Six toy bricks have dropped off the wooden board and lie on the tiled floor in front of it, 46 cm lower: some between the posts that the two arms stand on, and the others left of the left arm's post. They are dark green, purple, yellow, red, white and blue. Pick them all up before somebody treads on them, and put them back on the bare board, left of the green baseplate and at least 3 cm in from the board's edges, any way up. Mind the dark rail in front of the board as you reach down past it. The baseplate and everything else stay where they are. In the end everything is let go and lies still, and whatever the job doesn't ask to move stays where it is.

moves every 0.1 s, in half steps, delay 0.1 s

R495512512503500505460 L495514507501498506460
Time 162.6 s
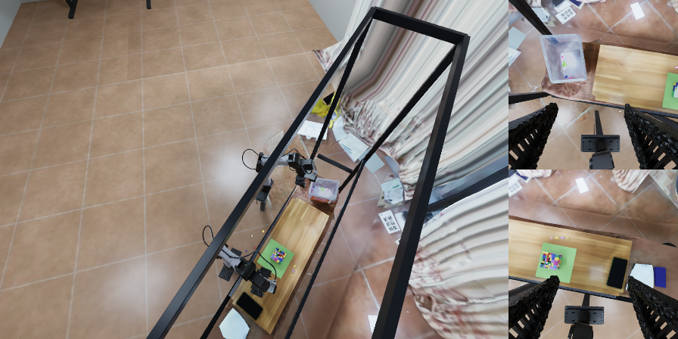C561 R521864265545587482459502409094 L593868432544588481457502410094

R488524524503498510460 L492528515503496510460
R475550549506496521472 L481556530504492521471
R465568572510496529491 L475574544505486527491
R449580593510496533500 L467592558507482532500
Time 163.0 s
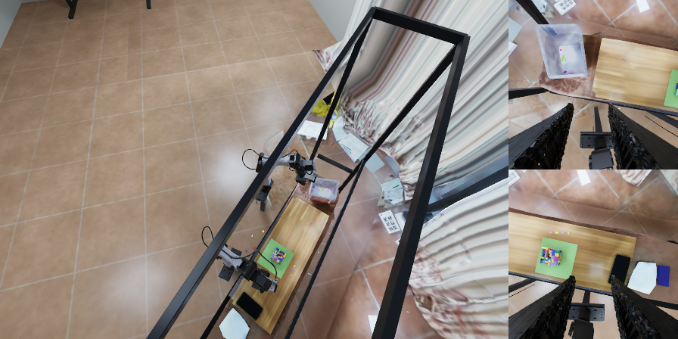C561 R521871271538592487463502407047 L591876436536592485461500408047

R434590603510500537500 L462600562508482534500
R427598607511502539500 L459606566509482531500
R425600604510504537500 L462604567509482527500
R428600600508506534500 L464604566509480522500
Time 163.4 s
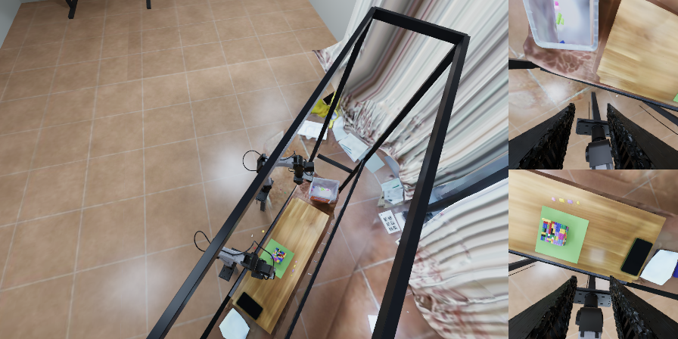C561 R513888289520598495470501405046 L583895446515598491474495404047

R429598599507506530500 L467602568509480518500
R437596597505506522500 L470602569508478512500
R444596594502508517500 L473602570509478509500
R451596593501510511500 L475604569509478504500
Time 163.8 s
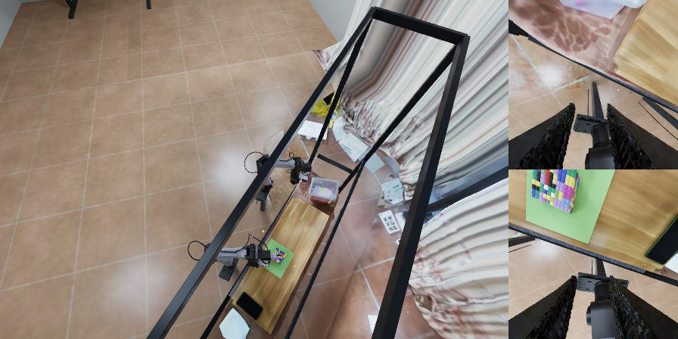C561 R502906308503600499476500403046 L576914456503600495490495401047

R454598595501512506500 L477604570507478501500
R459598595501514502500 L478608572506476499500
R461600599504514498500 L481610573505476497500
R464602601503516496500 L485616571505476497500
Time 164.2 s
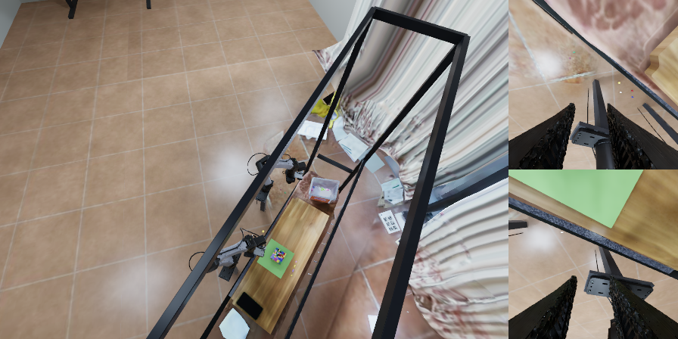C561 R494923323499600497482497402046 L569932467500600497507497400047

R463608604503516496500 L486616570506476495500
R465610603503518496500 L493618569505476493500
R465612603504518494500 L497620569506476490500
R469618597505516493500 L505622567506478490500
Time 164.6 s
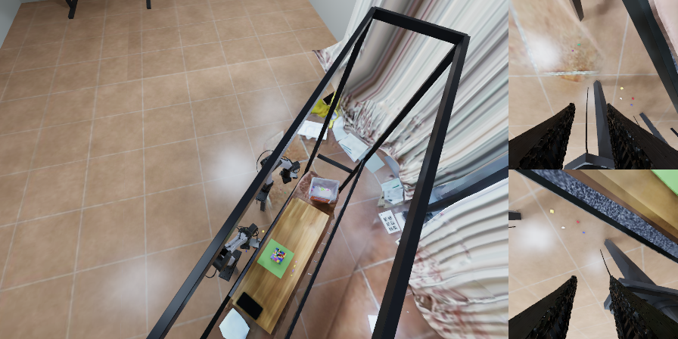C561 R487941339499600494484494401046 L563953475499600496525496403047

R469624592505514493500 L510624564509478491500
R476634571508512494500 L518626562509478491500
R482642557511510495500 L519628560512476492500
R490648534512508496500 L521630559512474492500
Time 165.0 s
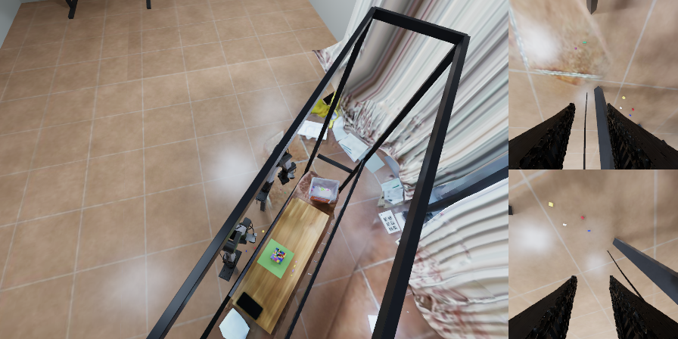C561 R482960348500600492484492402046 L562971481499600495536496407047

R498650526514504497500 L530628563512472492500
R504650521515502499500 L537626569513470491500
R505650518517500498500 L535626568513470491500
R511648517517498498500 L525628557511468495500
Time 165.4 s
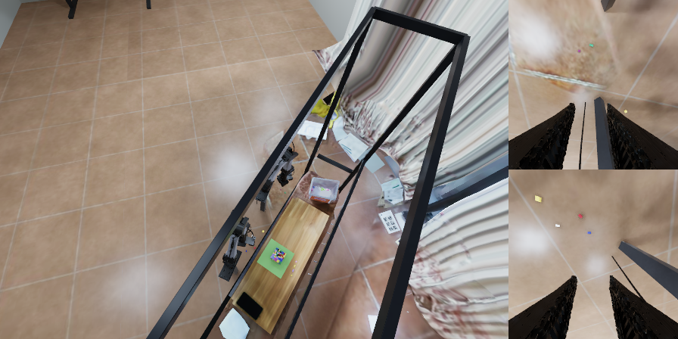C561 R480989347501600491483491402046 L564996489500600497549498413047

R516648523518496500500 L517630550508468498500
R523648522518496500500 L512632546504468500500
R523648511513496500500 L508630541503468501500
R520646499510496502500 L503632537503468501500
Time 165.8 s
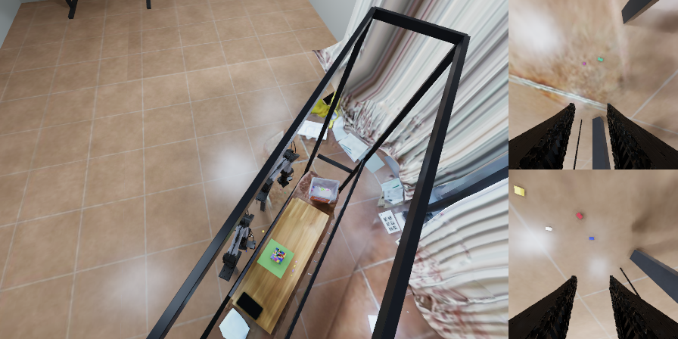C561 R484999349502600497483498401046 L568999496502600500561499421047

R514646488506494504500 L498632530501468502500
R508628485504494503500 L492618520497474504500
R503610483502494504500 L488602513497478504500
R496576484498494505500 L486572503496484506500
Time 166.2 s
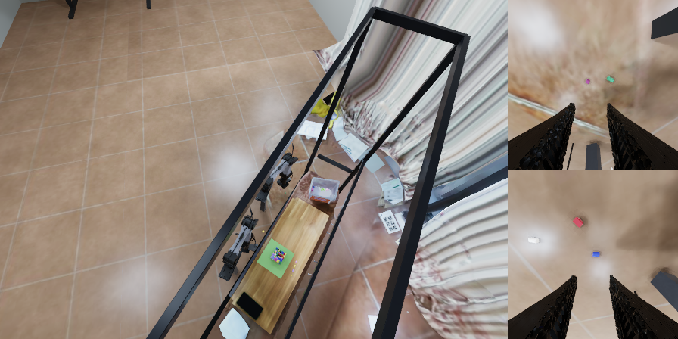C561 R487999348503600501484502401046 L570999502504600503570499429047

R495556485498496505500 L482554491495490507500
R491530482496498506500 L478532484493494508500
R486516478495498507500 L474520480491496509500
R485508474493498508500 L473512478491496509500
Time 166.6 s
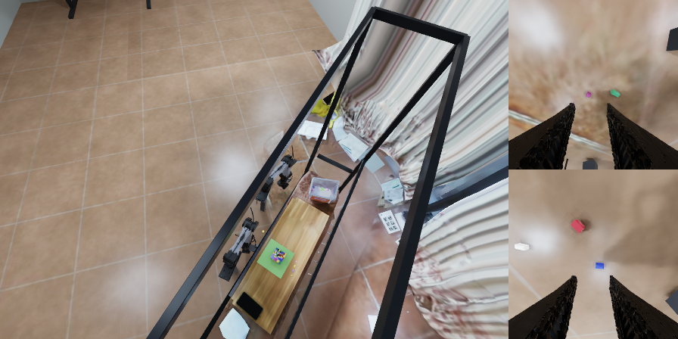C561 R488999349504600503486504401046 L571999504505600505572499431047

R485506476493500508500 L473512478491496509500
R485506476493500508500 L473512478491496509500
R485506474493500508500 L473510478491496509500
R485506474492500506500 L476508479491496509500
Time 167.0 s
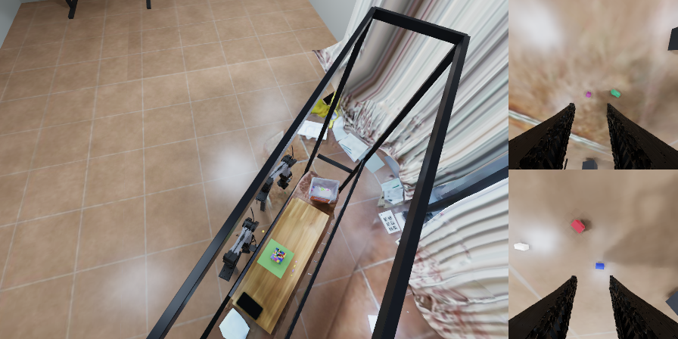C561 R488999349504600503486504401046 L570999503505600504573499432047

R486504478494500505500 L481506485495498507500
R490502485494500505500 L490502494
R493500490
R497500495
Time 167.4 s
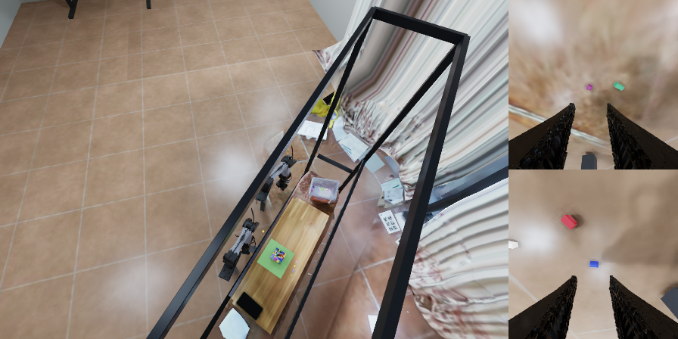C561 R486999347501600501486501401046 L567999501501600501574500432047

hold
hold
hold
hold
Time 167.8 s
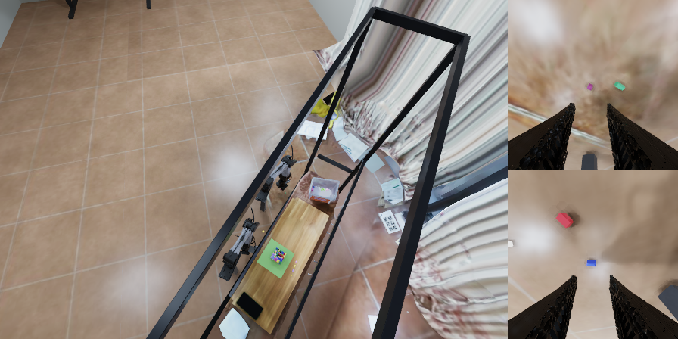C561 R486999346500600500486500401046 L567999501501600501574500432047

R500514504501504497500 L503514505500526500500
R498530505501508497500 L504528507500552500500
R496544505501510497500 L502540508500574500500
R492548497500514500500 L496542502498586501500
R491542496498510501500 L491538496496566502500
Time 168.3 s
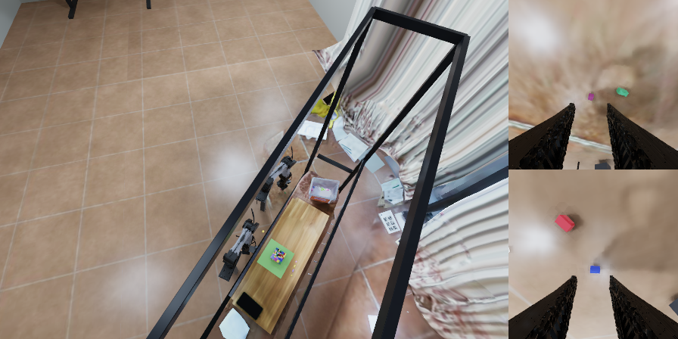C561 R487999347501600501484502401046 L569999504502600502559500419047

R492534497498508501500 L493536495496544502500
R495524498 L496528493498526501500
R495518498 L496524493498516501500
R494510496 L496516493498512501500
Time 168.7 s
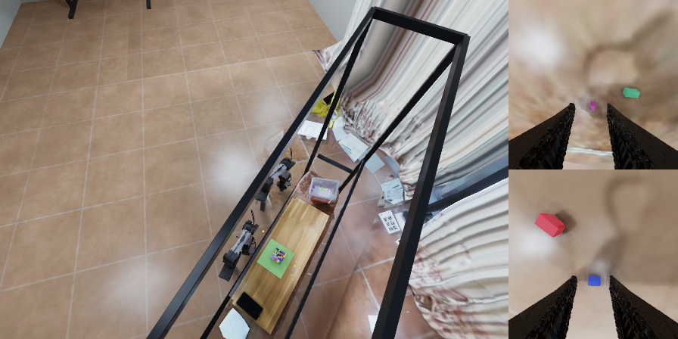C561 R486999347501600501481502402046 L568999504502600501542500409047

R494504496 L499512494498510501500
R494502496 L499506494498508501500
R494502496 L499504494498508501500
R494502496 L499502494498508501500
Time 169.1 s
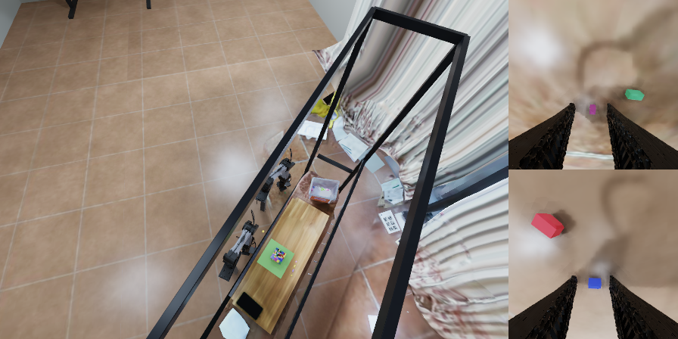C561 R486999347501600501481502402046 L568999504502600501541500409047

R494502496 L499502494497508499500
R494502496 L499502494497506499500
R494502496 L499502494
R494502496 L499502494
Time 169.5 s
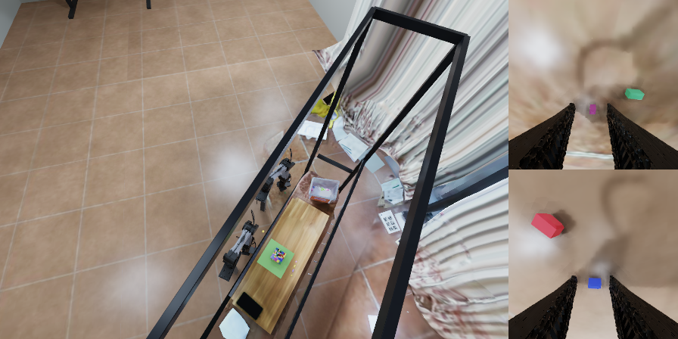C561 R486999347501600501481501402046 L568999504502600501539500408047

R494502496 L499502494
R494502496 L497502495
R494502496 L497502495
R494502496 L497502495
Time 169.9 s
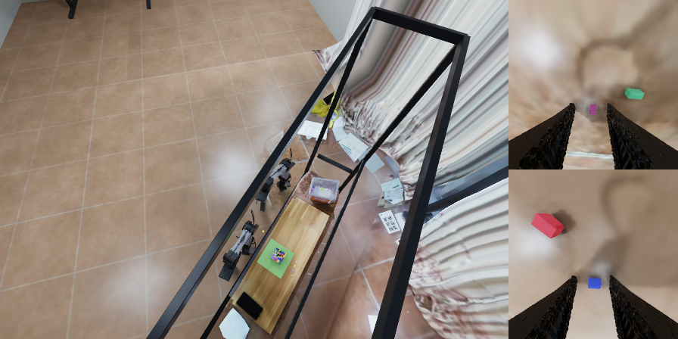C561 R486999347501600501481501402046 L568999504502600501538500407047

R494502496 L497502495
R494502496 L497502495
R494502496497502499460 L497502495498500501460
R494502496497502499460 L497502495498500501460
R494502501499502498476 L498502496500500500474
R493502499500502500487 L499502494500500500494
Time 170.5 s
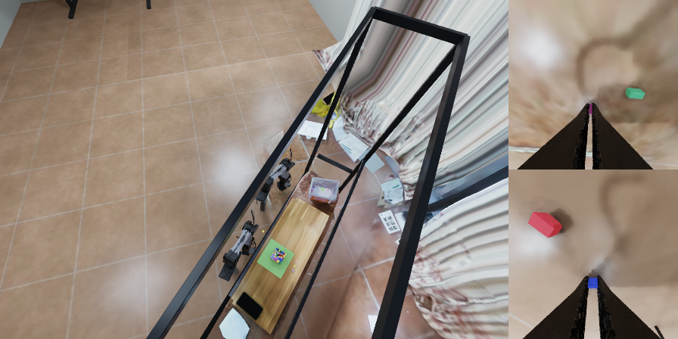C561 R486999347501600501480501402014 L568999504501600501538500407007

R495502498500500500487 L499502494500500500495
R496502497500500500487 L499502494500500500495
L497502495
R497486499 L497486495
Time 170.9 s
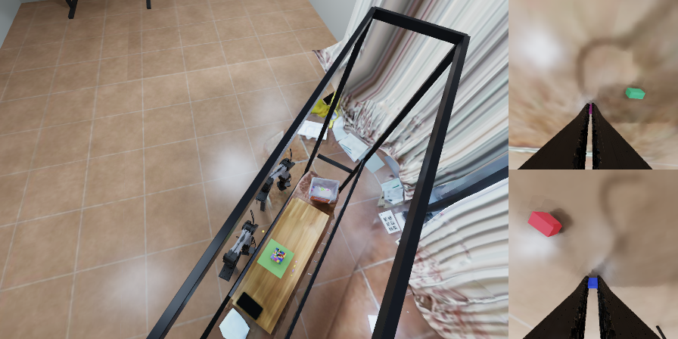C561 R486999347502600500479501402014 L568999504501600501538500407006

R497470499 L497470495
R497434504 L500434496501502497495
R507400519 L508398503501504497495
R524360560509502495490 L537354533511510490495
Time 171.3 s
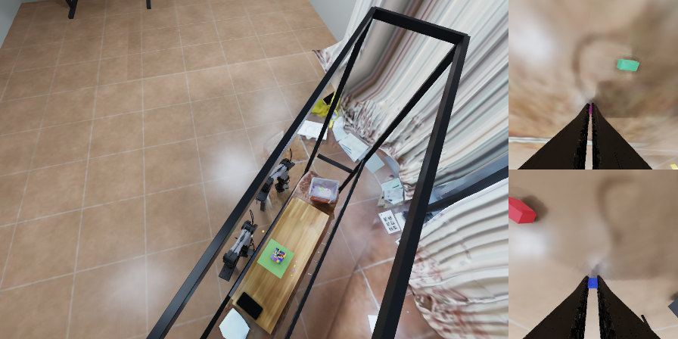C561 R482999340498600494480494402014 L560999495495600494538496407006

R537342591516502492490 L564330559520516481495
R535332595516504492490 L565320557522520477495
R525332575511504495490 L550324533520526481495
R516334553503506496490 L535332511514528484495
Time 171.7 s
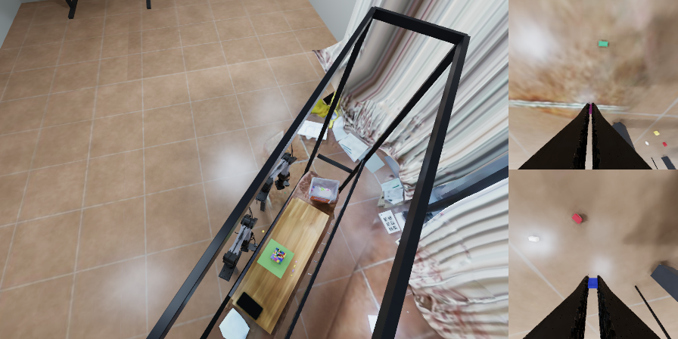C561 R486999352502600501480501402014 L560999493496600495532496405006

R512334541497506499490 L528334502513530486495
R510334537496506500490 L528334502512530485495
R511334535496508500490 L526332498511532486495
R508334525493508499490 L518334486507534487495
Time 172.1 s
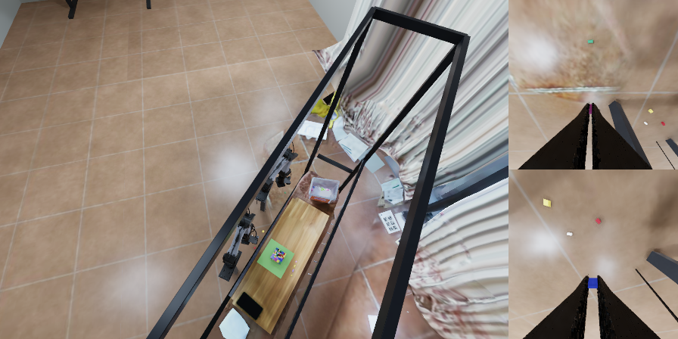C561 R488999363503600504477504403014 L560999489499600498518498402006

R507334514488508499490 L508334471502534490495
R512334505486510498490 L499338453498536492495
R521336498483510497490 L493342443496538493495
R543336496487512496490 L491348426495542496495
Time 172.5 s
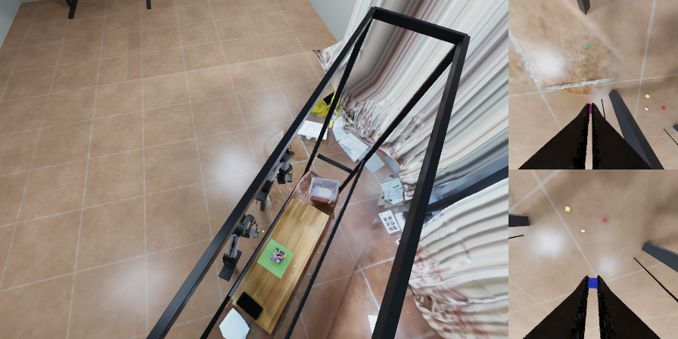C561 R489975368502600502474503403014 L560976484504600500502500400006

R563336491489514497490 L489352413495544498495
R586344470490516498490 L492364392494548501495
R606354457488518499490 L489374378492548506495
R618370444489514501490 L491392363492546511495
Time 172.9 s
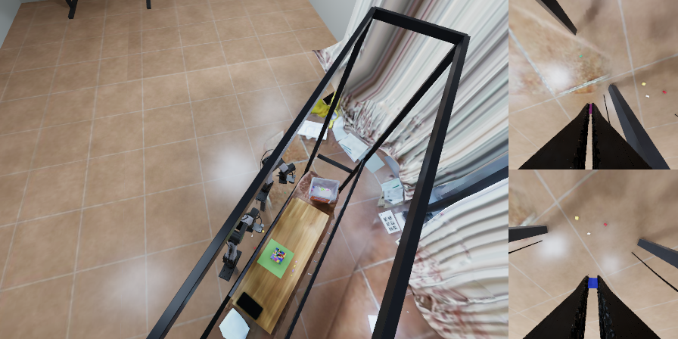C561 R500953371503600502464503407014 L564954471509600501474503404006

R624380439492510502490 L500398363496540513495
R630396434495506503490 L522404367500534509495
R636408433496504502490 L536408372502530504495
R639432434496502502490 L545422373504526500495
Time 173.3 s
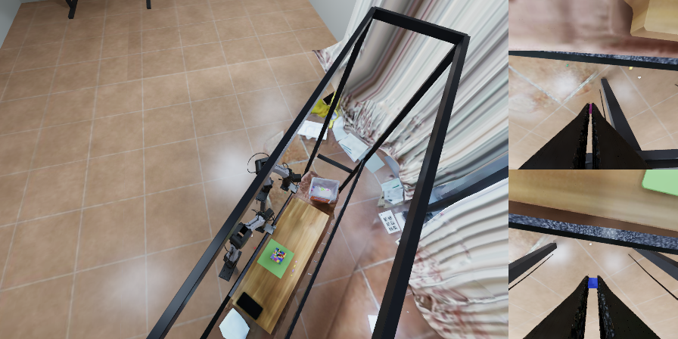C561 R519939365502600501455501411014 L567943450503600497447499415006

R637458430496502505490 L553434374504526500495
R635480426495500507490 L564452375504526498495
R638486427496500505490 L579462377504528495495
R643486432499498503490 L589472376503530492495
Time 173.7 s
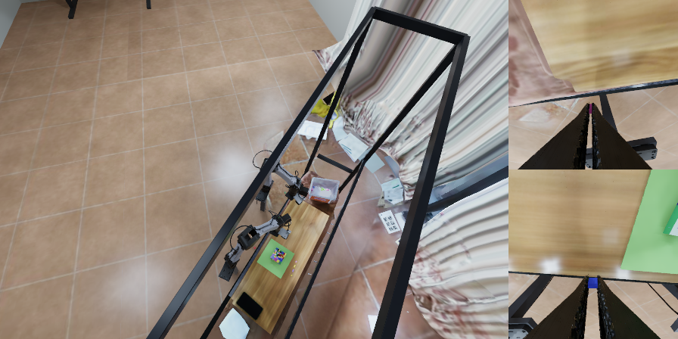C561 R547934355501600500448501414014 L577936425498600499427498431006

R641488433499498503490 L596480375501534493495
R617500438 L585492398498530492495
R591512445497496504490 L571502419498526492495
R545524457498496505490 L543510453498520492495
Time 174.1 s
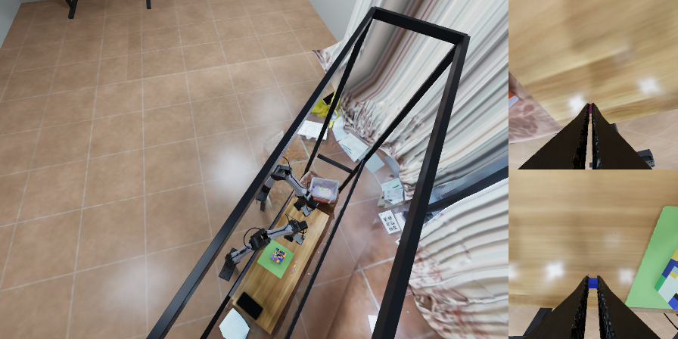C561 R569936347502600500446501416014 L590939407496600500418497443006

R523528470497496504490 L534512469497514490495
R509516478 L528502479495510487495
R511508483 L528496481495506485495
R511502483 L527494482495506485495
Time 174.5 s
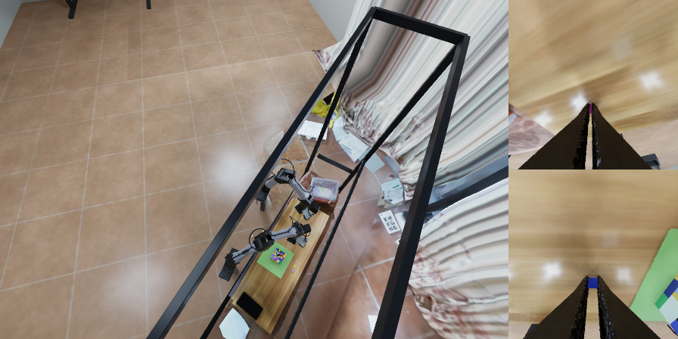C561 R571940346499600499446499416014 L591942406494600501415496447006

R512500485 L525494483495504487495
R512500485 L525494483495504487495
R511500483 L527494482495504487495
R512500485 L527494482495504487495
R512500485 L527494482495504487495
R512500485 L525494483494504488495
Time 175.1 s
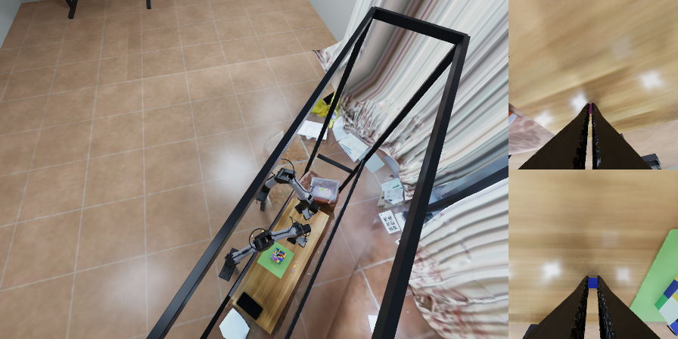C561 R571940345499600499447499415014 L591942406494600502415496447006

R512500487 L525494483494504488495
R507500492 L523494484494504488495
L519494488495502491495
L511494495497500495495
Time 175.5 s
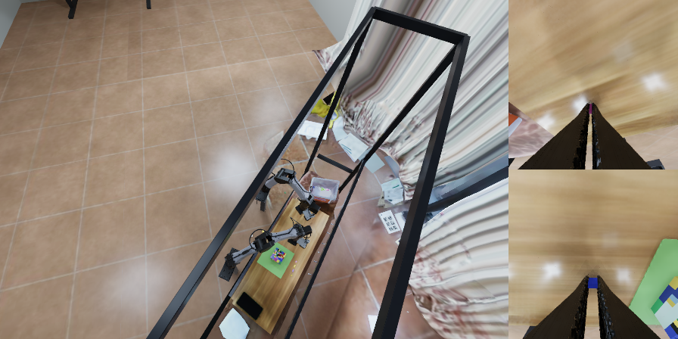C561 R572940344500600500447500415014 L594942403499600499414499449006

L501494502
L495494507
L491494509
L491494509
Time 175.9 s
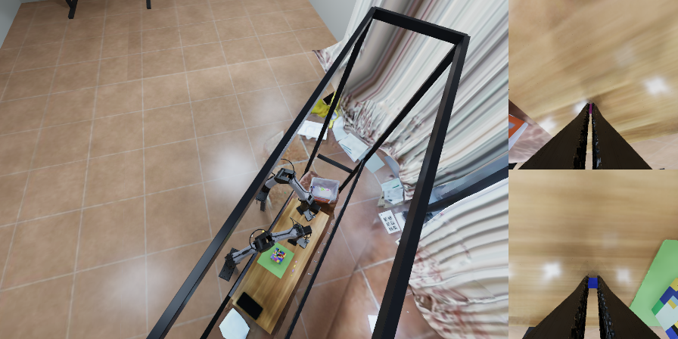C561 R572941344500600500447500415014 L596942402502600497414500449006

L491496509
L491496509
L492496506
L494496505
L496496505
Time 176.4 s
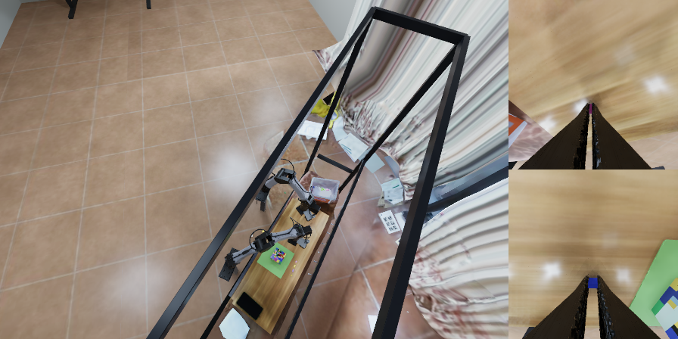C561 R572941343500600500447500415014 L595942403500600498414499449006

L499496503
L500496500
L500496500
L502496499
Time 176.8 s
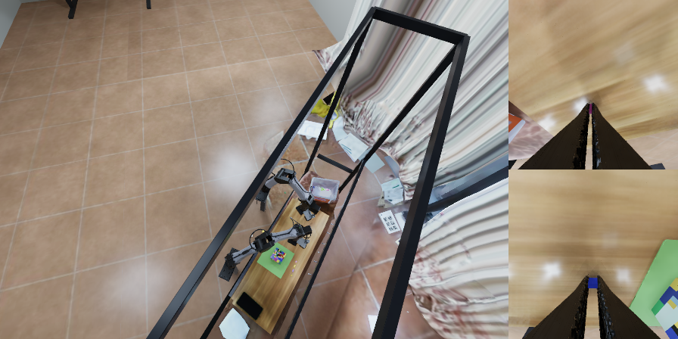C561 R572941343500600500447500415014 L594942403499600499414499449006

L504496498
L502496499
L502496499
L502496499
L502496499
L502496499
L501496497
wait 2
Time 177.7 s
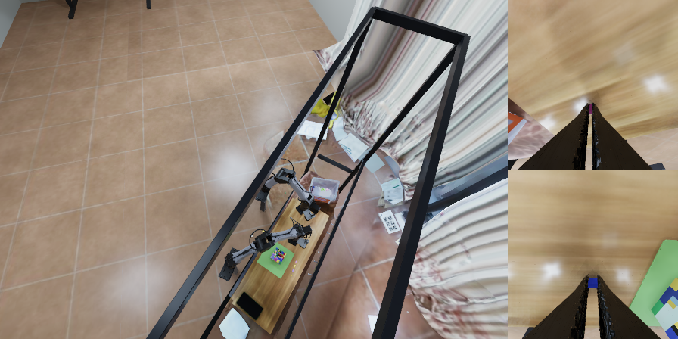C561 R572941343500600500447499415014 L594941403500600498414499449006

hold
hold
R501498502500500500519 L500502500500500500527
R501498502502500499519 L500502500500500500527
R500498500502500499516 L500502500500500500519
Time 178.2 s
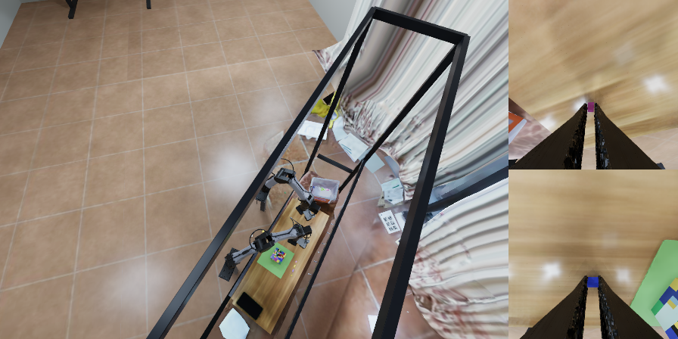C561 R572941343500600499447499415032 L594941403500600498414499449031

hold
R502496504
R505494504
R503478505 L499484503
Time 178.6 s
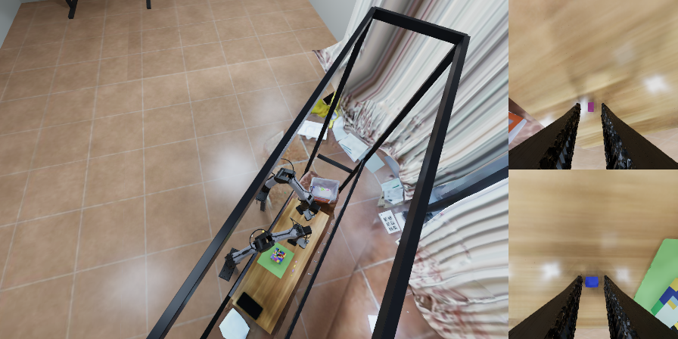C561 R572941343499600499447499415032 L594941403500600498414499449032

R500460504501498497500 L498466505
R478440523502490499500 L481446528502490499500
R458418537502482499500 L465432550502482499500
R420422563500468500514 L439446587503470501514
R387442582499456503514 L414474622505458504514
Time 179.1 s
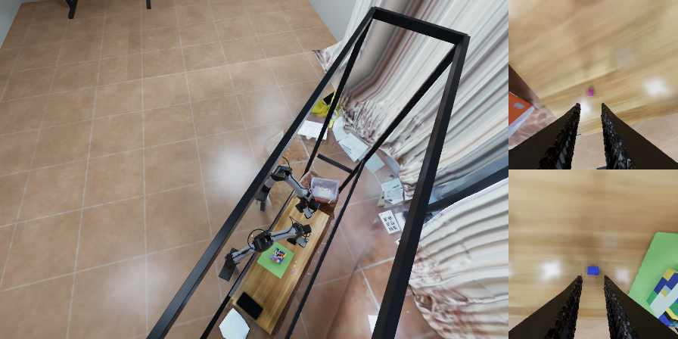C561 R569933347502600500452501412039 L591931407505600496417502444038

R363476588498452505507 L402506642506452508508
R369496587497452504500 L406518640505452509500
R384510584499454498500 L420530633503452505500
R394514588502454495500 L427540629500454504500
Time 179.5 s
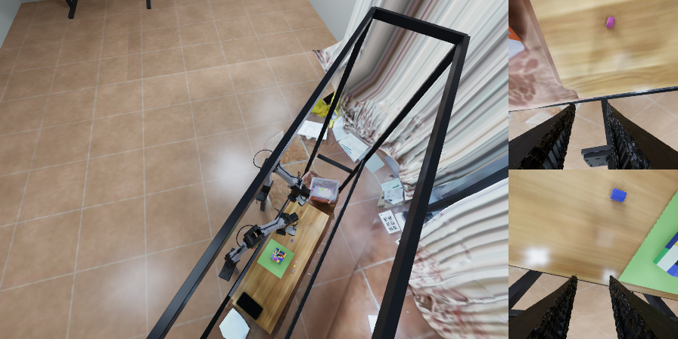C561 R546931362497600498476497403046 L576931431504600498435501424046

R399526588504454494500 L433556624499456503500
R402536586504452494500 L444564619498460501500
R409556582503452492500 L457574614496464497500
R416572577503452492500 L467578611495468496500
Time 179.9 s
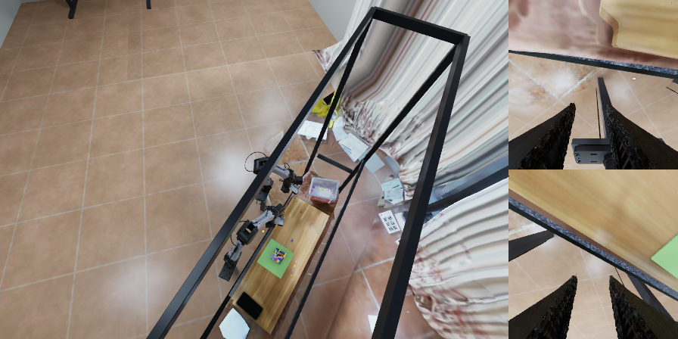C561 R528937375498600497502497400046 L562941453500600499463499407046

R429590572504452491500 L479590608495472491500
R442608566504452491500 L487602603495474491500
R458634555501454493500 L503620589495478491500
R467660541498454496500 L519630582499480489500
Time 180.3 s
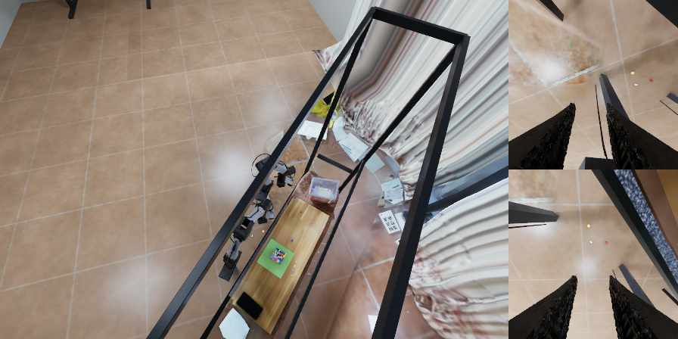C561 R516949386502600500526499403046 L554956470497600496489496401046

R482674527497454499500 L540638569504484487500
R494672519500454500500 L550644567510482484500
R509670518504454500500 L563646567513484482500
R514668513506452499500 L571648574517480480500
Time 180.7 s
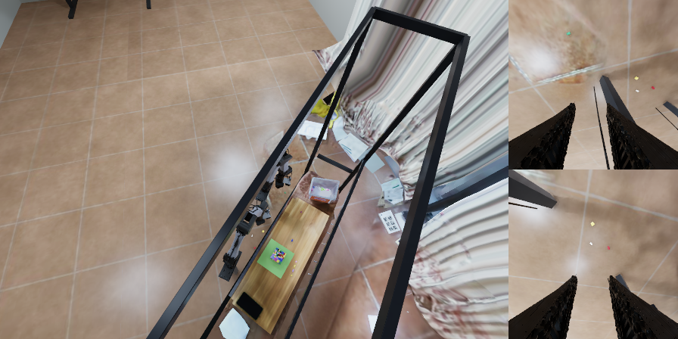C561 R514974389502600498545497411046 L554979476495600492499492400046

R520668512507452501500 L569648570517478480500
R523666515509450500500 L555650559516476483500
R536662522511452499500 L542652548511476483500
R540658520513454498500 L532654540510478484500
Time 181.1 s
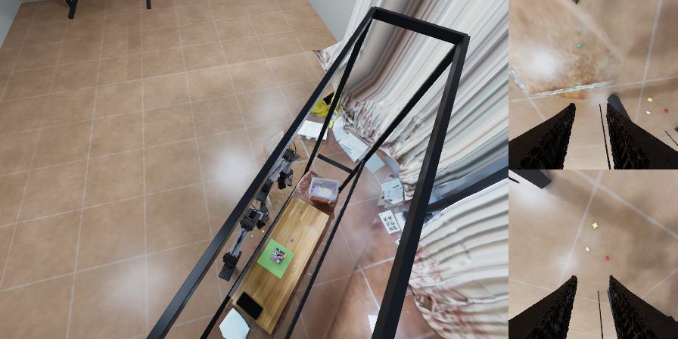C561 R516999390502600498565497424046 L563999485501600498508498400046

R539658518513454498500 L529652535509478482500
R533660512511454499500 L531650529506478481500
R530664510513452498500 L549642529504476482500
R527664504514452497500 L561636527502476481500
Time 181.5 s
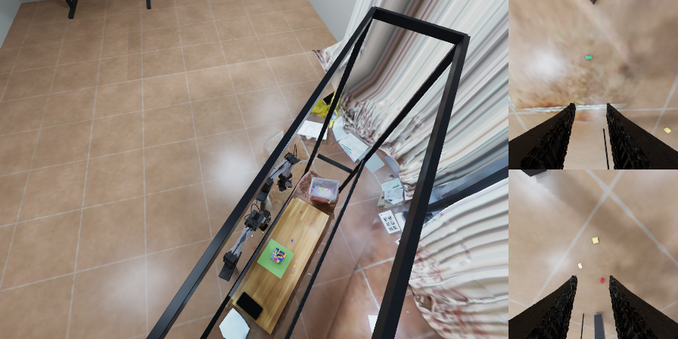C561 R523999394505600503579498439046 L568999492508600504518502402046

R518648500514460497500 L564616519499478485500
R510630497514466497500 L553602502493482490500
R502598499512476501500 L525580478489488497500
R496574502510484502500 L498568461485492501500
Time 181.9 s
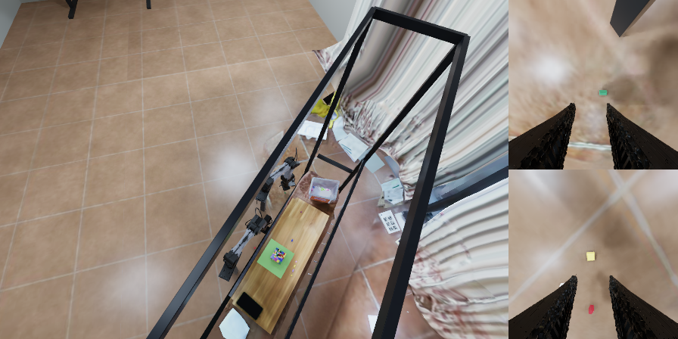C561 R527999394507599508588498453046 L583999502517598512528507404046

R493548499508490503500 L472550449483496506500
R489534497507494505500 L466538450483498506500
R487530491505496506500 L469528453485500505500
R485530488504496507500 L475524459488500504500
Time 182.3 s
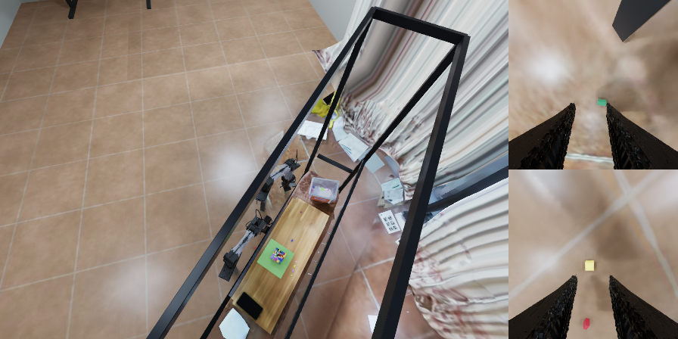C561 R528999396508599511590497456046 L582999501516598510530505405046

R484530486504498507500 L476524461488500504500
R484530486502498508500 L476524461488500504500
R484526486501498506500 L477520464490502503500
R488518490 L485512474492502502500
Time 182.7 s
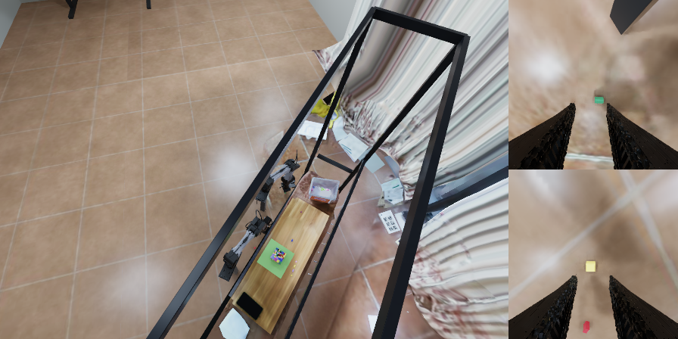C561 R526999395506599512590499456046 L579999497514599507531502405046

R495506498 L496504488
R502498504
R505496506
R505498504
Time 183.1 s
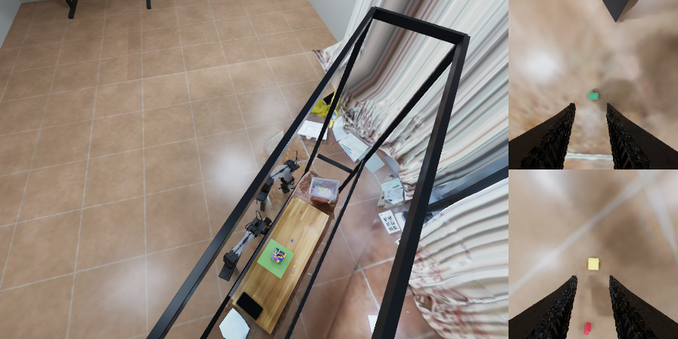C561 R525999394505599512590501457046 L579999496514599505530500405046

R504498503
hold
hold
hold
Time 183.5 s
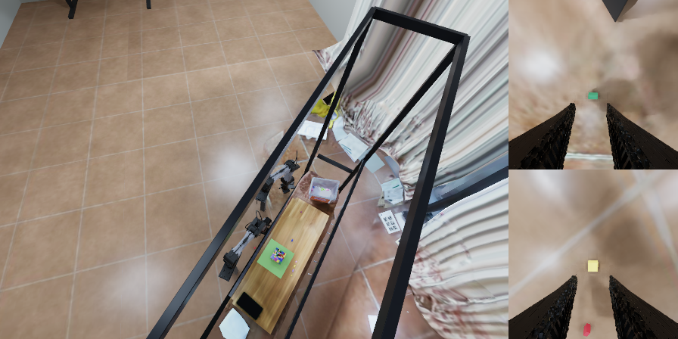C561 R526999395505599513590501457046 L579999496514599504530500405046

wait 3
R500508500498502501500 L502508499
R502518504 L504518500
R501526506498504501500 L504526498
R495532498496506502500 L500530496
R486536487494506505500 L495532494
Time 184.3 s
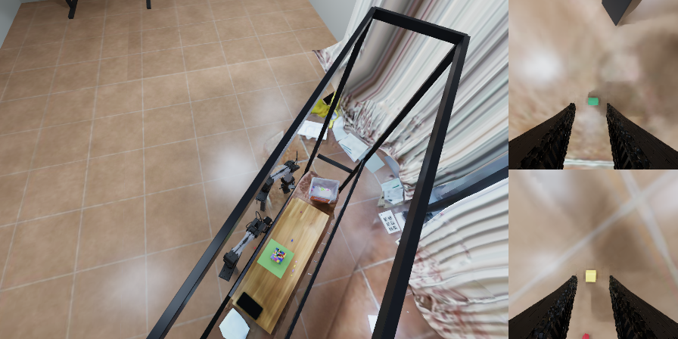C561 R528999398508598516590500457046 L581999496515599505529500404046

R485536483492506506500 L495532494
R485530483492504506500 L495526496
R486522485491504505500 L495520496
R486512487493504504500 L495512498
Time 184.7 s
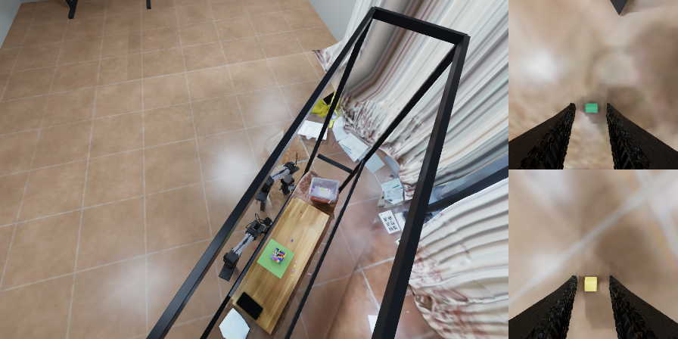C561 R528999398507599515590500456046 L580999495515599505529500404046

R489508488493504504500 L497506499
R490506489495504503500 L497504499
R490504489495504503500 L497502499
R490506489495504503500 L497502499
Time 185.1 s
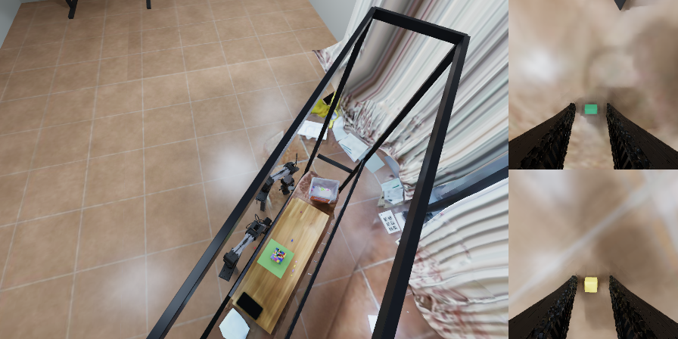C561 R528999398507599515590500456046 L580999495515599504529500404046

R490506489495504503500
R490504489495504503500
R492504493
R495502496
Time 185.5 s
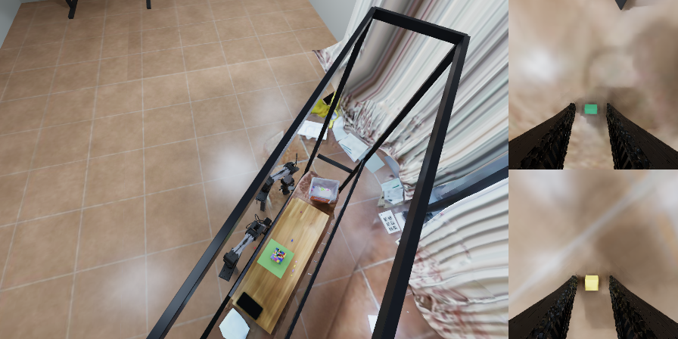C561 R527999396506599513589501455046 L580999495515599504530500405046

hold
hold
hold
R500500500500498500460 L498502501502500499460
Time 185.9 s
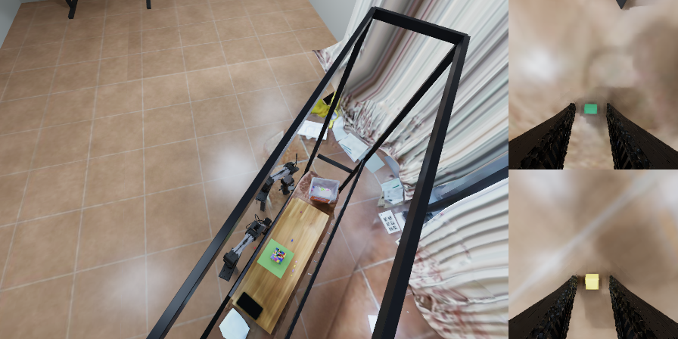C561 R527999396505599513589501454046 L580999495515599504530500405046

R500500500500498500460 L498502501502500499460
R500500500500498500476 L499502498500500500475
R500500500500498500487 L499502498500500500487
R501500502500498500487 L497502499500500500487
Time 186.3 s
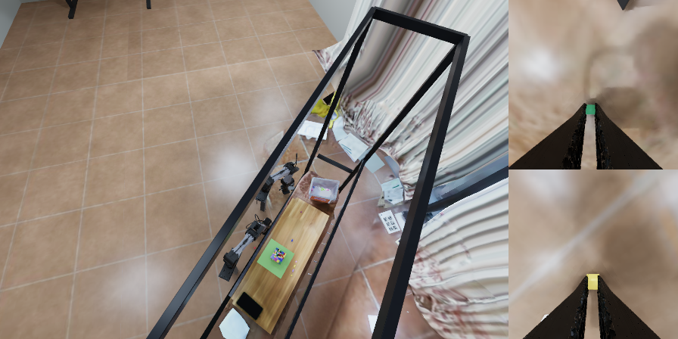C561 R526999396505599513589501454014 L580999496514599505530501405014

R500500500500498500487 L499502498500500500487
R500484500 L496486497
R500470500 L494470496
R495436498498502501490 L486436494500502500490
R500400509498504501490 L484402499502504499490
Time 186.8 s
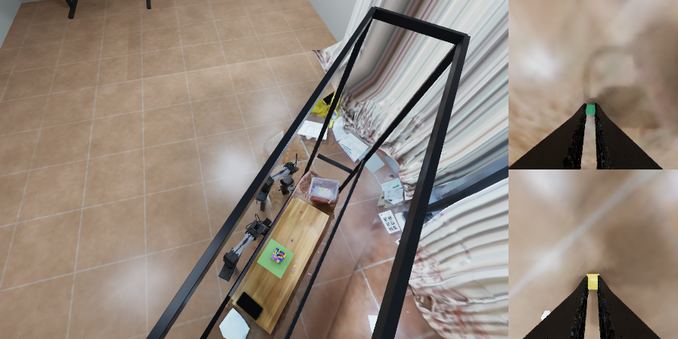C561 R523999391502600508589502454014 L574999490510599502530498405014

R511354530501508497490 L493362517508510494490
R526318559505512493490 L500344531514514488490
R522302565506516490490 L496336531515518490490
R510306555504520491490 L485338523512520494490
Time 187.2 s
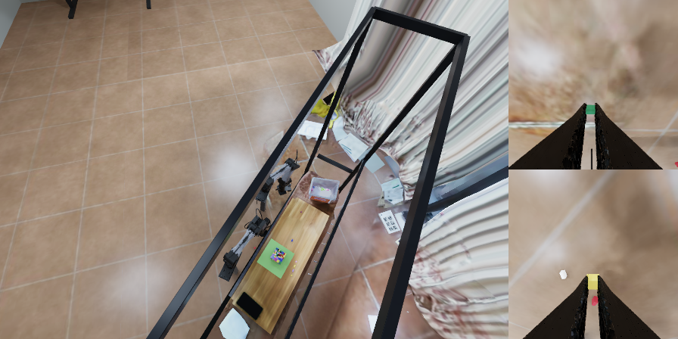C561 R521999389499600503587502450014 L566999485507600498527497404014

R491318527500522496490 L492336520511524499490
R478328505496524500490 L498332519510526502490
R472330494493526499490 L502330517508526503490
R473326496495526498490 L491330505505528506490
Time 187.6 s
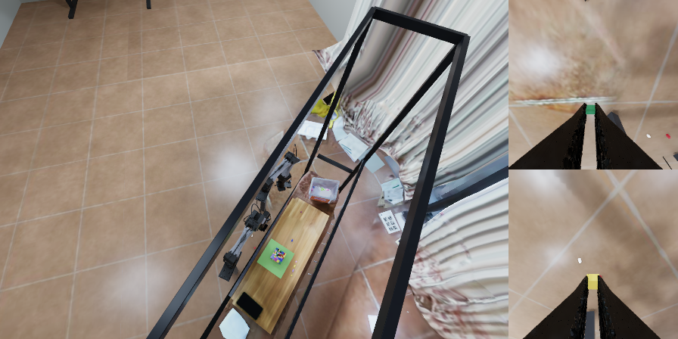C561 R518999391500600502582501442014 L564999485508600500518498402014

R476322497497526495490 L475332486501528511490
R478320496497526495490 L463334472499532512490
R483322489497528495490 L458338458497536511490
R486324480496528497490 L455340451495538512490
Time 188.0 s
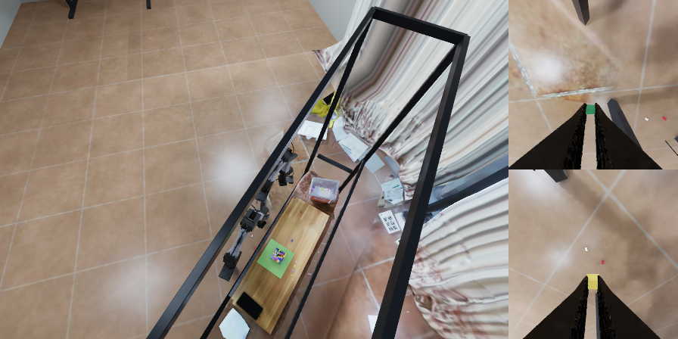C561 R516984391502600502575500433014 L564982484510600501505501400014

R495326469495528498490 L454346432493544513490
R502328461494528501490 L459352420491548513490
R518334448492528502490 L461368389491554518490
R535336442493528504490 L464384368493556522490
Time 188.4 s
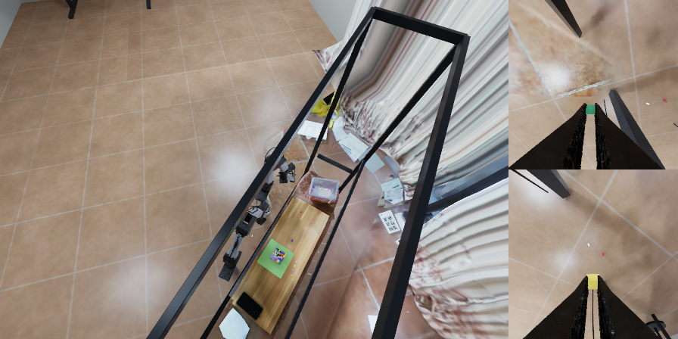C561 R516960389502600501567499426014 L565957475512599502482504402014

R562344432496530502490 L476398357495556521490
R576350425498528501490 L492402365499550516490
R590380412500526500490 L503412370502544513490
R598406407500522500490 L512418375503540510490
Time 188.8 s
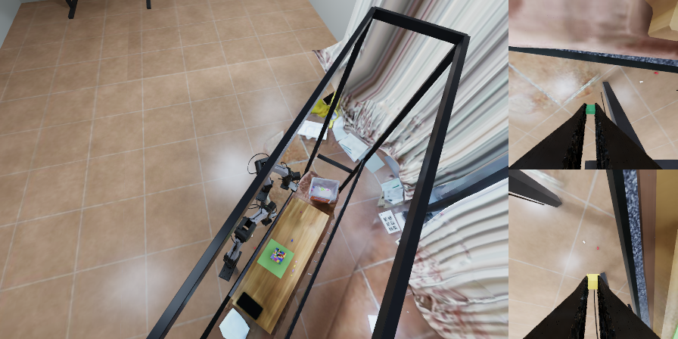C561 R527943380501600500555499417014 L567945453506600496449500414014

R605436402501516497490 L524434375502538504490
R610452403504512495490 L535450374501536502490
R615468408506510490490 L545470372499538498490
R619480412509508487490 L554480369494540492490
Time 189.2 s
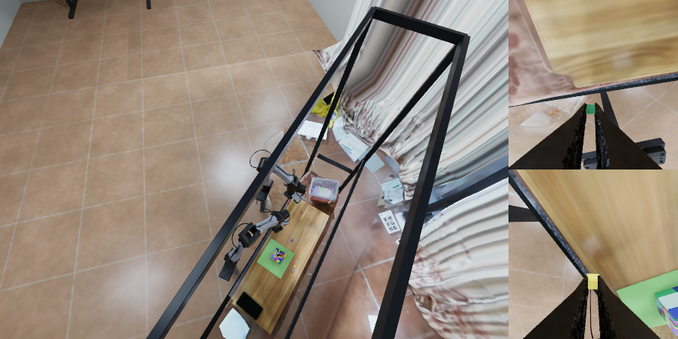C561 R546934364503600501543500410014 L574936429503600495426499432014

R600504428508504485490 L554494387489534488490
R585522446508502485490 L554504403485530483490
R559530474508498485490 L545514434485520483490
R542534494507496487490 L537518454486514485490
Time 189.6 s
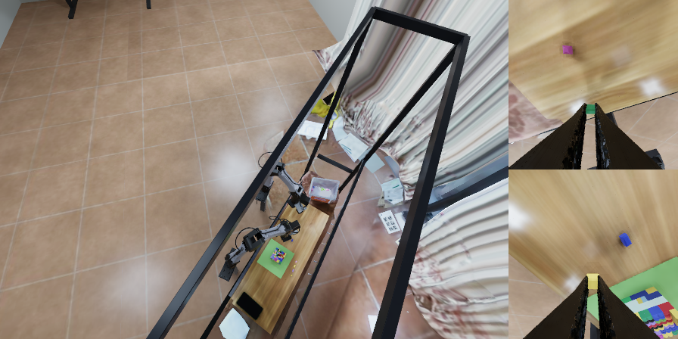C561 R560935351507600503536500407014 L579939413502600493415498447014

R524530503506494490490 L531510468486510487490
R514526502504496494490 L522506477490508489490
R509518500504498494490 L513500486491508491490
R509510500504498494490 L506496490492506493490
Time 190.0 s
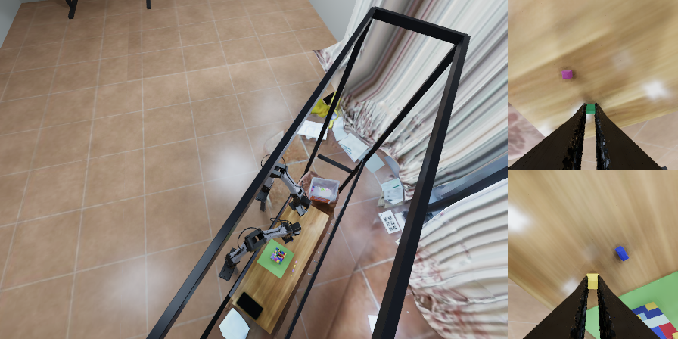C561 R563939351510599504538500407014 L583942409505599490414499449014

R508506498 L505496493495506494490
R508504498 L505496493495506494490
R506502499 L505496493495506494490
R506504499 L505496493495506494490
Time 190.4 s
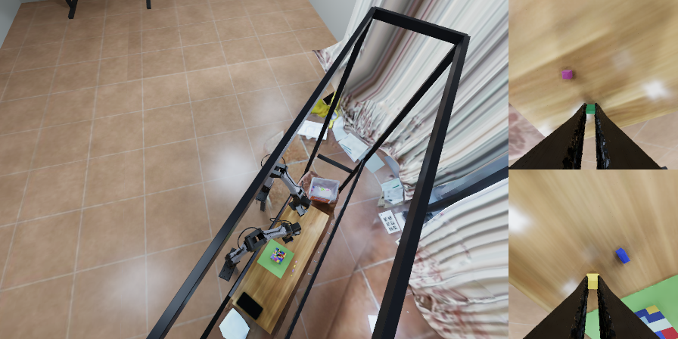C561 R564940351511599504538500408014 L583942409505599490414499449014

R505500497 L505496493495506494490
R506498499 L504496491495506494490
R504496500 L505496493495506494490
R501494502 L505496493495506494490
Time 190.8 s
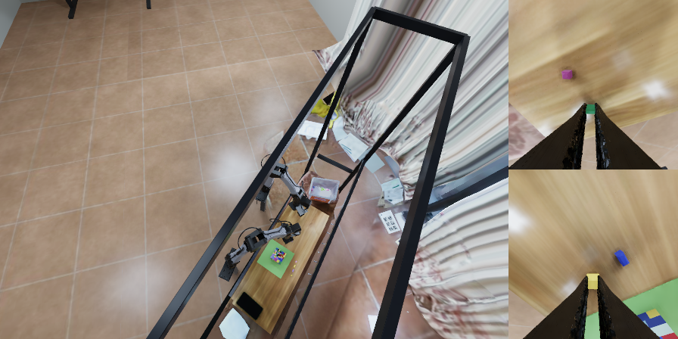C561 R564941350512599505539500408014 L583942409505599490414499449014

R499494503 L504496491495506494490
R499494503 L504496491495506494490
R499494503 L505496493495506494490
R499494503 L505496493495506494490
R499494503 L502498495496504497490
R499494503 L499498498500500500490
R499494503500500500519 L499498498500500500519
R501494502500500500519 L501498497500500500519
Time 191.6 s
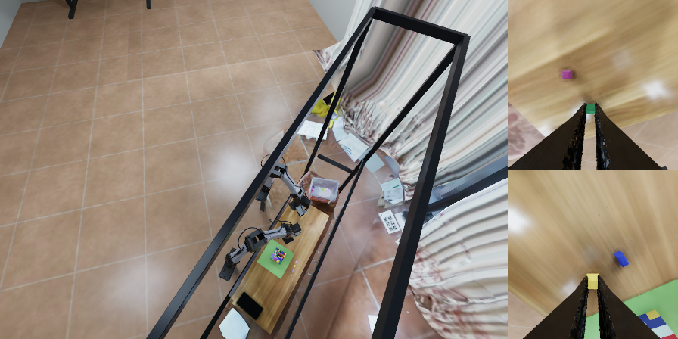C561 R564941350512599505539500408016 L583942409505599490414499449016

R501494502500500500516 L504498498499500498516
R501494502 L507498501
R501494502 L507498501
R501494502 L508498503
R499476503 L508486503
R496458505 L508472503
R466438517497488504500 L497446513501502497500
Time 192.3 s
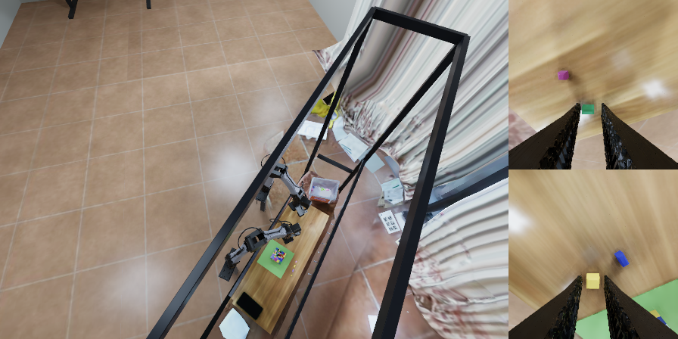C561 R564940350511599505539500408032 L582942409504599490414498449032

R439422531495478507500 L488422520503502496500
R395436549490464512514 L464410543508500498514
R363458566488452515514 L445406564513496500514
R340490566488446515507 L438420572514496502508
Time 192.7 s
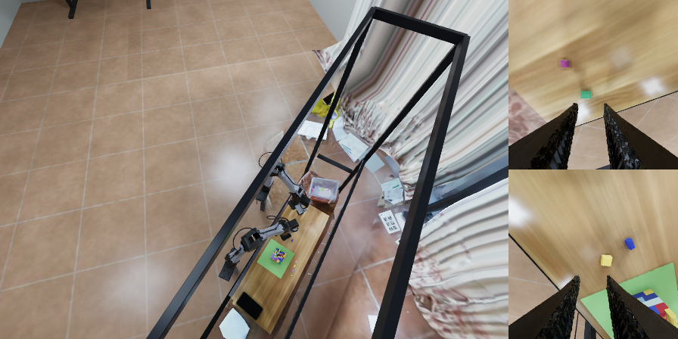C561 R554929359510599505551500414046 L578933412502600492414498449045

R330516553485444514500 L439438574515494503500
R338542543486446512500 L450458564513494504500
R352554544490444507500 L455470557511494503500
R376580543494444501500 L471482544510494502500
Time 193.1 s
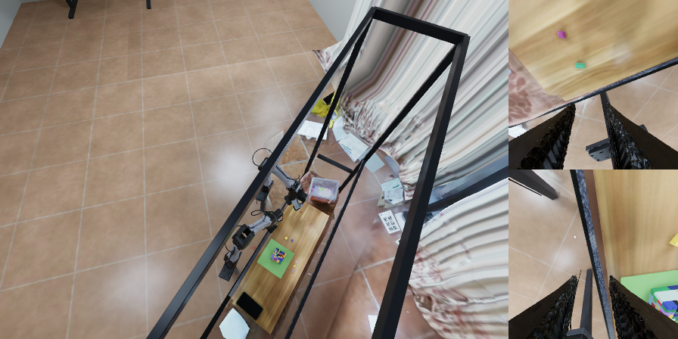C561 R526934369500600500575500434046 L571926418500600495414498449046

R394600543496444497500 L482484534506494499500
R418622533500444496500 L490486525505496497500
R438640527502444495500 L492488524504496495500
R456664511502446495500 L494488523504496495500
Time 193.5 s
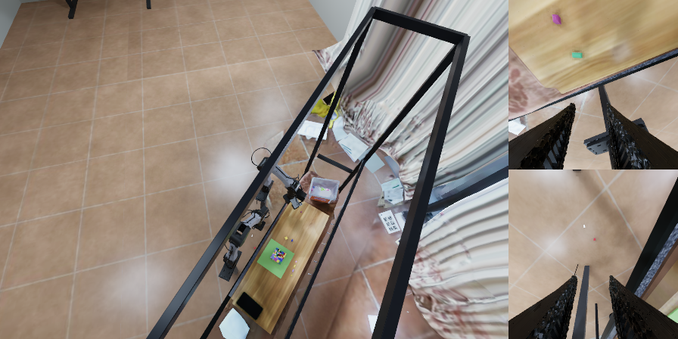C561 R509949375500600499591500458046 L569926419499600497415497448046

R465680502500444496500 L496488522504496495500
R478680493503442496500 L496488518
R490676494506438495500 L497494511
R498674487507438496500 L496498506
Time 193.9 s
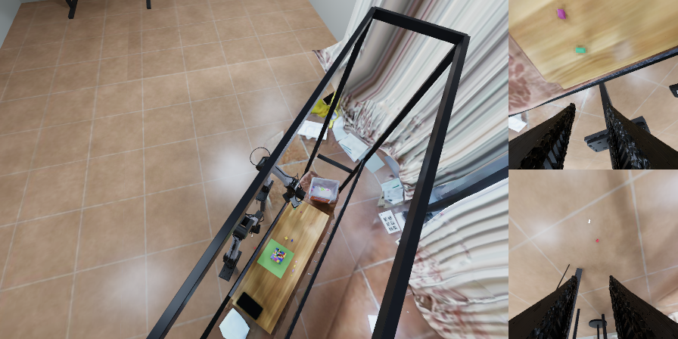C561 R502976373499600496599501483046 L569924422501600498415500447046

R502674481507436496500
R507672474505436497500
R510670468505436497500
R519666470507438496500
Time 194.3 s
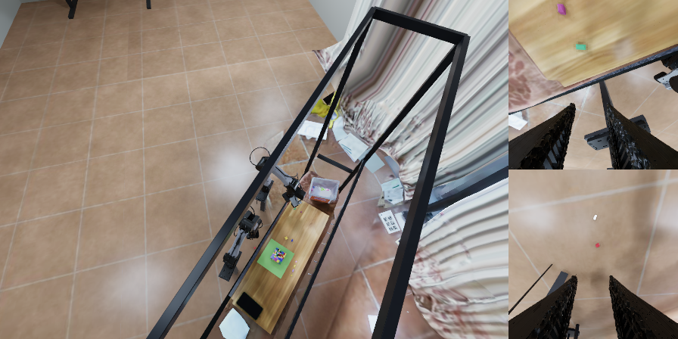C561 R500999368498600495599503514046 L568924422500600499415500447046

R522664473507438496500
R519664468504438494500
R516666461499438494500
R509648457495446494500
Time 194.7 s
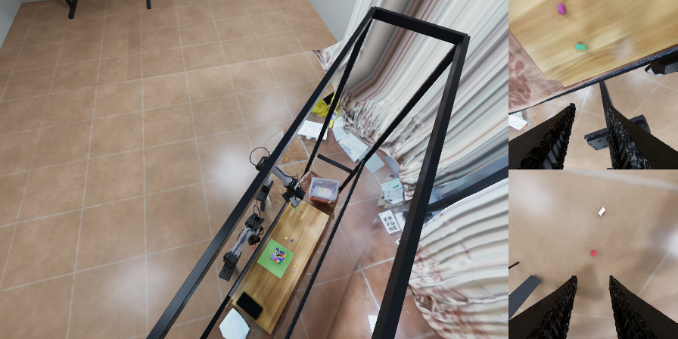C561 R502999366500600498591501541046 L568924422500600499415500447046

R506630454490454494500
R501594459490468494500
R499570462491478496500
R491542460490488498500
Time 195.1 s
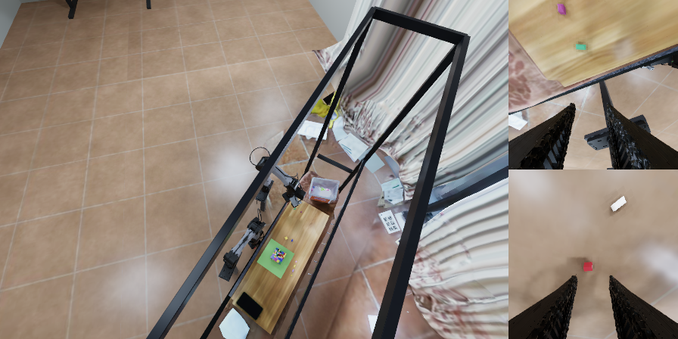C561 R503999365502600499583499556046 L568924422500600499415500447046

R488528459490494498500
R485522458488496499500
R484520456489498501500
R484520455489498501500
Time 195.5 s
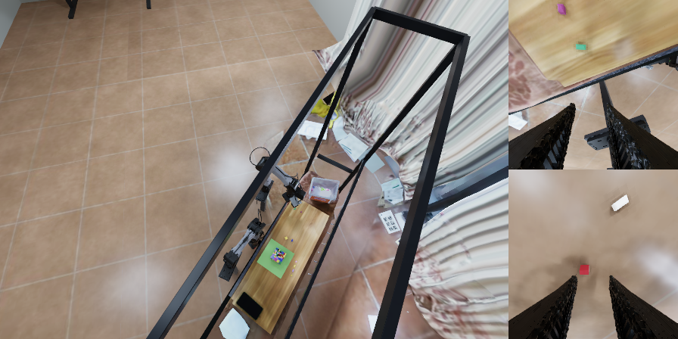C561 R504999366503600500581498559046 L568924422500600499415500447046

R481520454487500502500
R484518459489500501500
R488510472492500502500
R496502488
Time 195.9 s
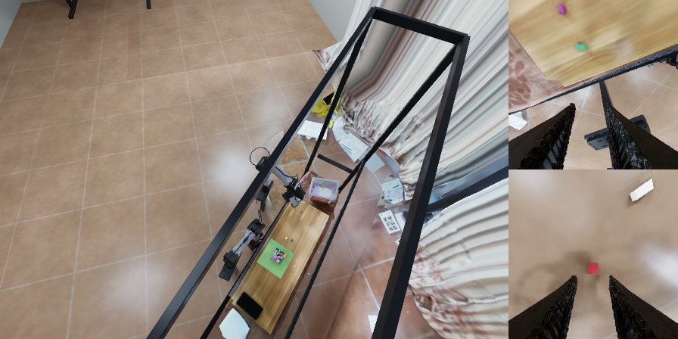C561 R502999360503600495581501559046 L568924422500600499415500447046

hold
hold
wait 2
R502508499496500497500
R504516498493502495500
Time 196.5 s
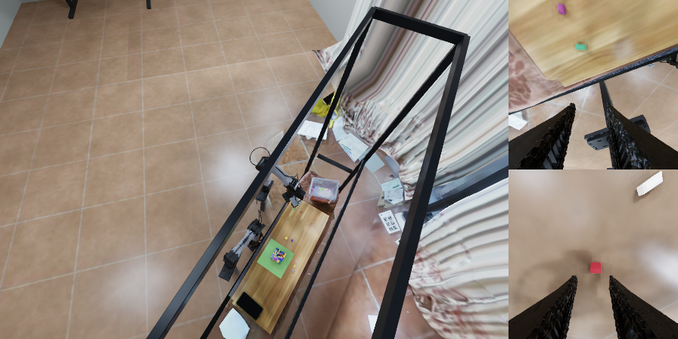C561 R502999360503600495581501559046 L568924422500600499415500447046

R504524500490502494500
R499528494487502493500
R492530488487502497500
R487530488491502500500
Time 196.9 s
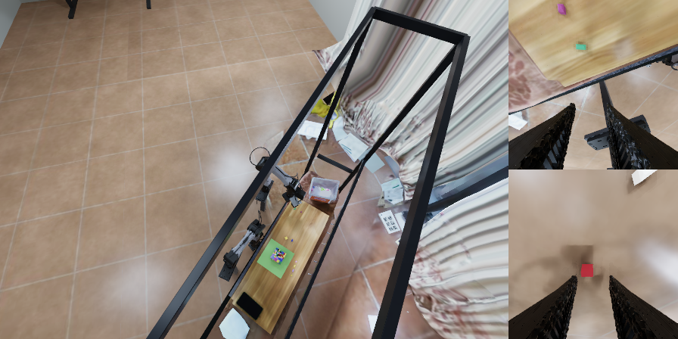C561 R506999361508599492581499559046 L568924422500600499415500447046

R486526489494502501500
R487520491
R487512493
R487506497
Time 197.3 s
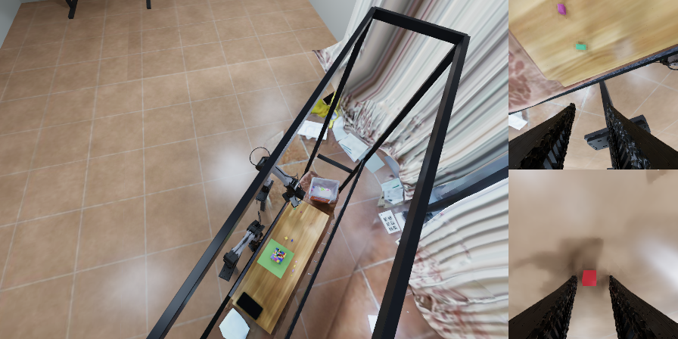C561 R505999360507599490581500559046 L568924422500600499415500447046

R488504499
R490504498
R490504498
R490502498
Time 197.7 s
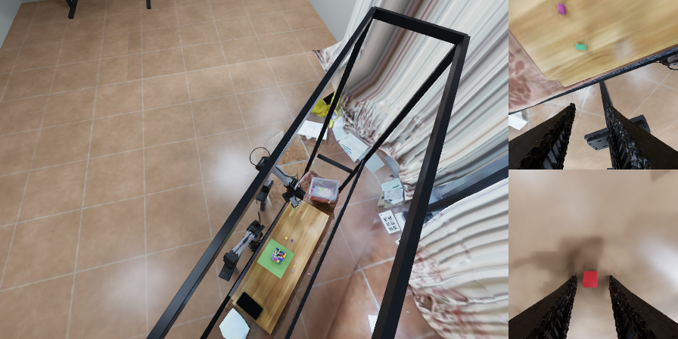C561 R505999360507599490581500559046 L568924422500600499415500447046

R492502497
R495502498
hold
hold
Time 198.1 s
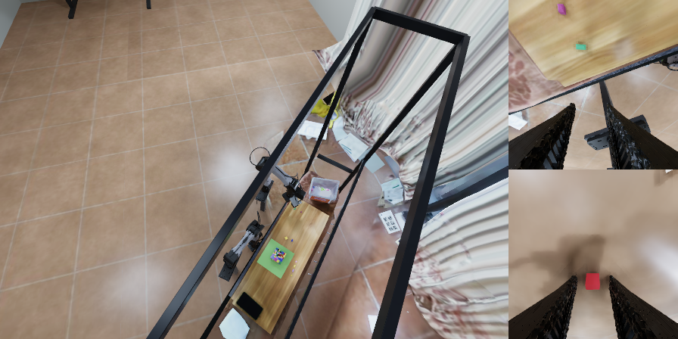C561 R504999360507599489581500558046 L568924422500600499415500447046

hold
R499500498498500501460
R499500498498500501460
R495500494498500501476
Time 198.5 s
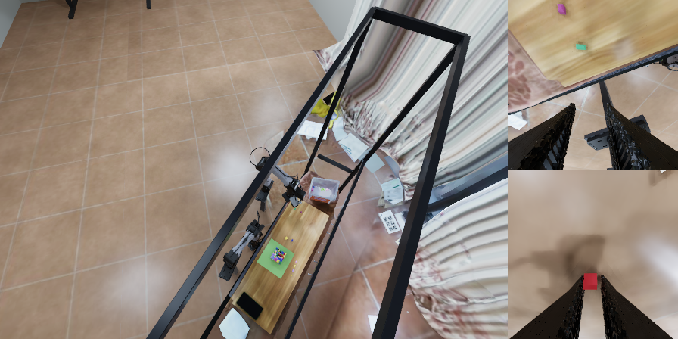C561 R505999360508599489582500558019 L568924422500600499415500447046

R495500496501500502487
R496500497501500502487
R497500499501500502487
R498486501
R498470501
R498436505504500503490
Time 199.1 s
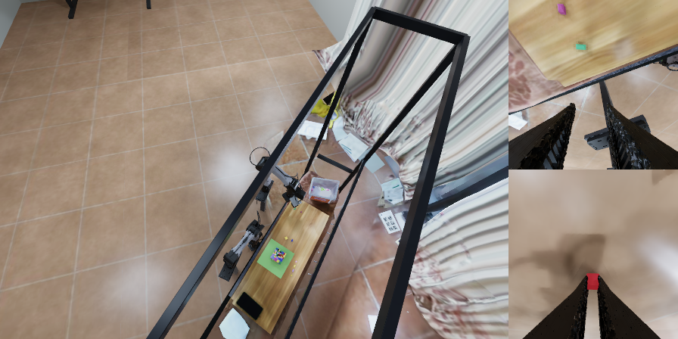C561 R503999358507599487582502558014 L568924422500600499415500447046

R510402524509500500490
R533362569521502498490
R549342601531504495490
R548334608534506496490
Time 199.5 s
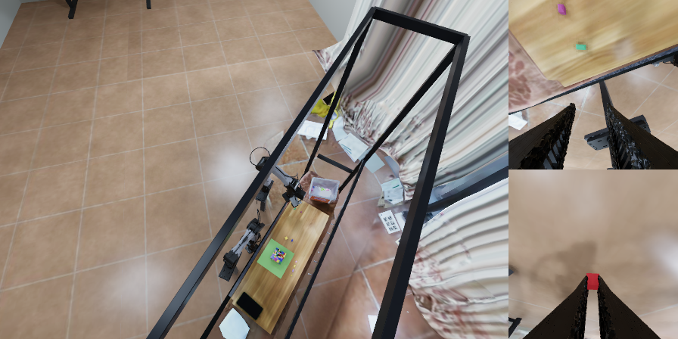C561 R499999354502599483581508558014 L568924422501600499415500447046

R537334595531508500490
R525338579526508502490
R514338567521508505490
R508336559514508506490
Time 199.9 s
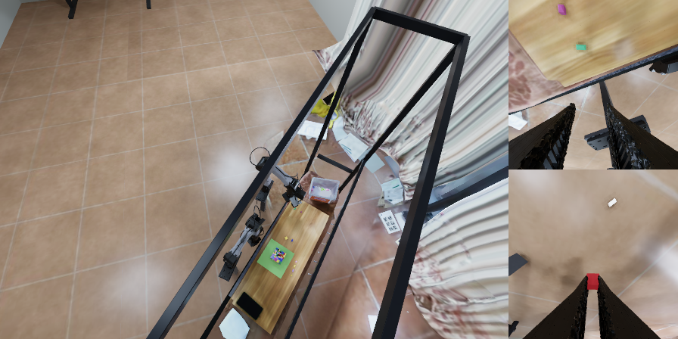C561 R504999364503600493583501556014 L568924422501600499415500447046

R504334556512506505490
R501334551509506504490
R495334543505504506490
R500334536503506505490
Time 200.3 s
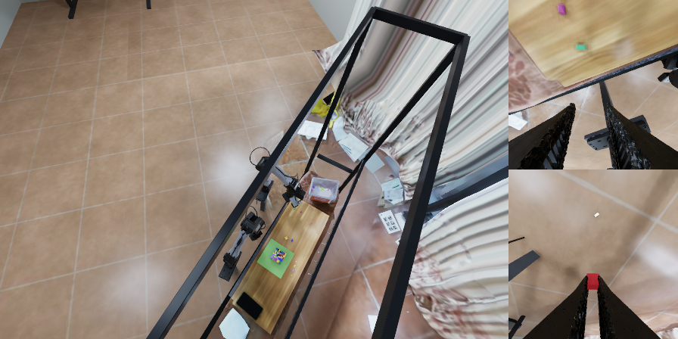C561 R506990372504600498584498554014 L568924422501600499415500447046

R501332529501506506490
R510332524501508506490
R522328525505510504490
R535328516505514504490
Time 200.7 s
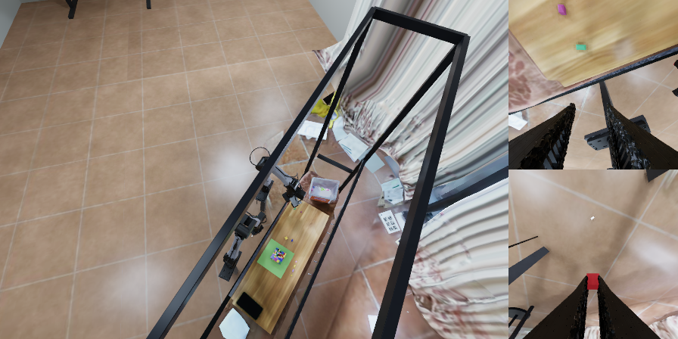C561 R508967377503600497585499552014 L568924422501600499415500447046

R545328504505516504490
R567338486503522505490
R578346473503524505490
R599376456500526504490
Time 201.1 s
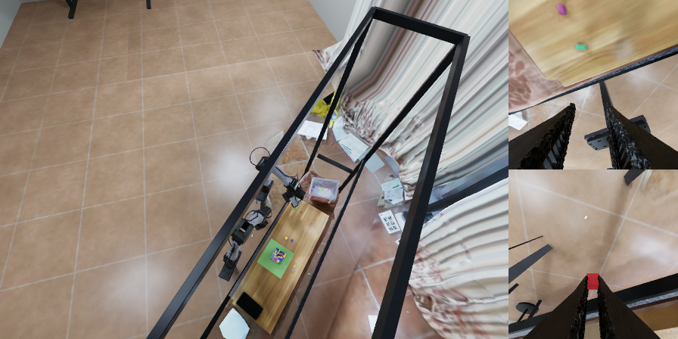C561 R519945378502600497590499543014 L568924422501600499415500447046

R611402445497524504490
R623436437494522501490
R629468432487518500490
R609502436480514501490 L483500502498504501500
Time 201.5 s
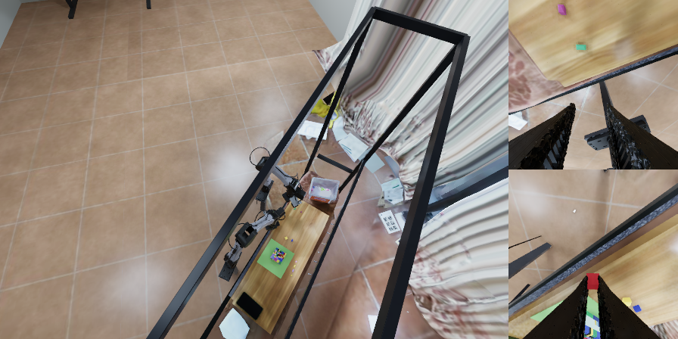C561 R540934370502600496596500527014 L568924422501600499415500447046

R590514443481508498490 L464498505497508499500
R556516460485502497490 L426496509497514499500
R536516475491500496490 L396498513498520501500
R527508486496498493490 L362500512499526503500
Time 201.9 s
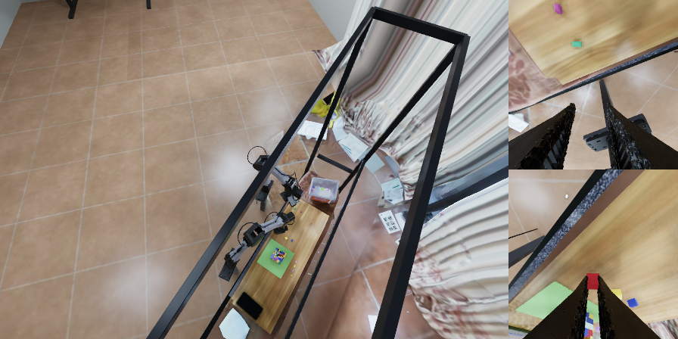C561 R549940363499599487597504522014 L562922422506600495413503452046

R525504492499498494490 L342504516501528506500
R526496494501498493490 L329510509505528509500
R524496494503498492490 L331516503509524509500
R525492496503498492490 L343536492514516506500
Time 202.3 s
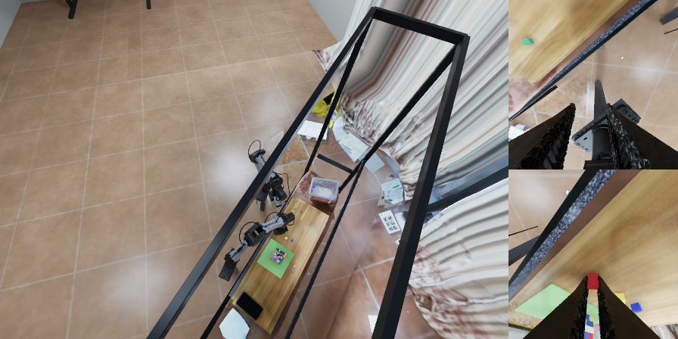C561 R549941363498599486597505522014 L540921419506599488404503473046

R525492496503498492490 L359550484514508502500
R525492496503498492490 L395584470514500497500
R527492495503498492490 L420606449507498496500
R525492496503500492490 L448630437501498497500
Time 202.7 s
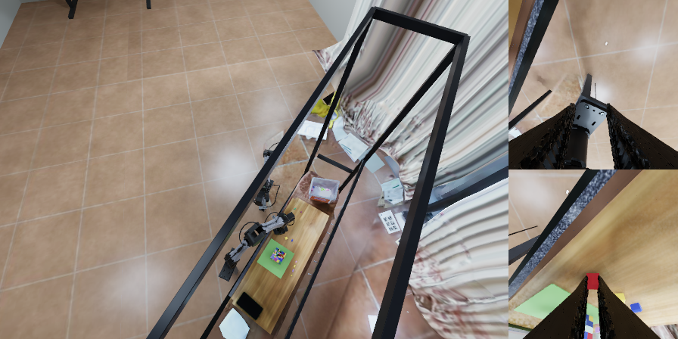C561 R550941362499599486597505523014 L516932416502600499400502493046

R521494498503500492490 L457640430496506502500
R513494504504500494490 L463646427489514505500
R508494507 L464650426488520506500
R503494505 L463652427486524507500
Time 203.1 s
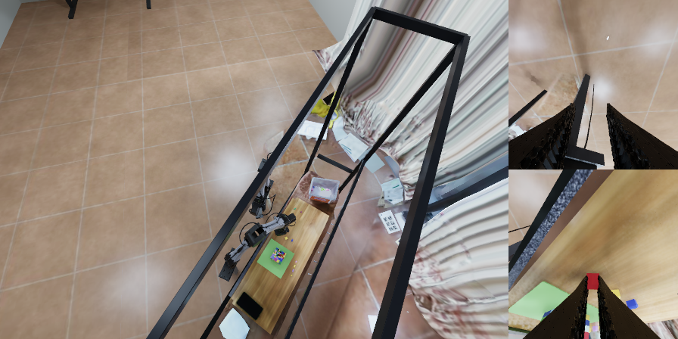C561 R552941361501599486597502523014 L512956411504600506400505494046

R500494504 L463652427484528508500
R500494504 L463652427482530509500
R499494503 L461650423482530509500
R499494503 L458650418480530510500
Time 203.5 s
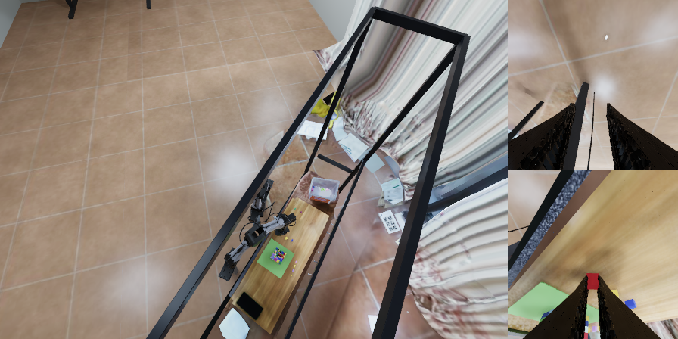C561 R553941361502599486597502523014 L509981405504600507400503504046

R499494503 L462650425482530509500
R499494503 L466652439486530507500
R499494503 L471652452491530505500
R499494503 L473654460493530504500
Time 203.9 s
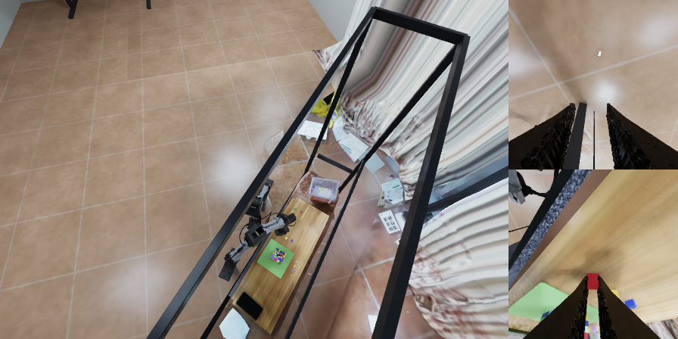C561 R553941361502599486597502523014 L505999393501600500401501514046

R499494503 L476654470496528502500
R501494502 L481654480500528500500
R501494502 L483656489502528499500
R500494500 L489640501504524500500
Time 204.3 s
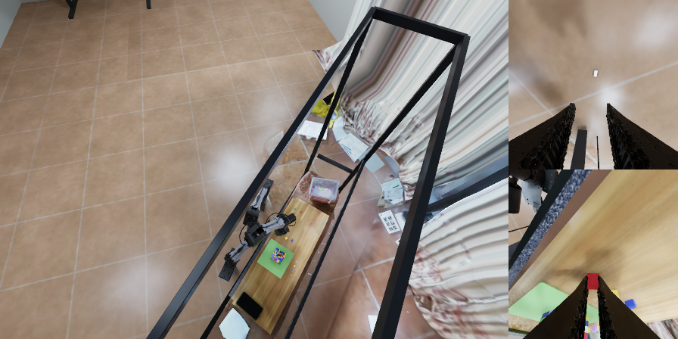C561 R553941362502599486597501523014 L500999384499600496403500524046

R500496500 L496624513506522499500
R500496500 L501590529510518497500
R500496500 L507568539512514496500
R500496500 L509542549513510495500
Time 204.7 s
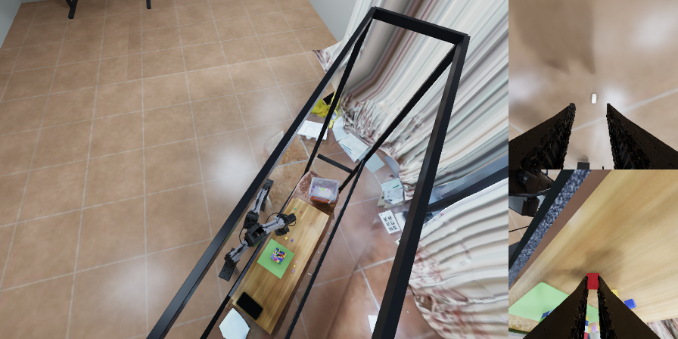C561 R553941362502599487597501523014 L498999378498600492404500529046

R500496500 L511530553515510495500
R500496500 L512522554515508495500
L511520553513508495500
L512520554513508495500
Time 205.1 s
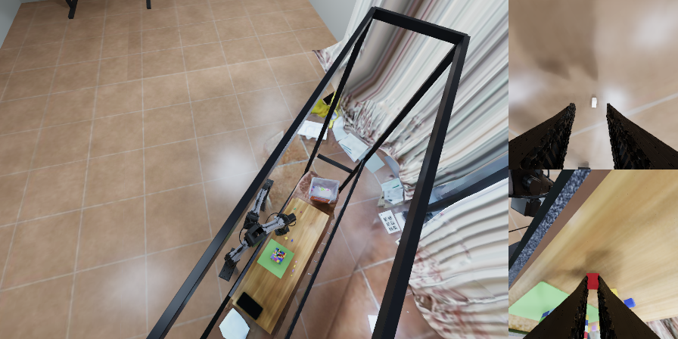C561 R553941362502599487597501523014 L498999378498600493405500530046

L511520553513508495500
L511518548513508495500
L508510534510506497500
L503504514
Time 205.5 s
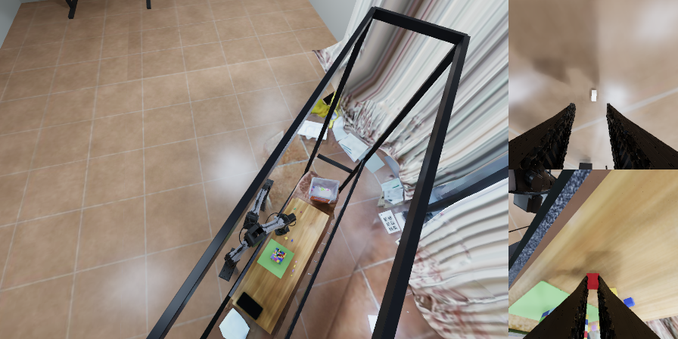C561 R553941362502599487597501523014 L500999385500600498406501533046

hold
hold
hold
R500500500498500501519
R500500500498500501519
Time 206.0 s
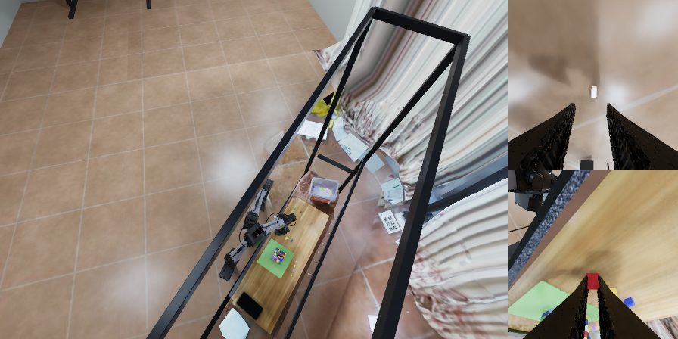C561 R553941362502599487597501523015 L500999385500600499406501534046

R499500498498500501515
R496504497
R494504496
R494504496
R495488496 L495508496
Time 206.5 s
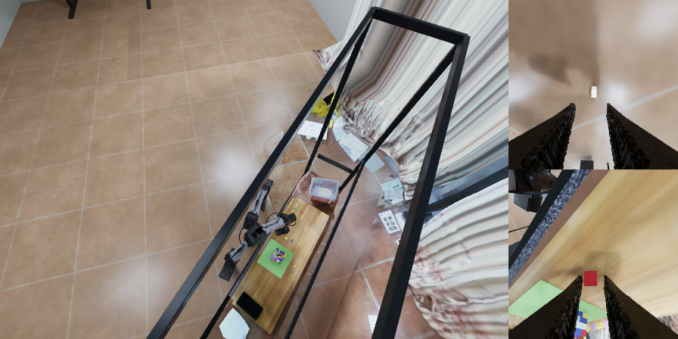C561 R553940362503599487597500523032 L500999385500600499406501534046

R495470496501502502500 L495516494
R489442488504514500500 L491524491
R483418480511526499500 L495526498
R467408463515542499540 L497528504
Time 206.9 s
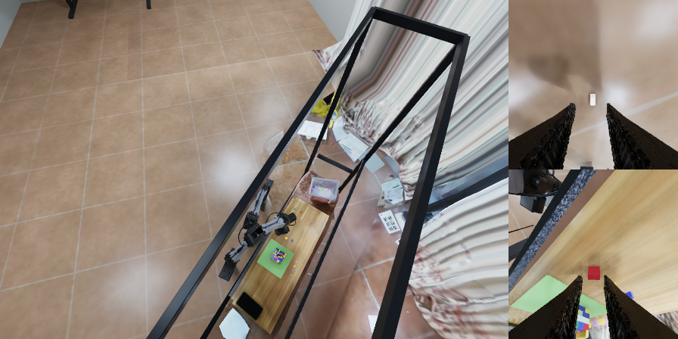C561 R552935361502599487598501520032 L499999383500600497406501534046

R456414449519556502540 L502530508
R432436434518564504540 L502526508
R414456427516568510523 L502520508
R405468425512568510513 L501510506
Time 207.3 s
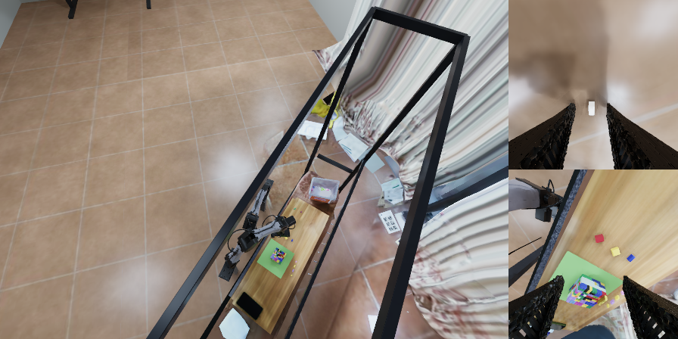C561 R546919350503600494600496492092 L499999383500600498406501535046

R408470426513570507500 L499504503
R411478422510572506500
R413486421510572506500
R422494432507564505500
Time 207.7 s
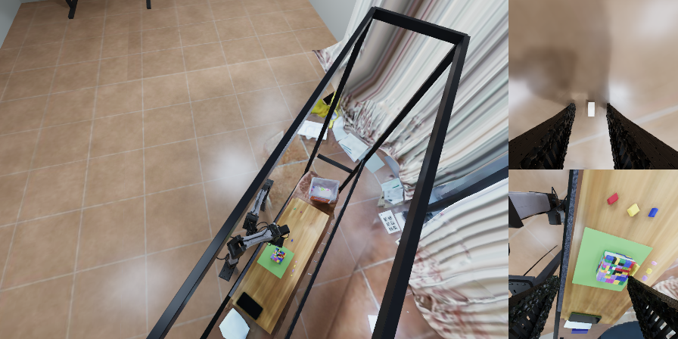C561 R535913337503600497593496463094 L499999384500600498406501535046

R433500444507554505500
R450506463507540505500
R462510474507532505500
R476512488505520506500
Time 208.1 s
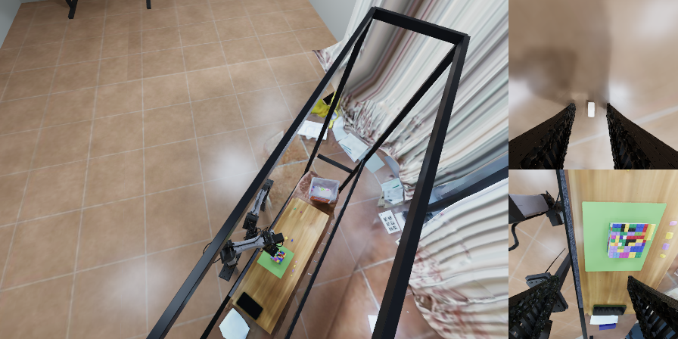C561 R525910326503600498580496440094 L499999383500600498406501534046

R484512499505512506500
R488514504505508506500
R490514503505506506500
R490514503505506506500
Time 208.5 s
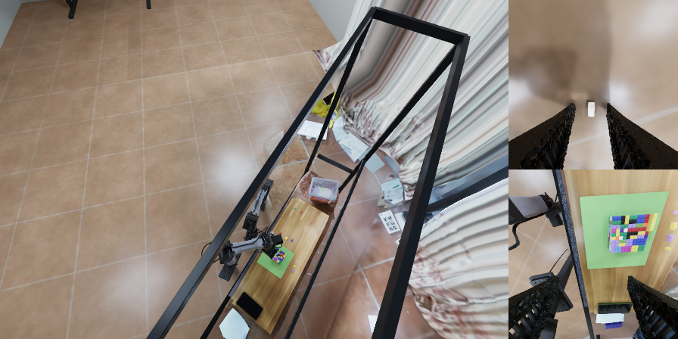C561 R525910325502600498577497437094 L499999384500600498406501534046

R490514503505504506500
R493512504505504504500
R497508504
R501504502
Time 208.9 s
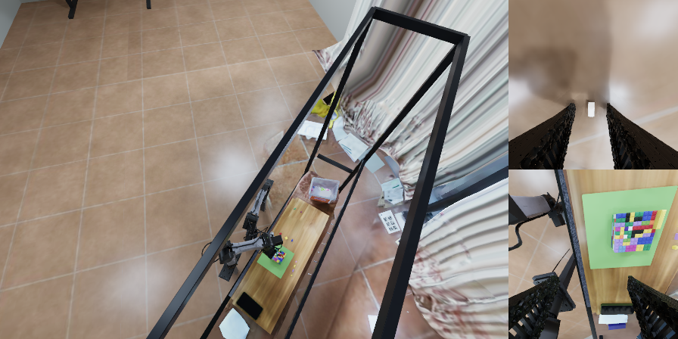C561 R523912325499600500576500435094 L499999384500600498406501534046

R503502501
R504502500
R504502500
R505500502
R505500502
R505500502
R505500502
hold
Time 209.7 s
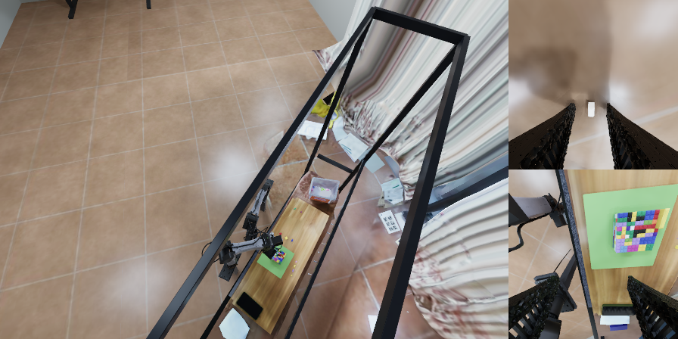C561 R523912325499600500576501435094 L499999384500600498406501534046

hold
hold
hold
L500500500500500500460
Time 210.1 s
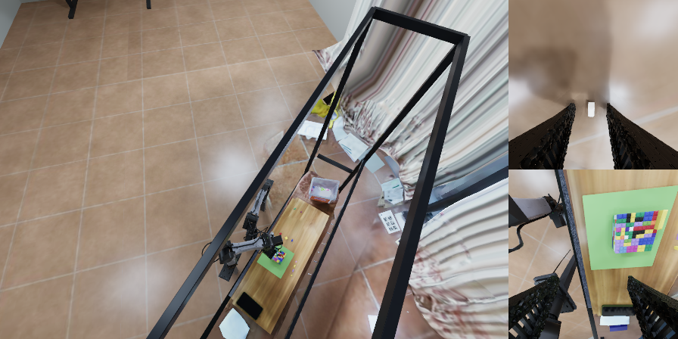C561 R523912325500600500576500435094 L499999384500600498406501534046

L500500500500500500460
L502500499499500498475
L503500501499500498494
L503500501499500498495
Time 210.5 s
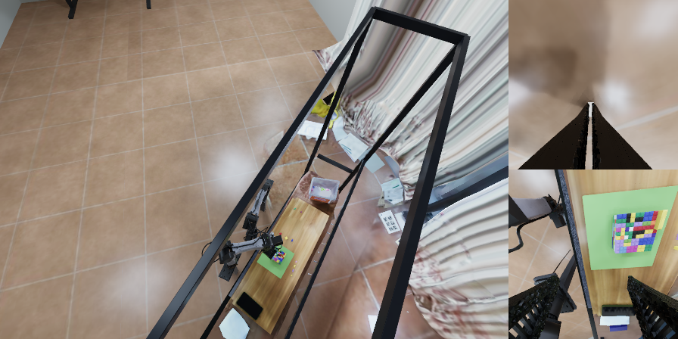C561 R523912325500600500576500435094 L499999384500600499406500534006

L503500501499500498495
L503484501
L503468501
L502432499497498499495
L500396487496494500495
L492354457487488505495
L486332433477484507495
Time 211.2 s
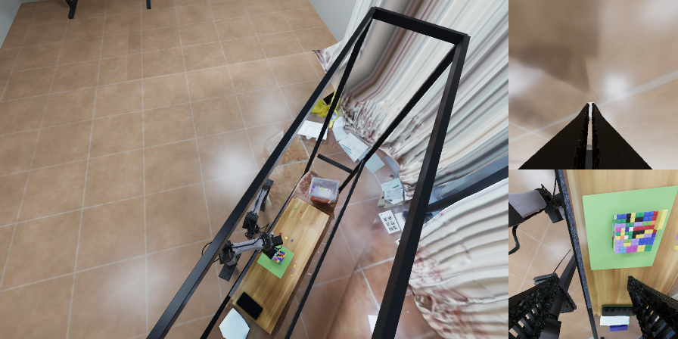C561 R523912325500600500576500435094 L503999396504600508405501533006

L492324441475478508495
L503328462479474506495
L514334479482470505495
L520334486483468502495
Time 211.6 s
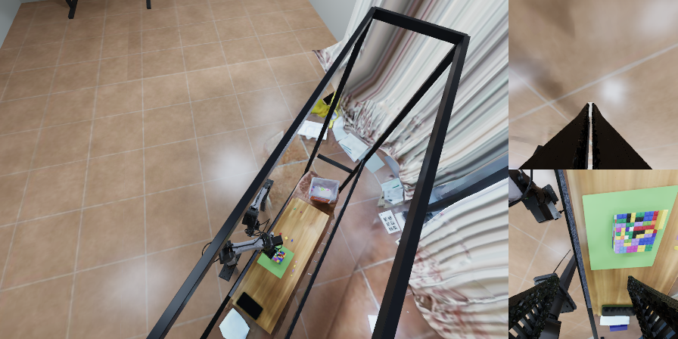C561 R523912325500600500576501435094 L504999396502600504403501524006

L520334486485466501495
L521334489485466501495
L532336502487464497495
L543336518493464495495
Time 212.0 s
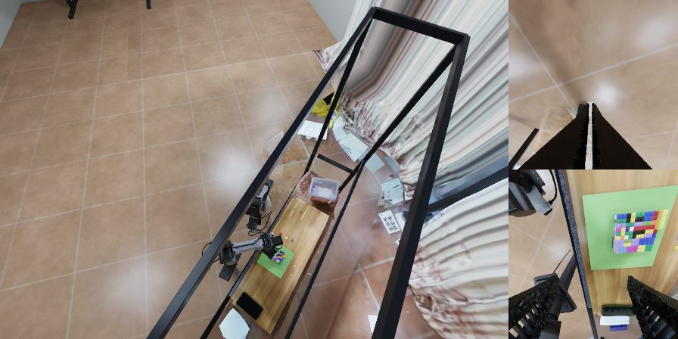C561 R523912325500600500576501435094 L506993397500600497400500510006

L552340527497462495495
L561342532501462493495
L574346530503460492495
L585352540507460492495
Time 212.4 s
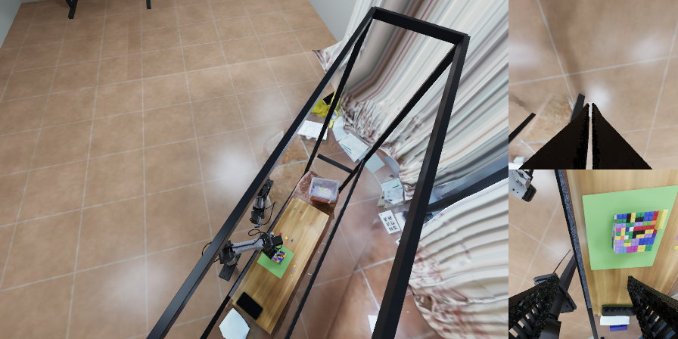C561 R523912325500600500576501435094 L512967397499600491400498491006

L604364546514460493495
L613370541518460495495
L622378523517464498495
L625384512513470498495
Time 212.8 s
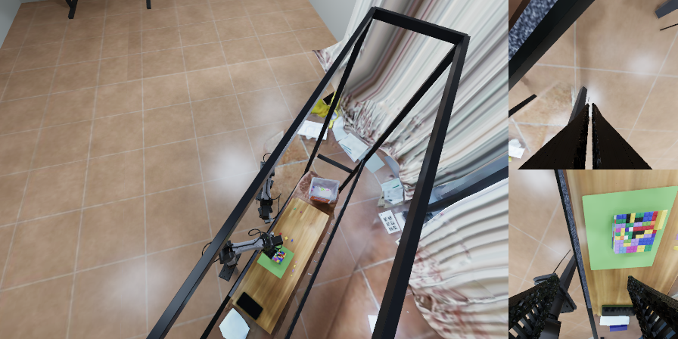C561 R523912325500600500576500435094 L529947400502600494407500464006

L634408503509474500495
L638426497507476501495
L645456484505478502495
L647480476504480503495
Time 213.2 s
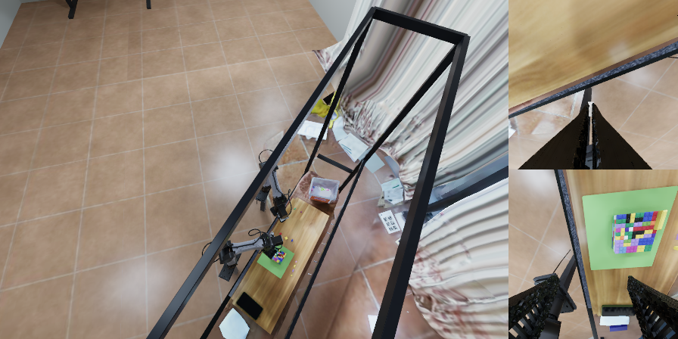C561 R523912325500600500576500435094 L552935398502600499417501444006

L627500476501484502495
L607508477499488498495
L567516482496496497495
L545520486495500494495
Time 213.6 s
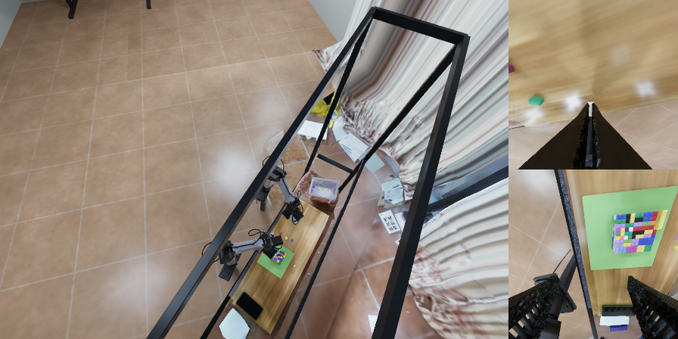C561 R523912325500600500576500435094 L568939395498600503423501436006

L529514487492502493495
L527508486491502491495
L522502491492502493495
L521500496495502494495
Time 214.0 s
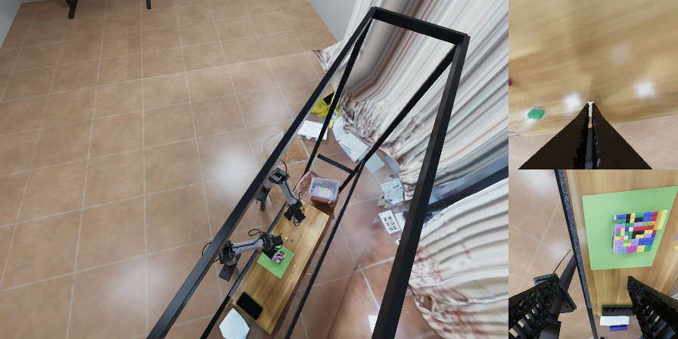C561 R523912325500600500576500435094 L570942394499600502423500436006

L517498498495502494495
L515496499495502494495
L515496499495502494495
L515496499495502494495
L515496499495502494495
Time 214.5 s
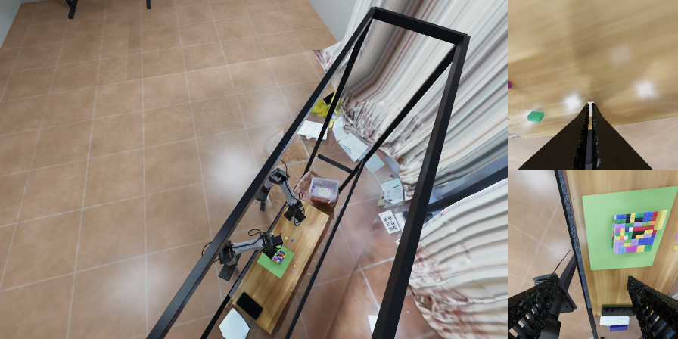C561 R523912325500600500576500435094 L570942394499600502423500436006

L515496499495500494495
L515496499495500494495
L516496501495500494495
L514496502496500493495
L514496502496500493495
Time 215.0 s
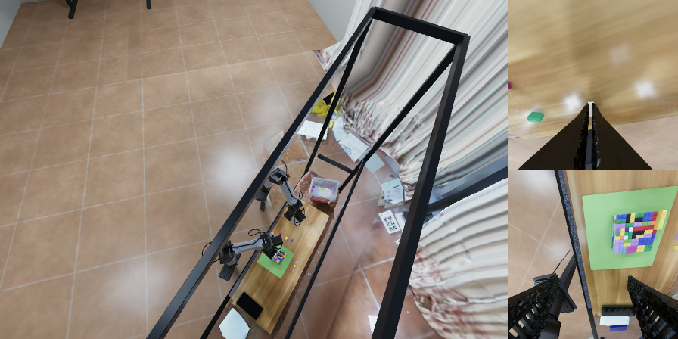C561 R523912325500600500576500435094 L570942394498600501423499436006

L514496502496500493495
L514496502497500495495
L512496501
L509496500
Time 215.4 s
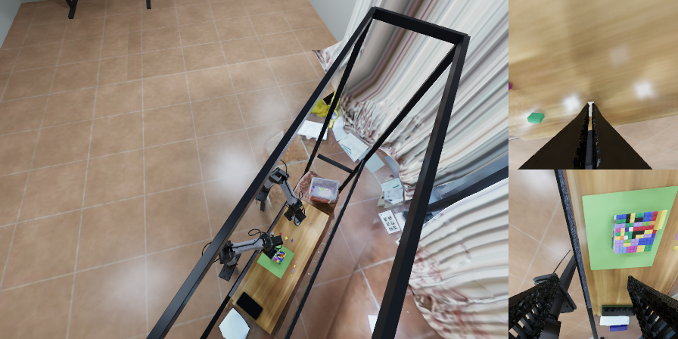C561 R523912325500600500576500435094 L570942394498600500423499436006

L506496499
L506496499
L506496499
L504496500
hold
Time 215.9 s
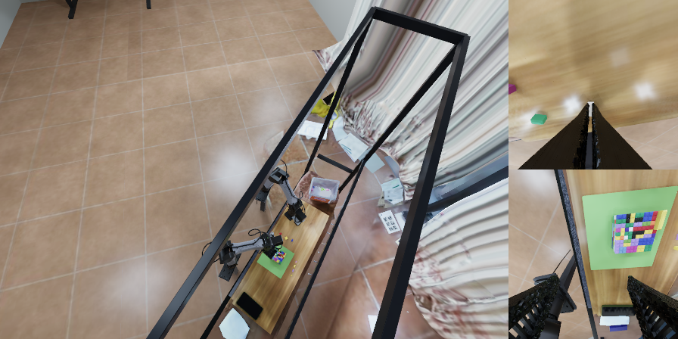C561 R523912325500600500576500435094 L572942393501600499423500436006

L498496501
L496496500
L496496500
L496496500
L496496500
L496496500
L496496500500500500527
L496496500500500500527
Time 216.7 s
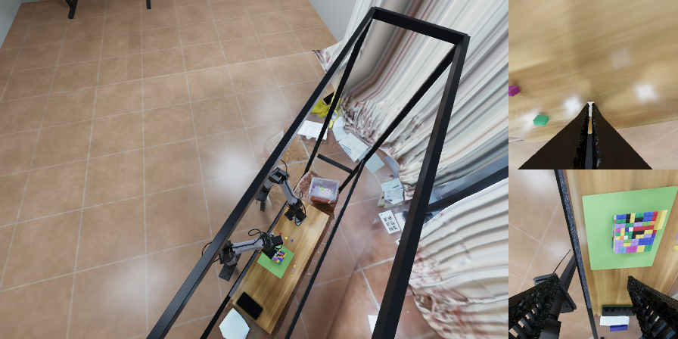C561 R523912325500600500576500435094 L572942393501600499423500436013

L497496499500500500519
hold
hold
hold
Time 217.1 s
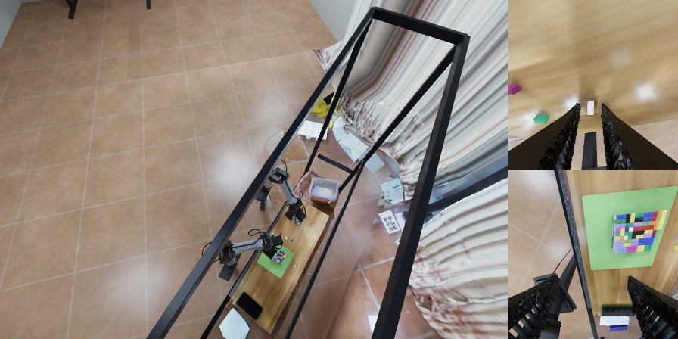C561 R523912325500600500576500435094 L572942394501600499423500436032

L501482502
L499464503
L498432521498490501500
L499410537498482501500
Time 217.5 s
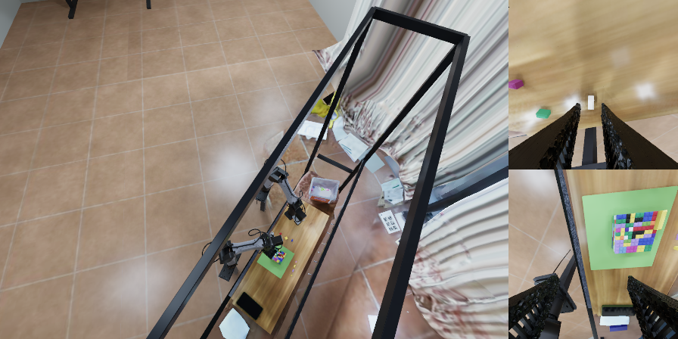C561 R523912325500600500576500435094 L572939394501600499423500436032

L497400578501468502540
L496404610502456504540
L491410632504450507540
L486418640505450509524
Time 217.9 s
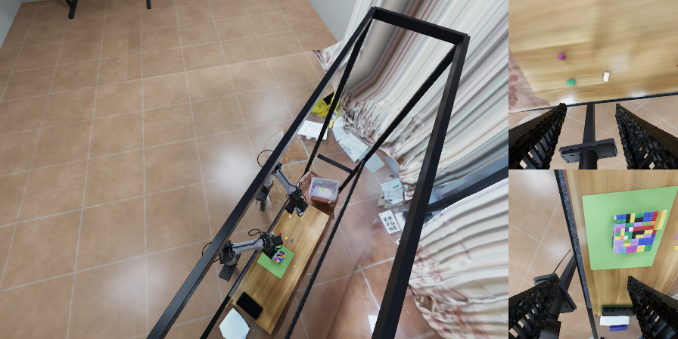C561 R523912325500600500576500435094 L574920408506600496437501423081

L481436622505458511513
L482446601505466511500
L487460567505478509500
L491470547504486507500
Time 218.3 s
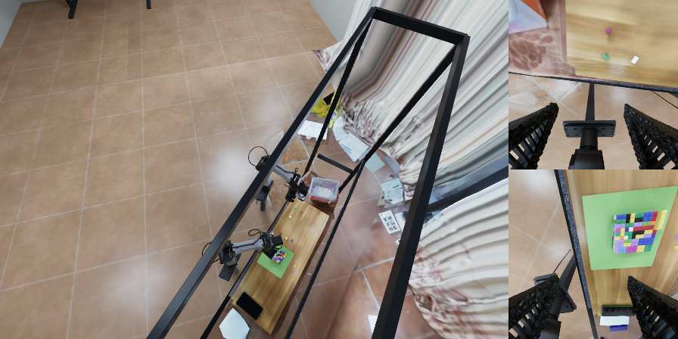C561 R523912325500600500576500435094 L572911425504600499455501411093

L493484526501494506500
L497492511
L501496502
L504496498
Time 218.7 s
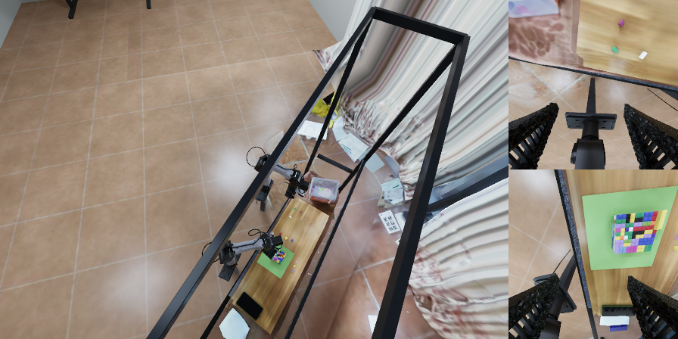C561 R523912325500600500576500435094 L570908430501600501460501408093

L505496497
L505496497
L505498497
hold
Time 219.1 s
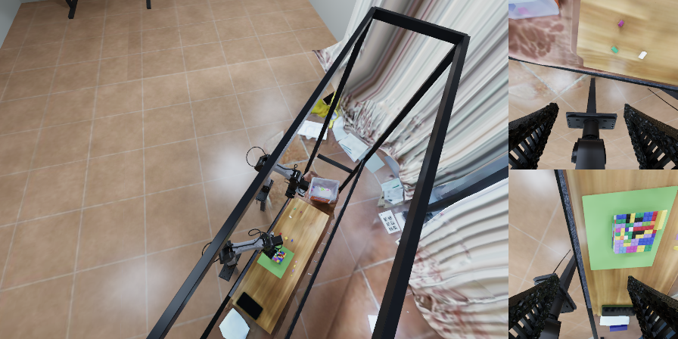C561 R523912325500600500576500435094 L571907430502600500459501409093

hold
hold
hold
hold
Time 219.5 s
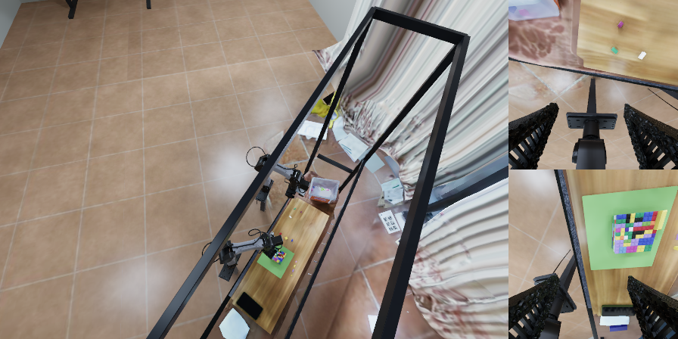C561 R523912325500600500576500435094 L571907430502600500459501409093

hold
hold
hold
hold
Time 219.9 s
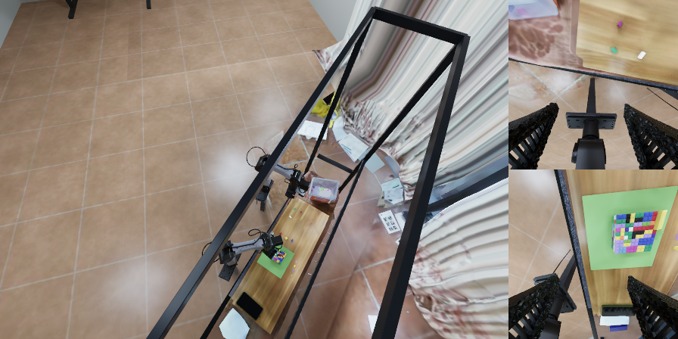C561 R523912325500600500576500435094 L571908430501600500459500409093

hold
hold
hold
hold
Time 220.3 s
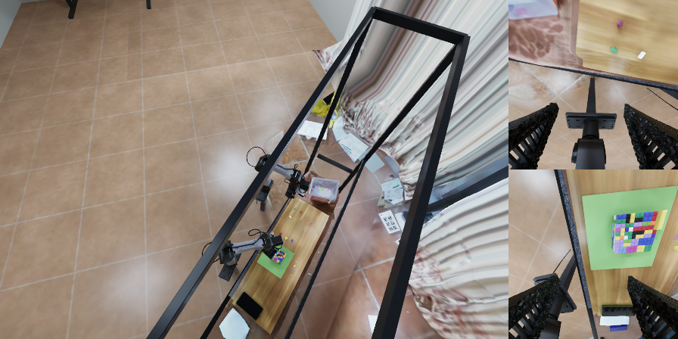C561 R523912325500600500576500435094 L571908430501600500459500409093

hold
hold
hold
hold
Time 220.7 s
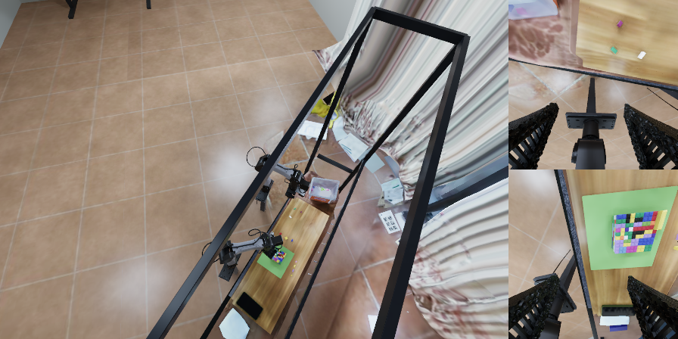C561 R523912325500600500576500435094 L571908430501600500459500409093

hold
hold
hold
hold
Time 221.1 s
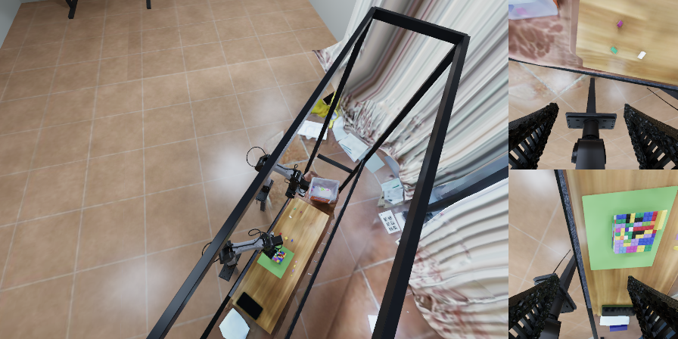C561 R523912325500600500576500435094 L571908430501600500459500409093

done
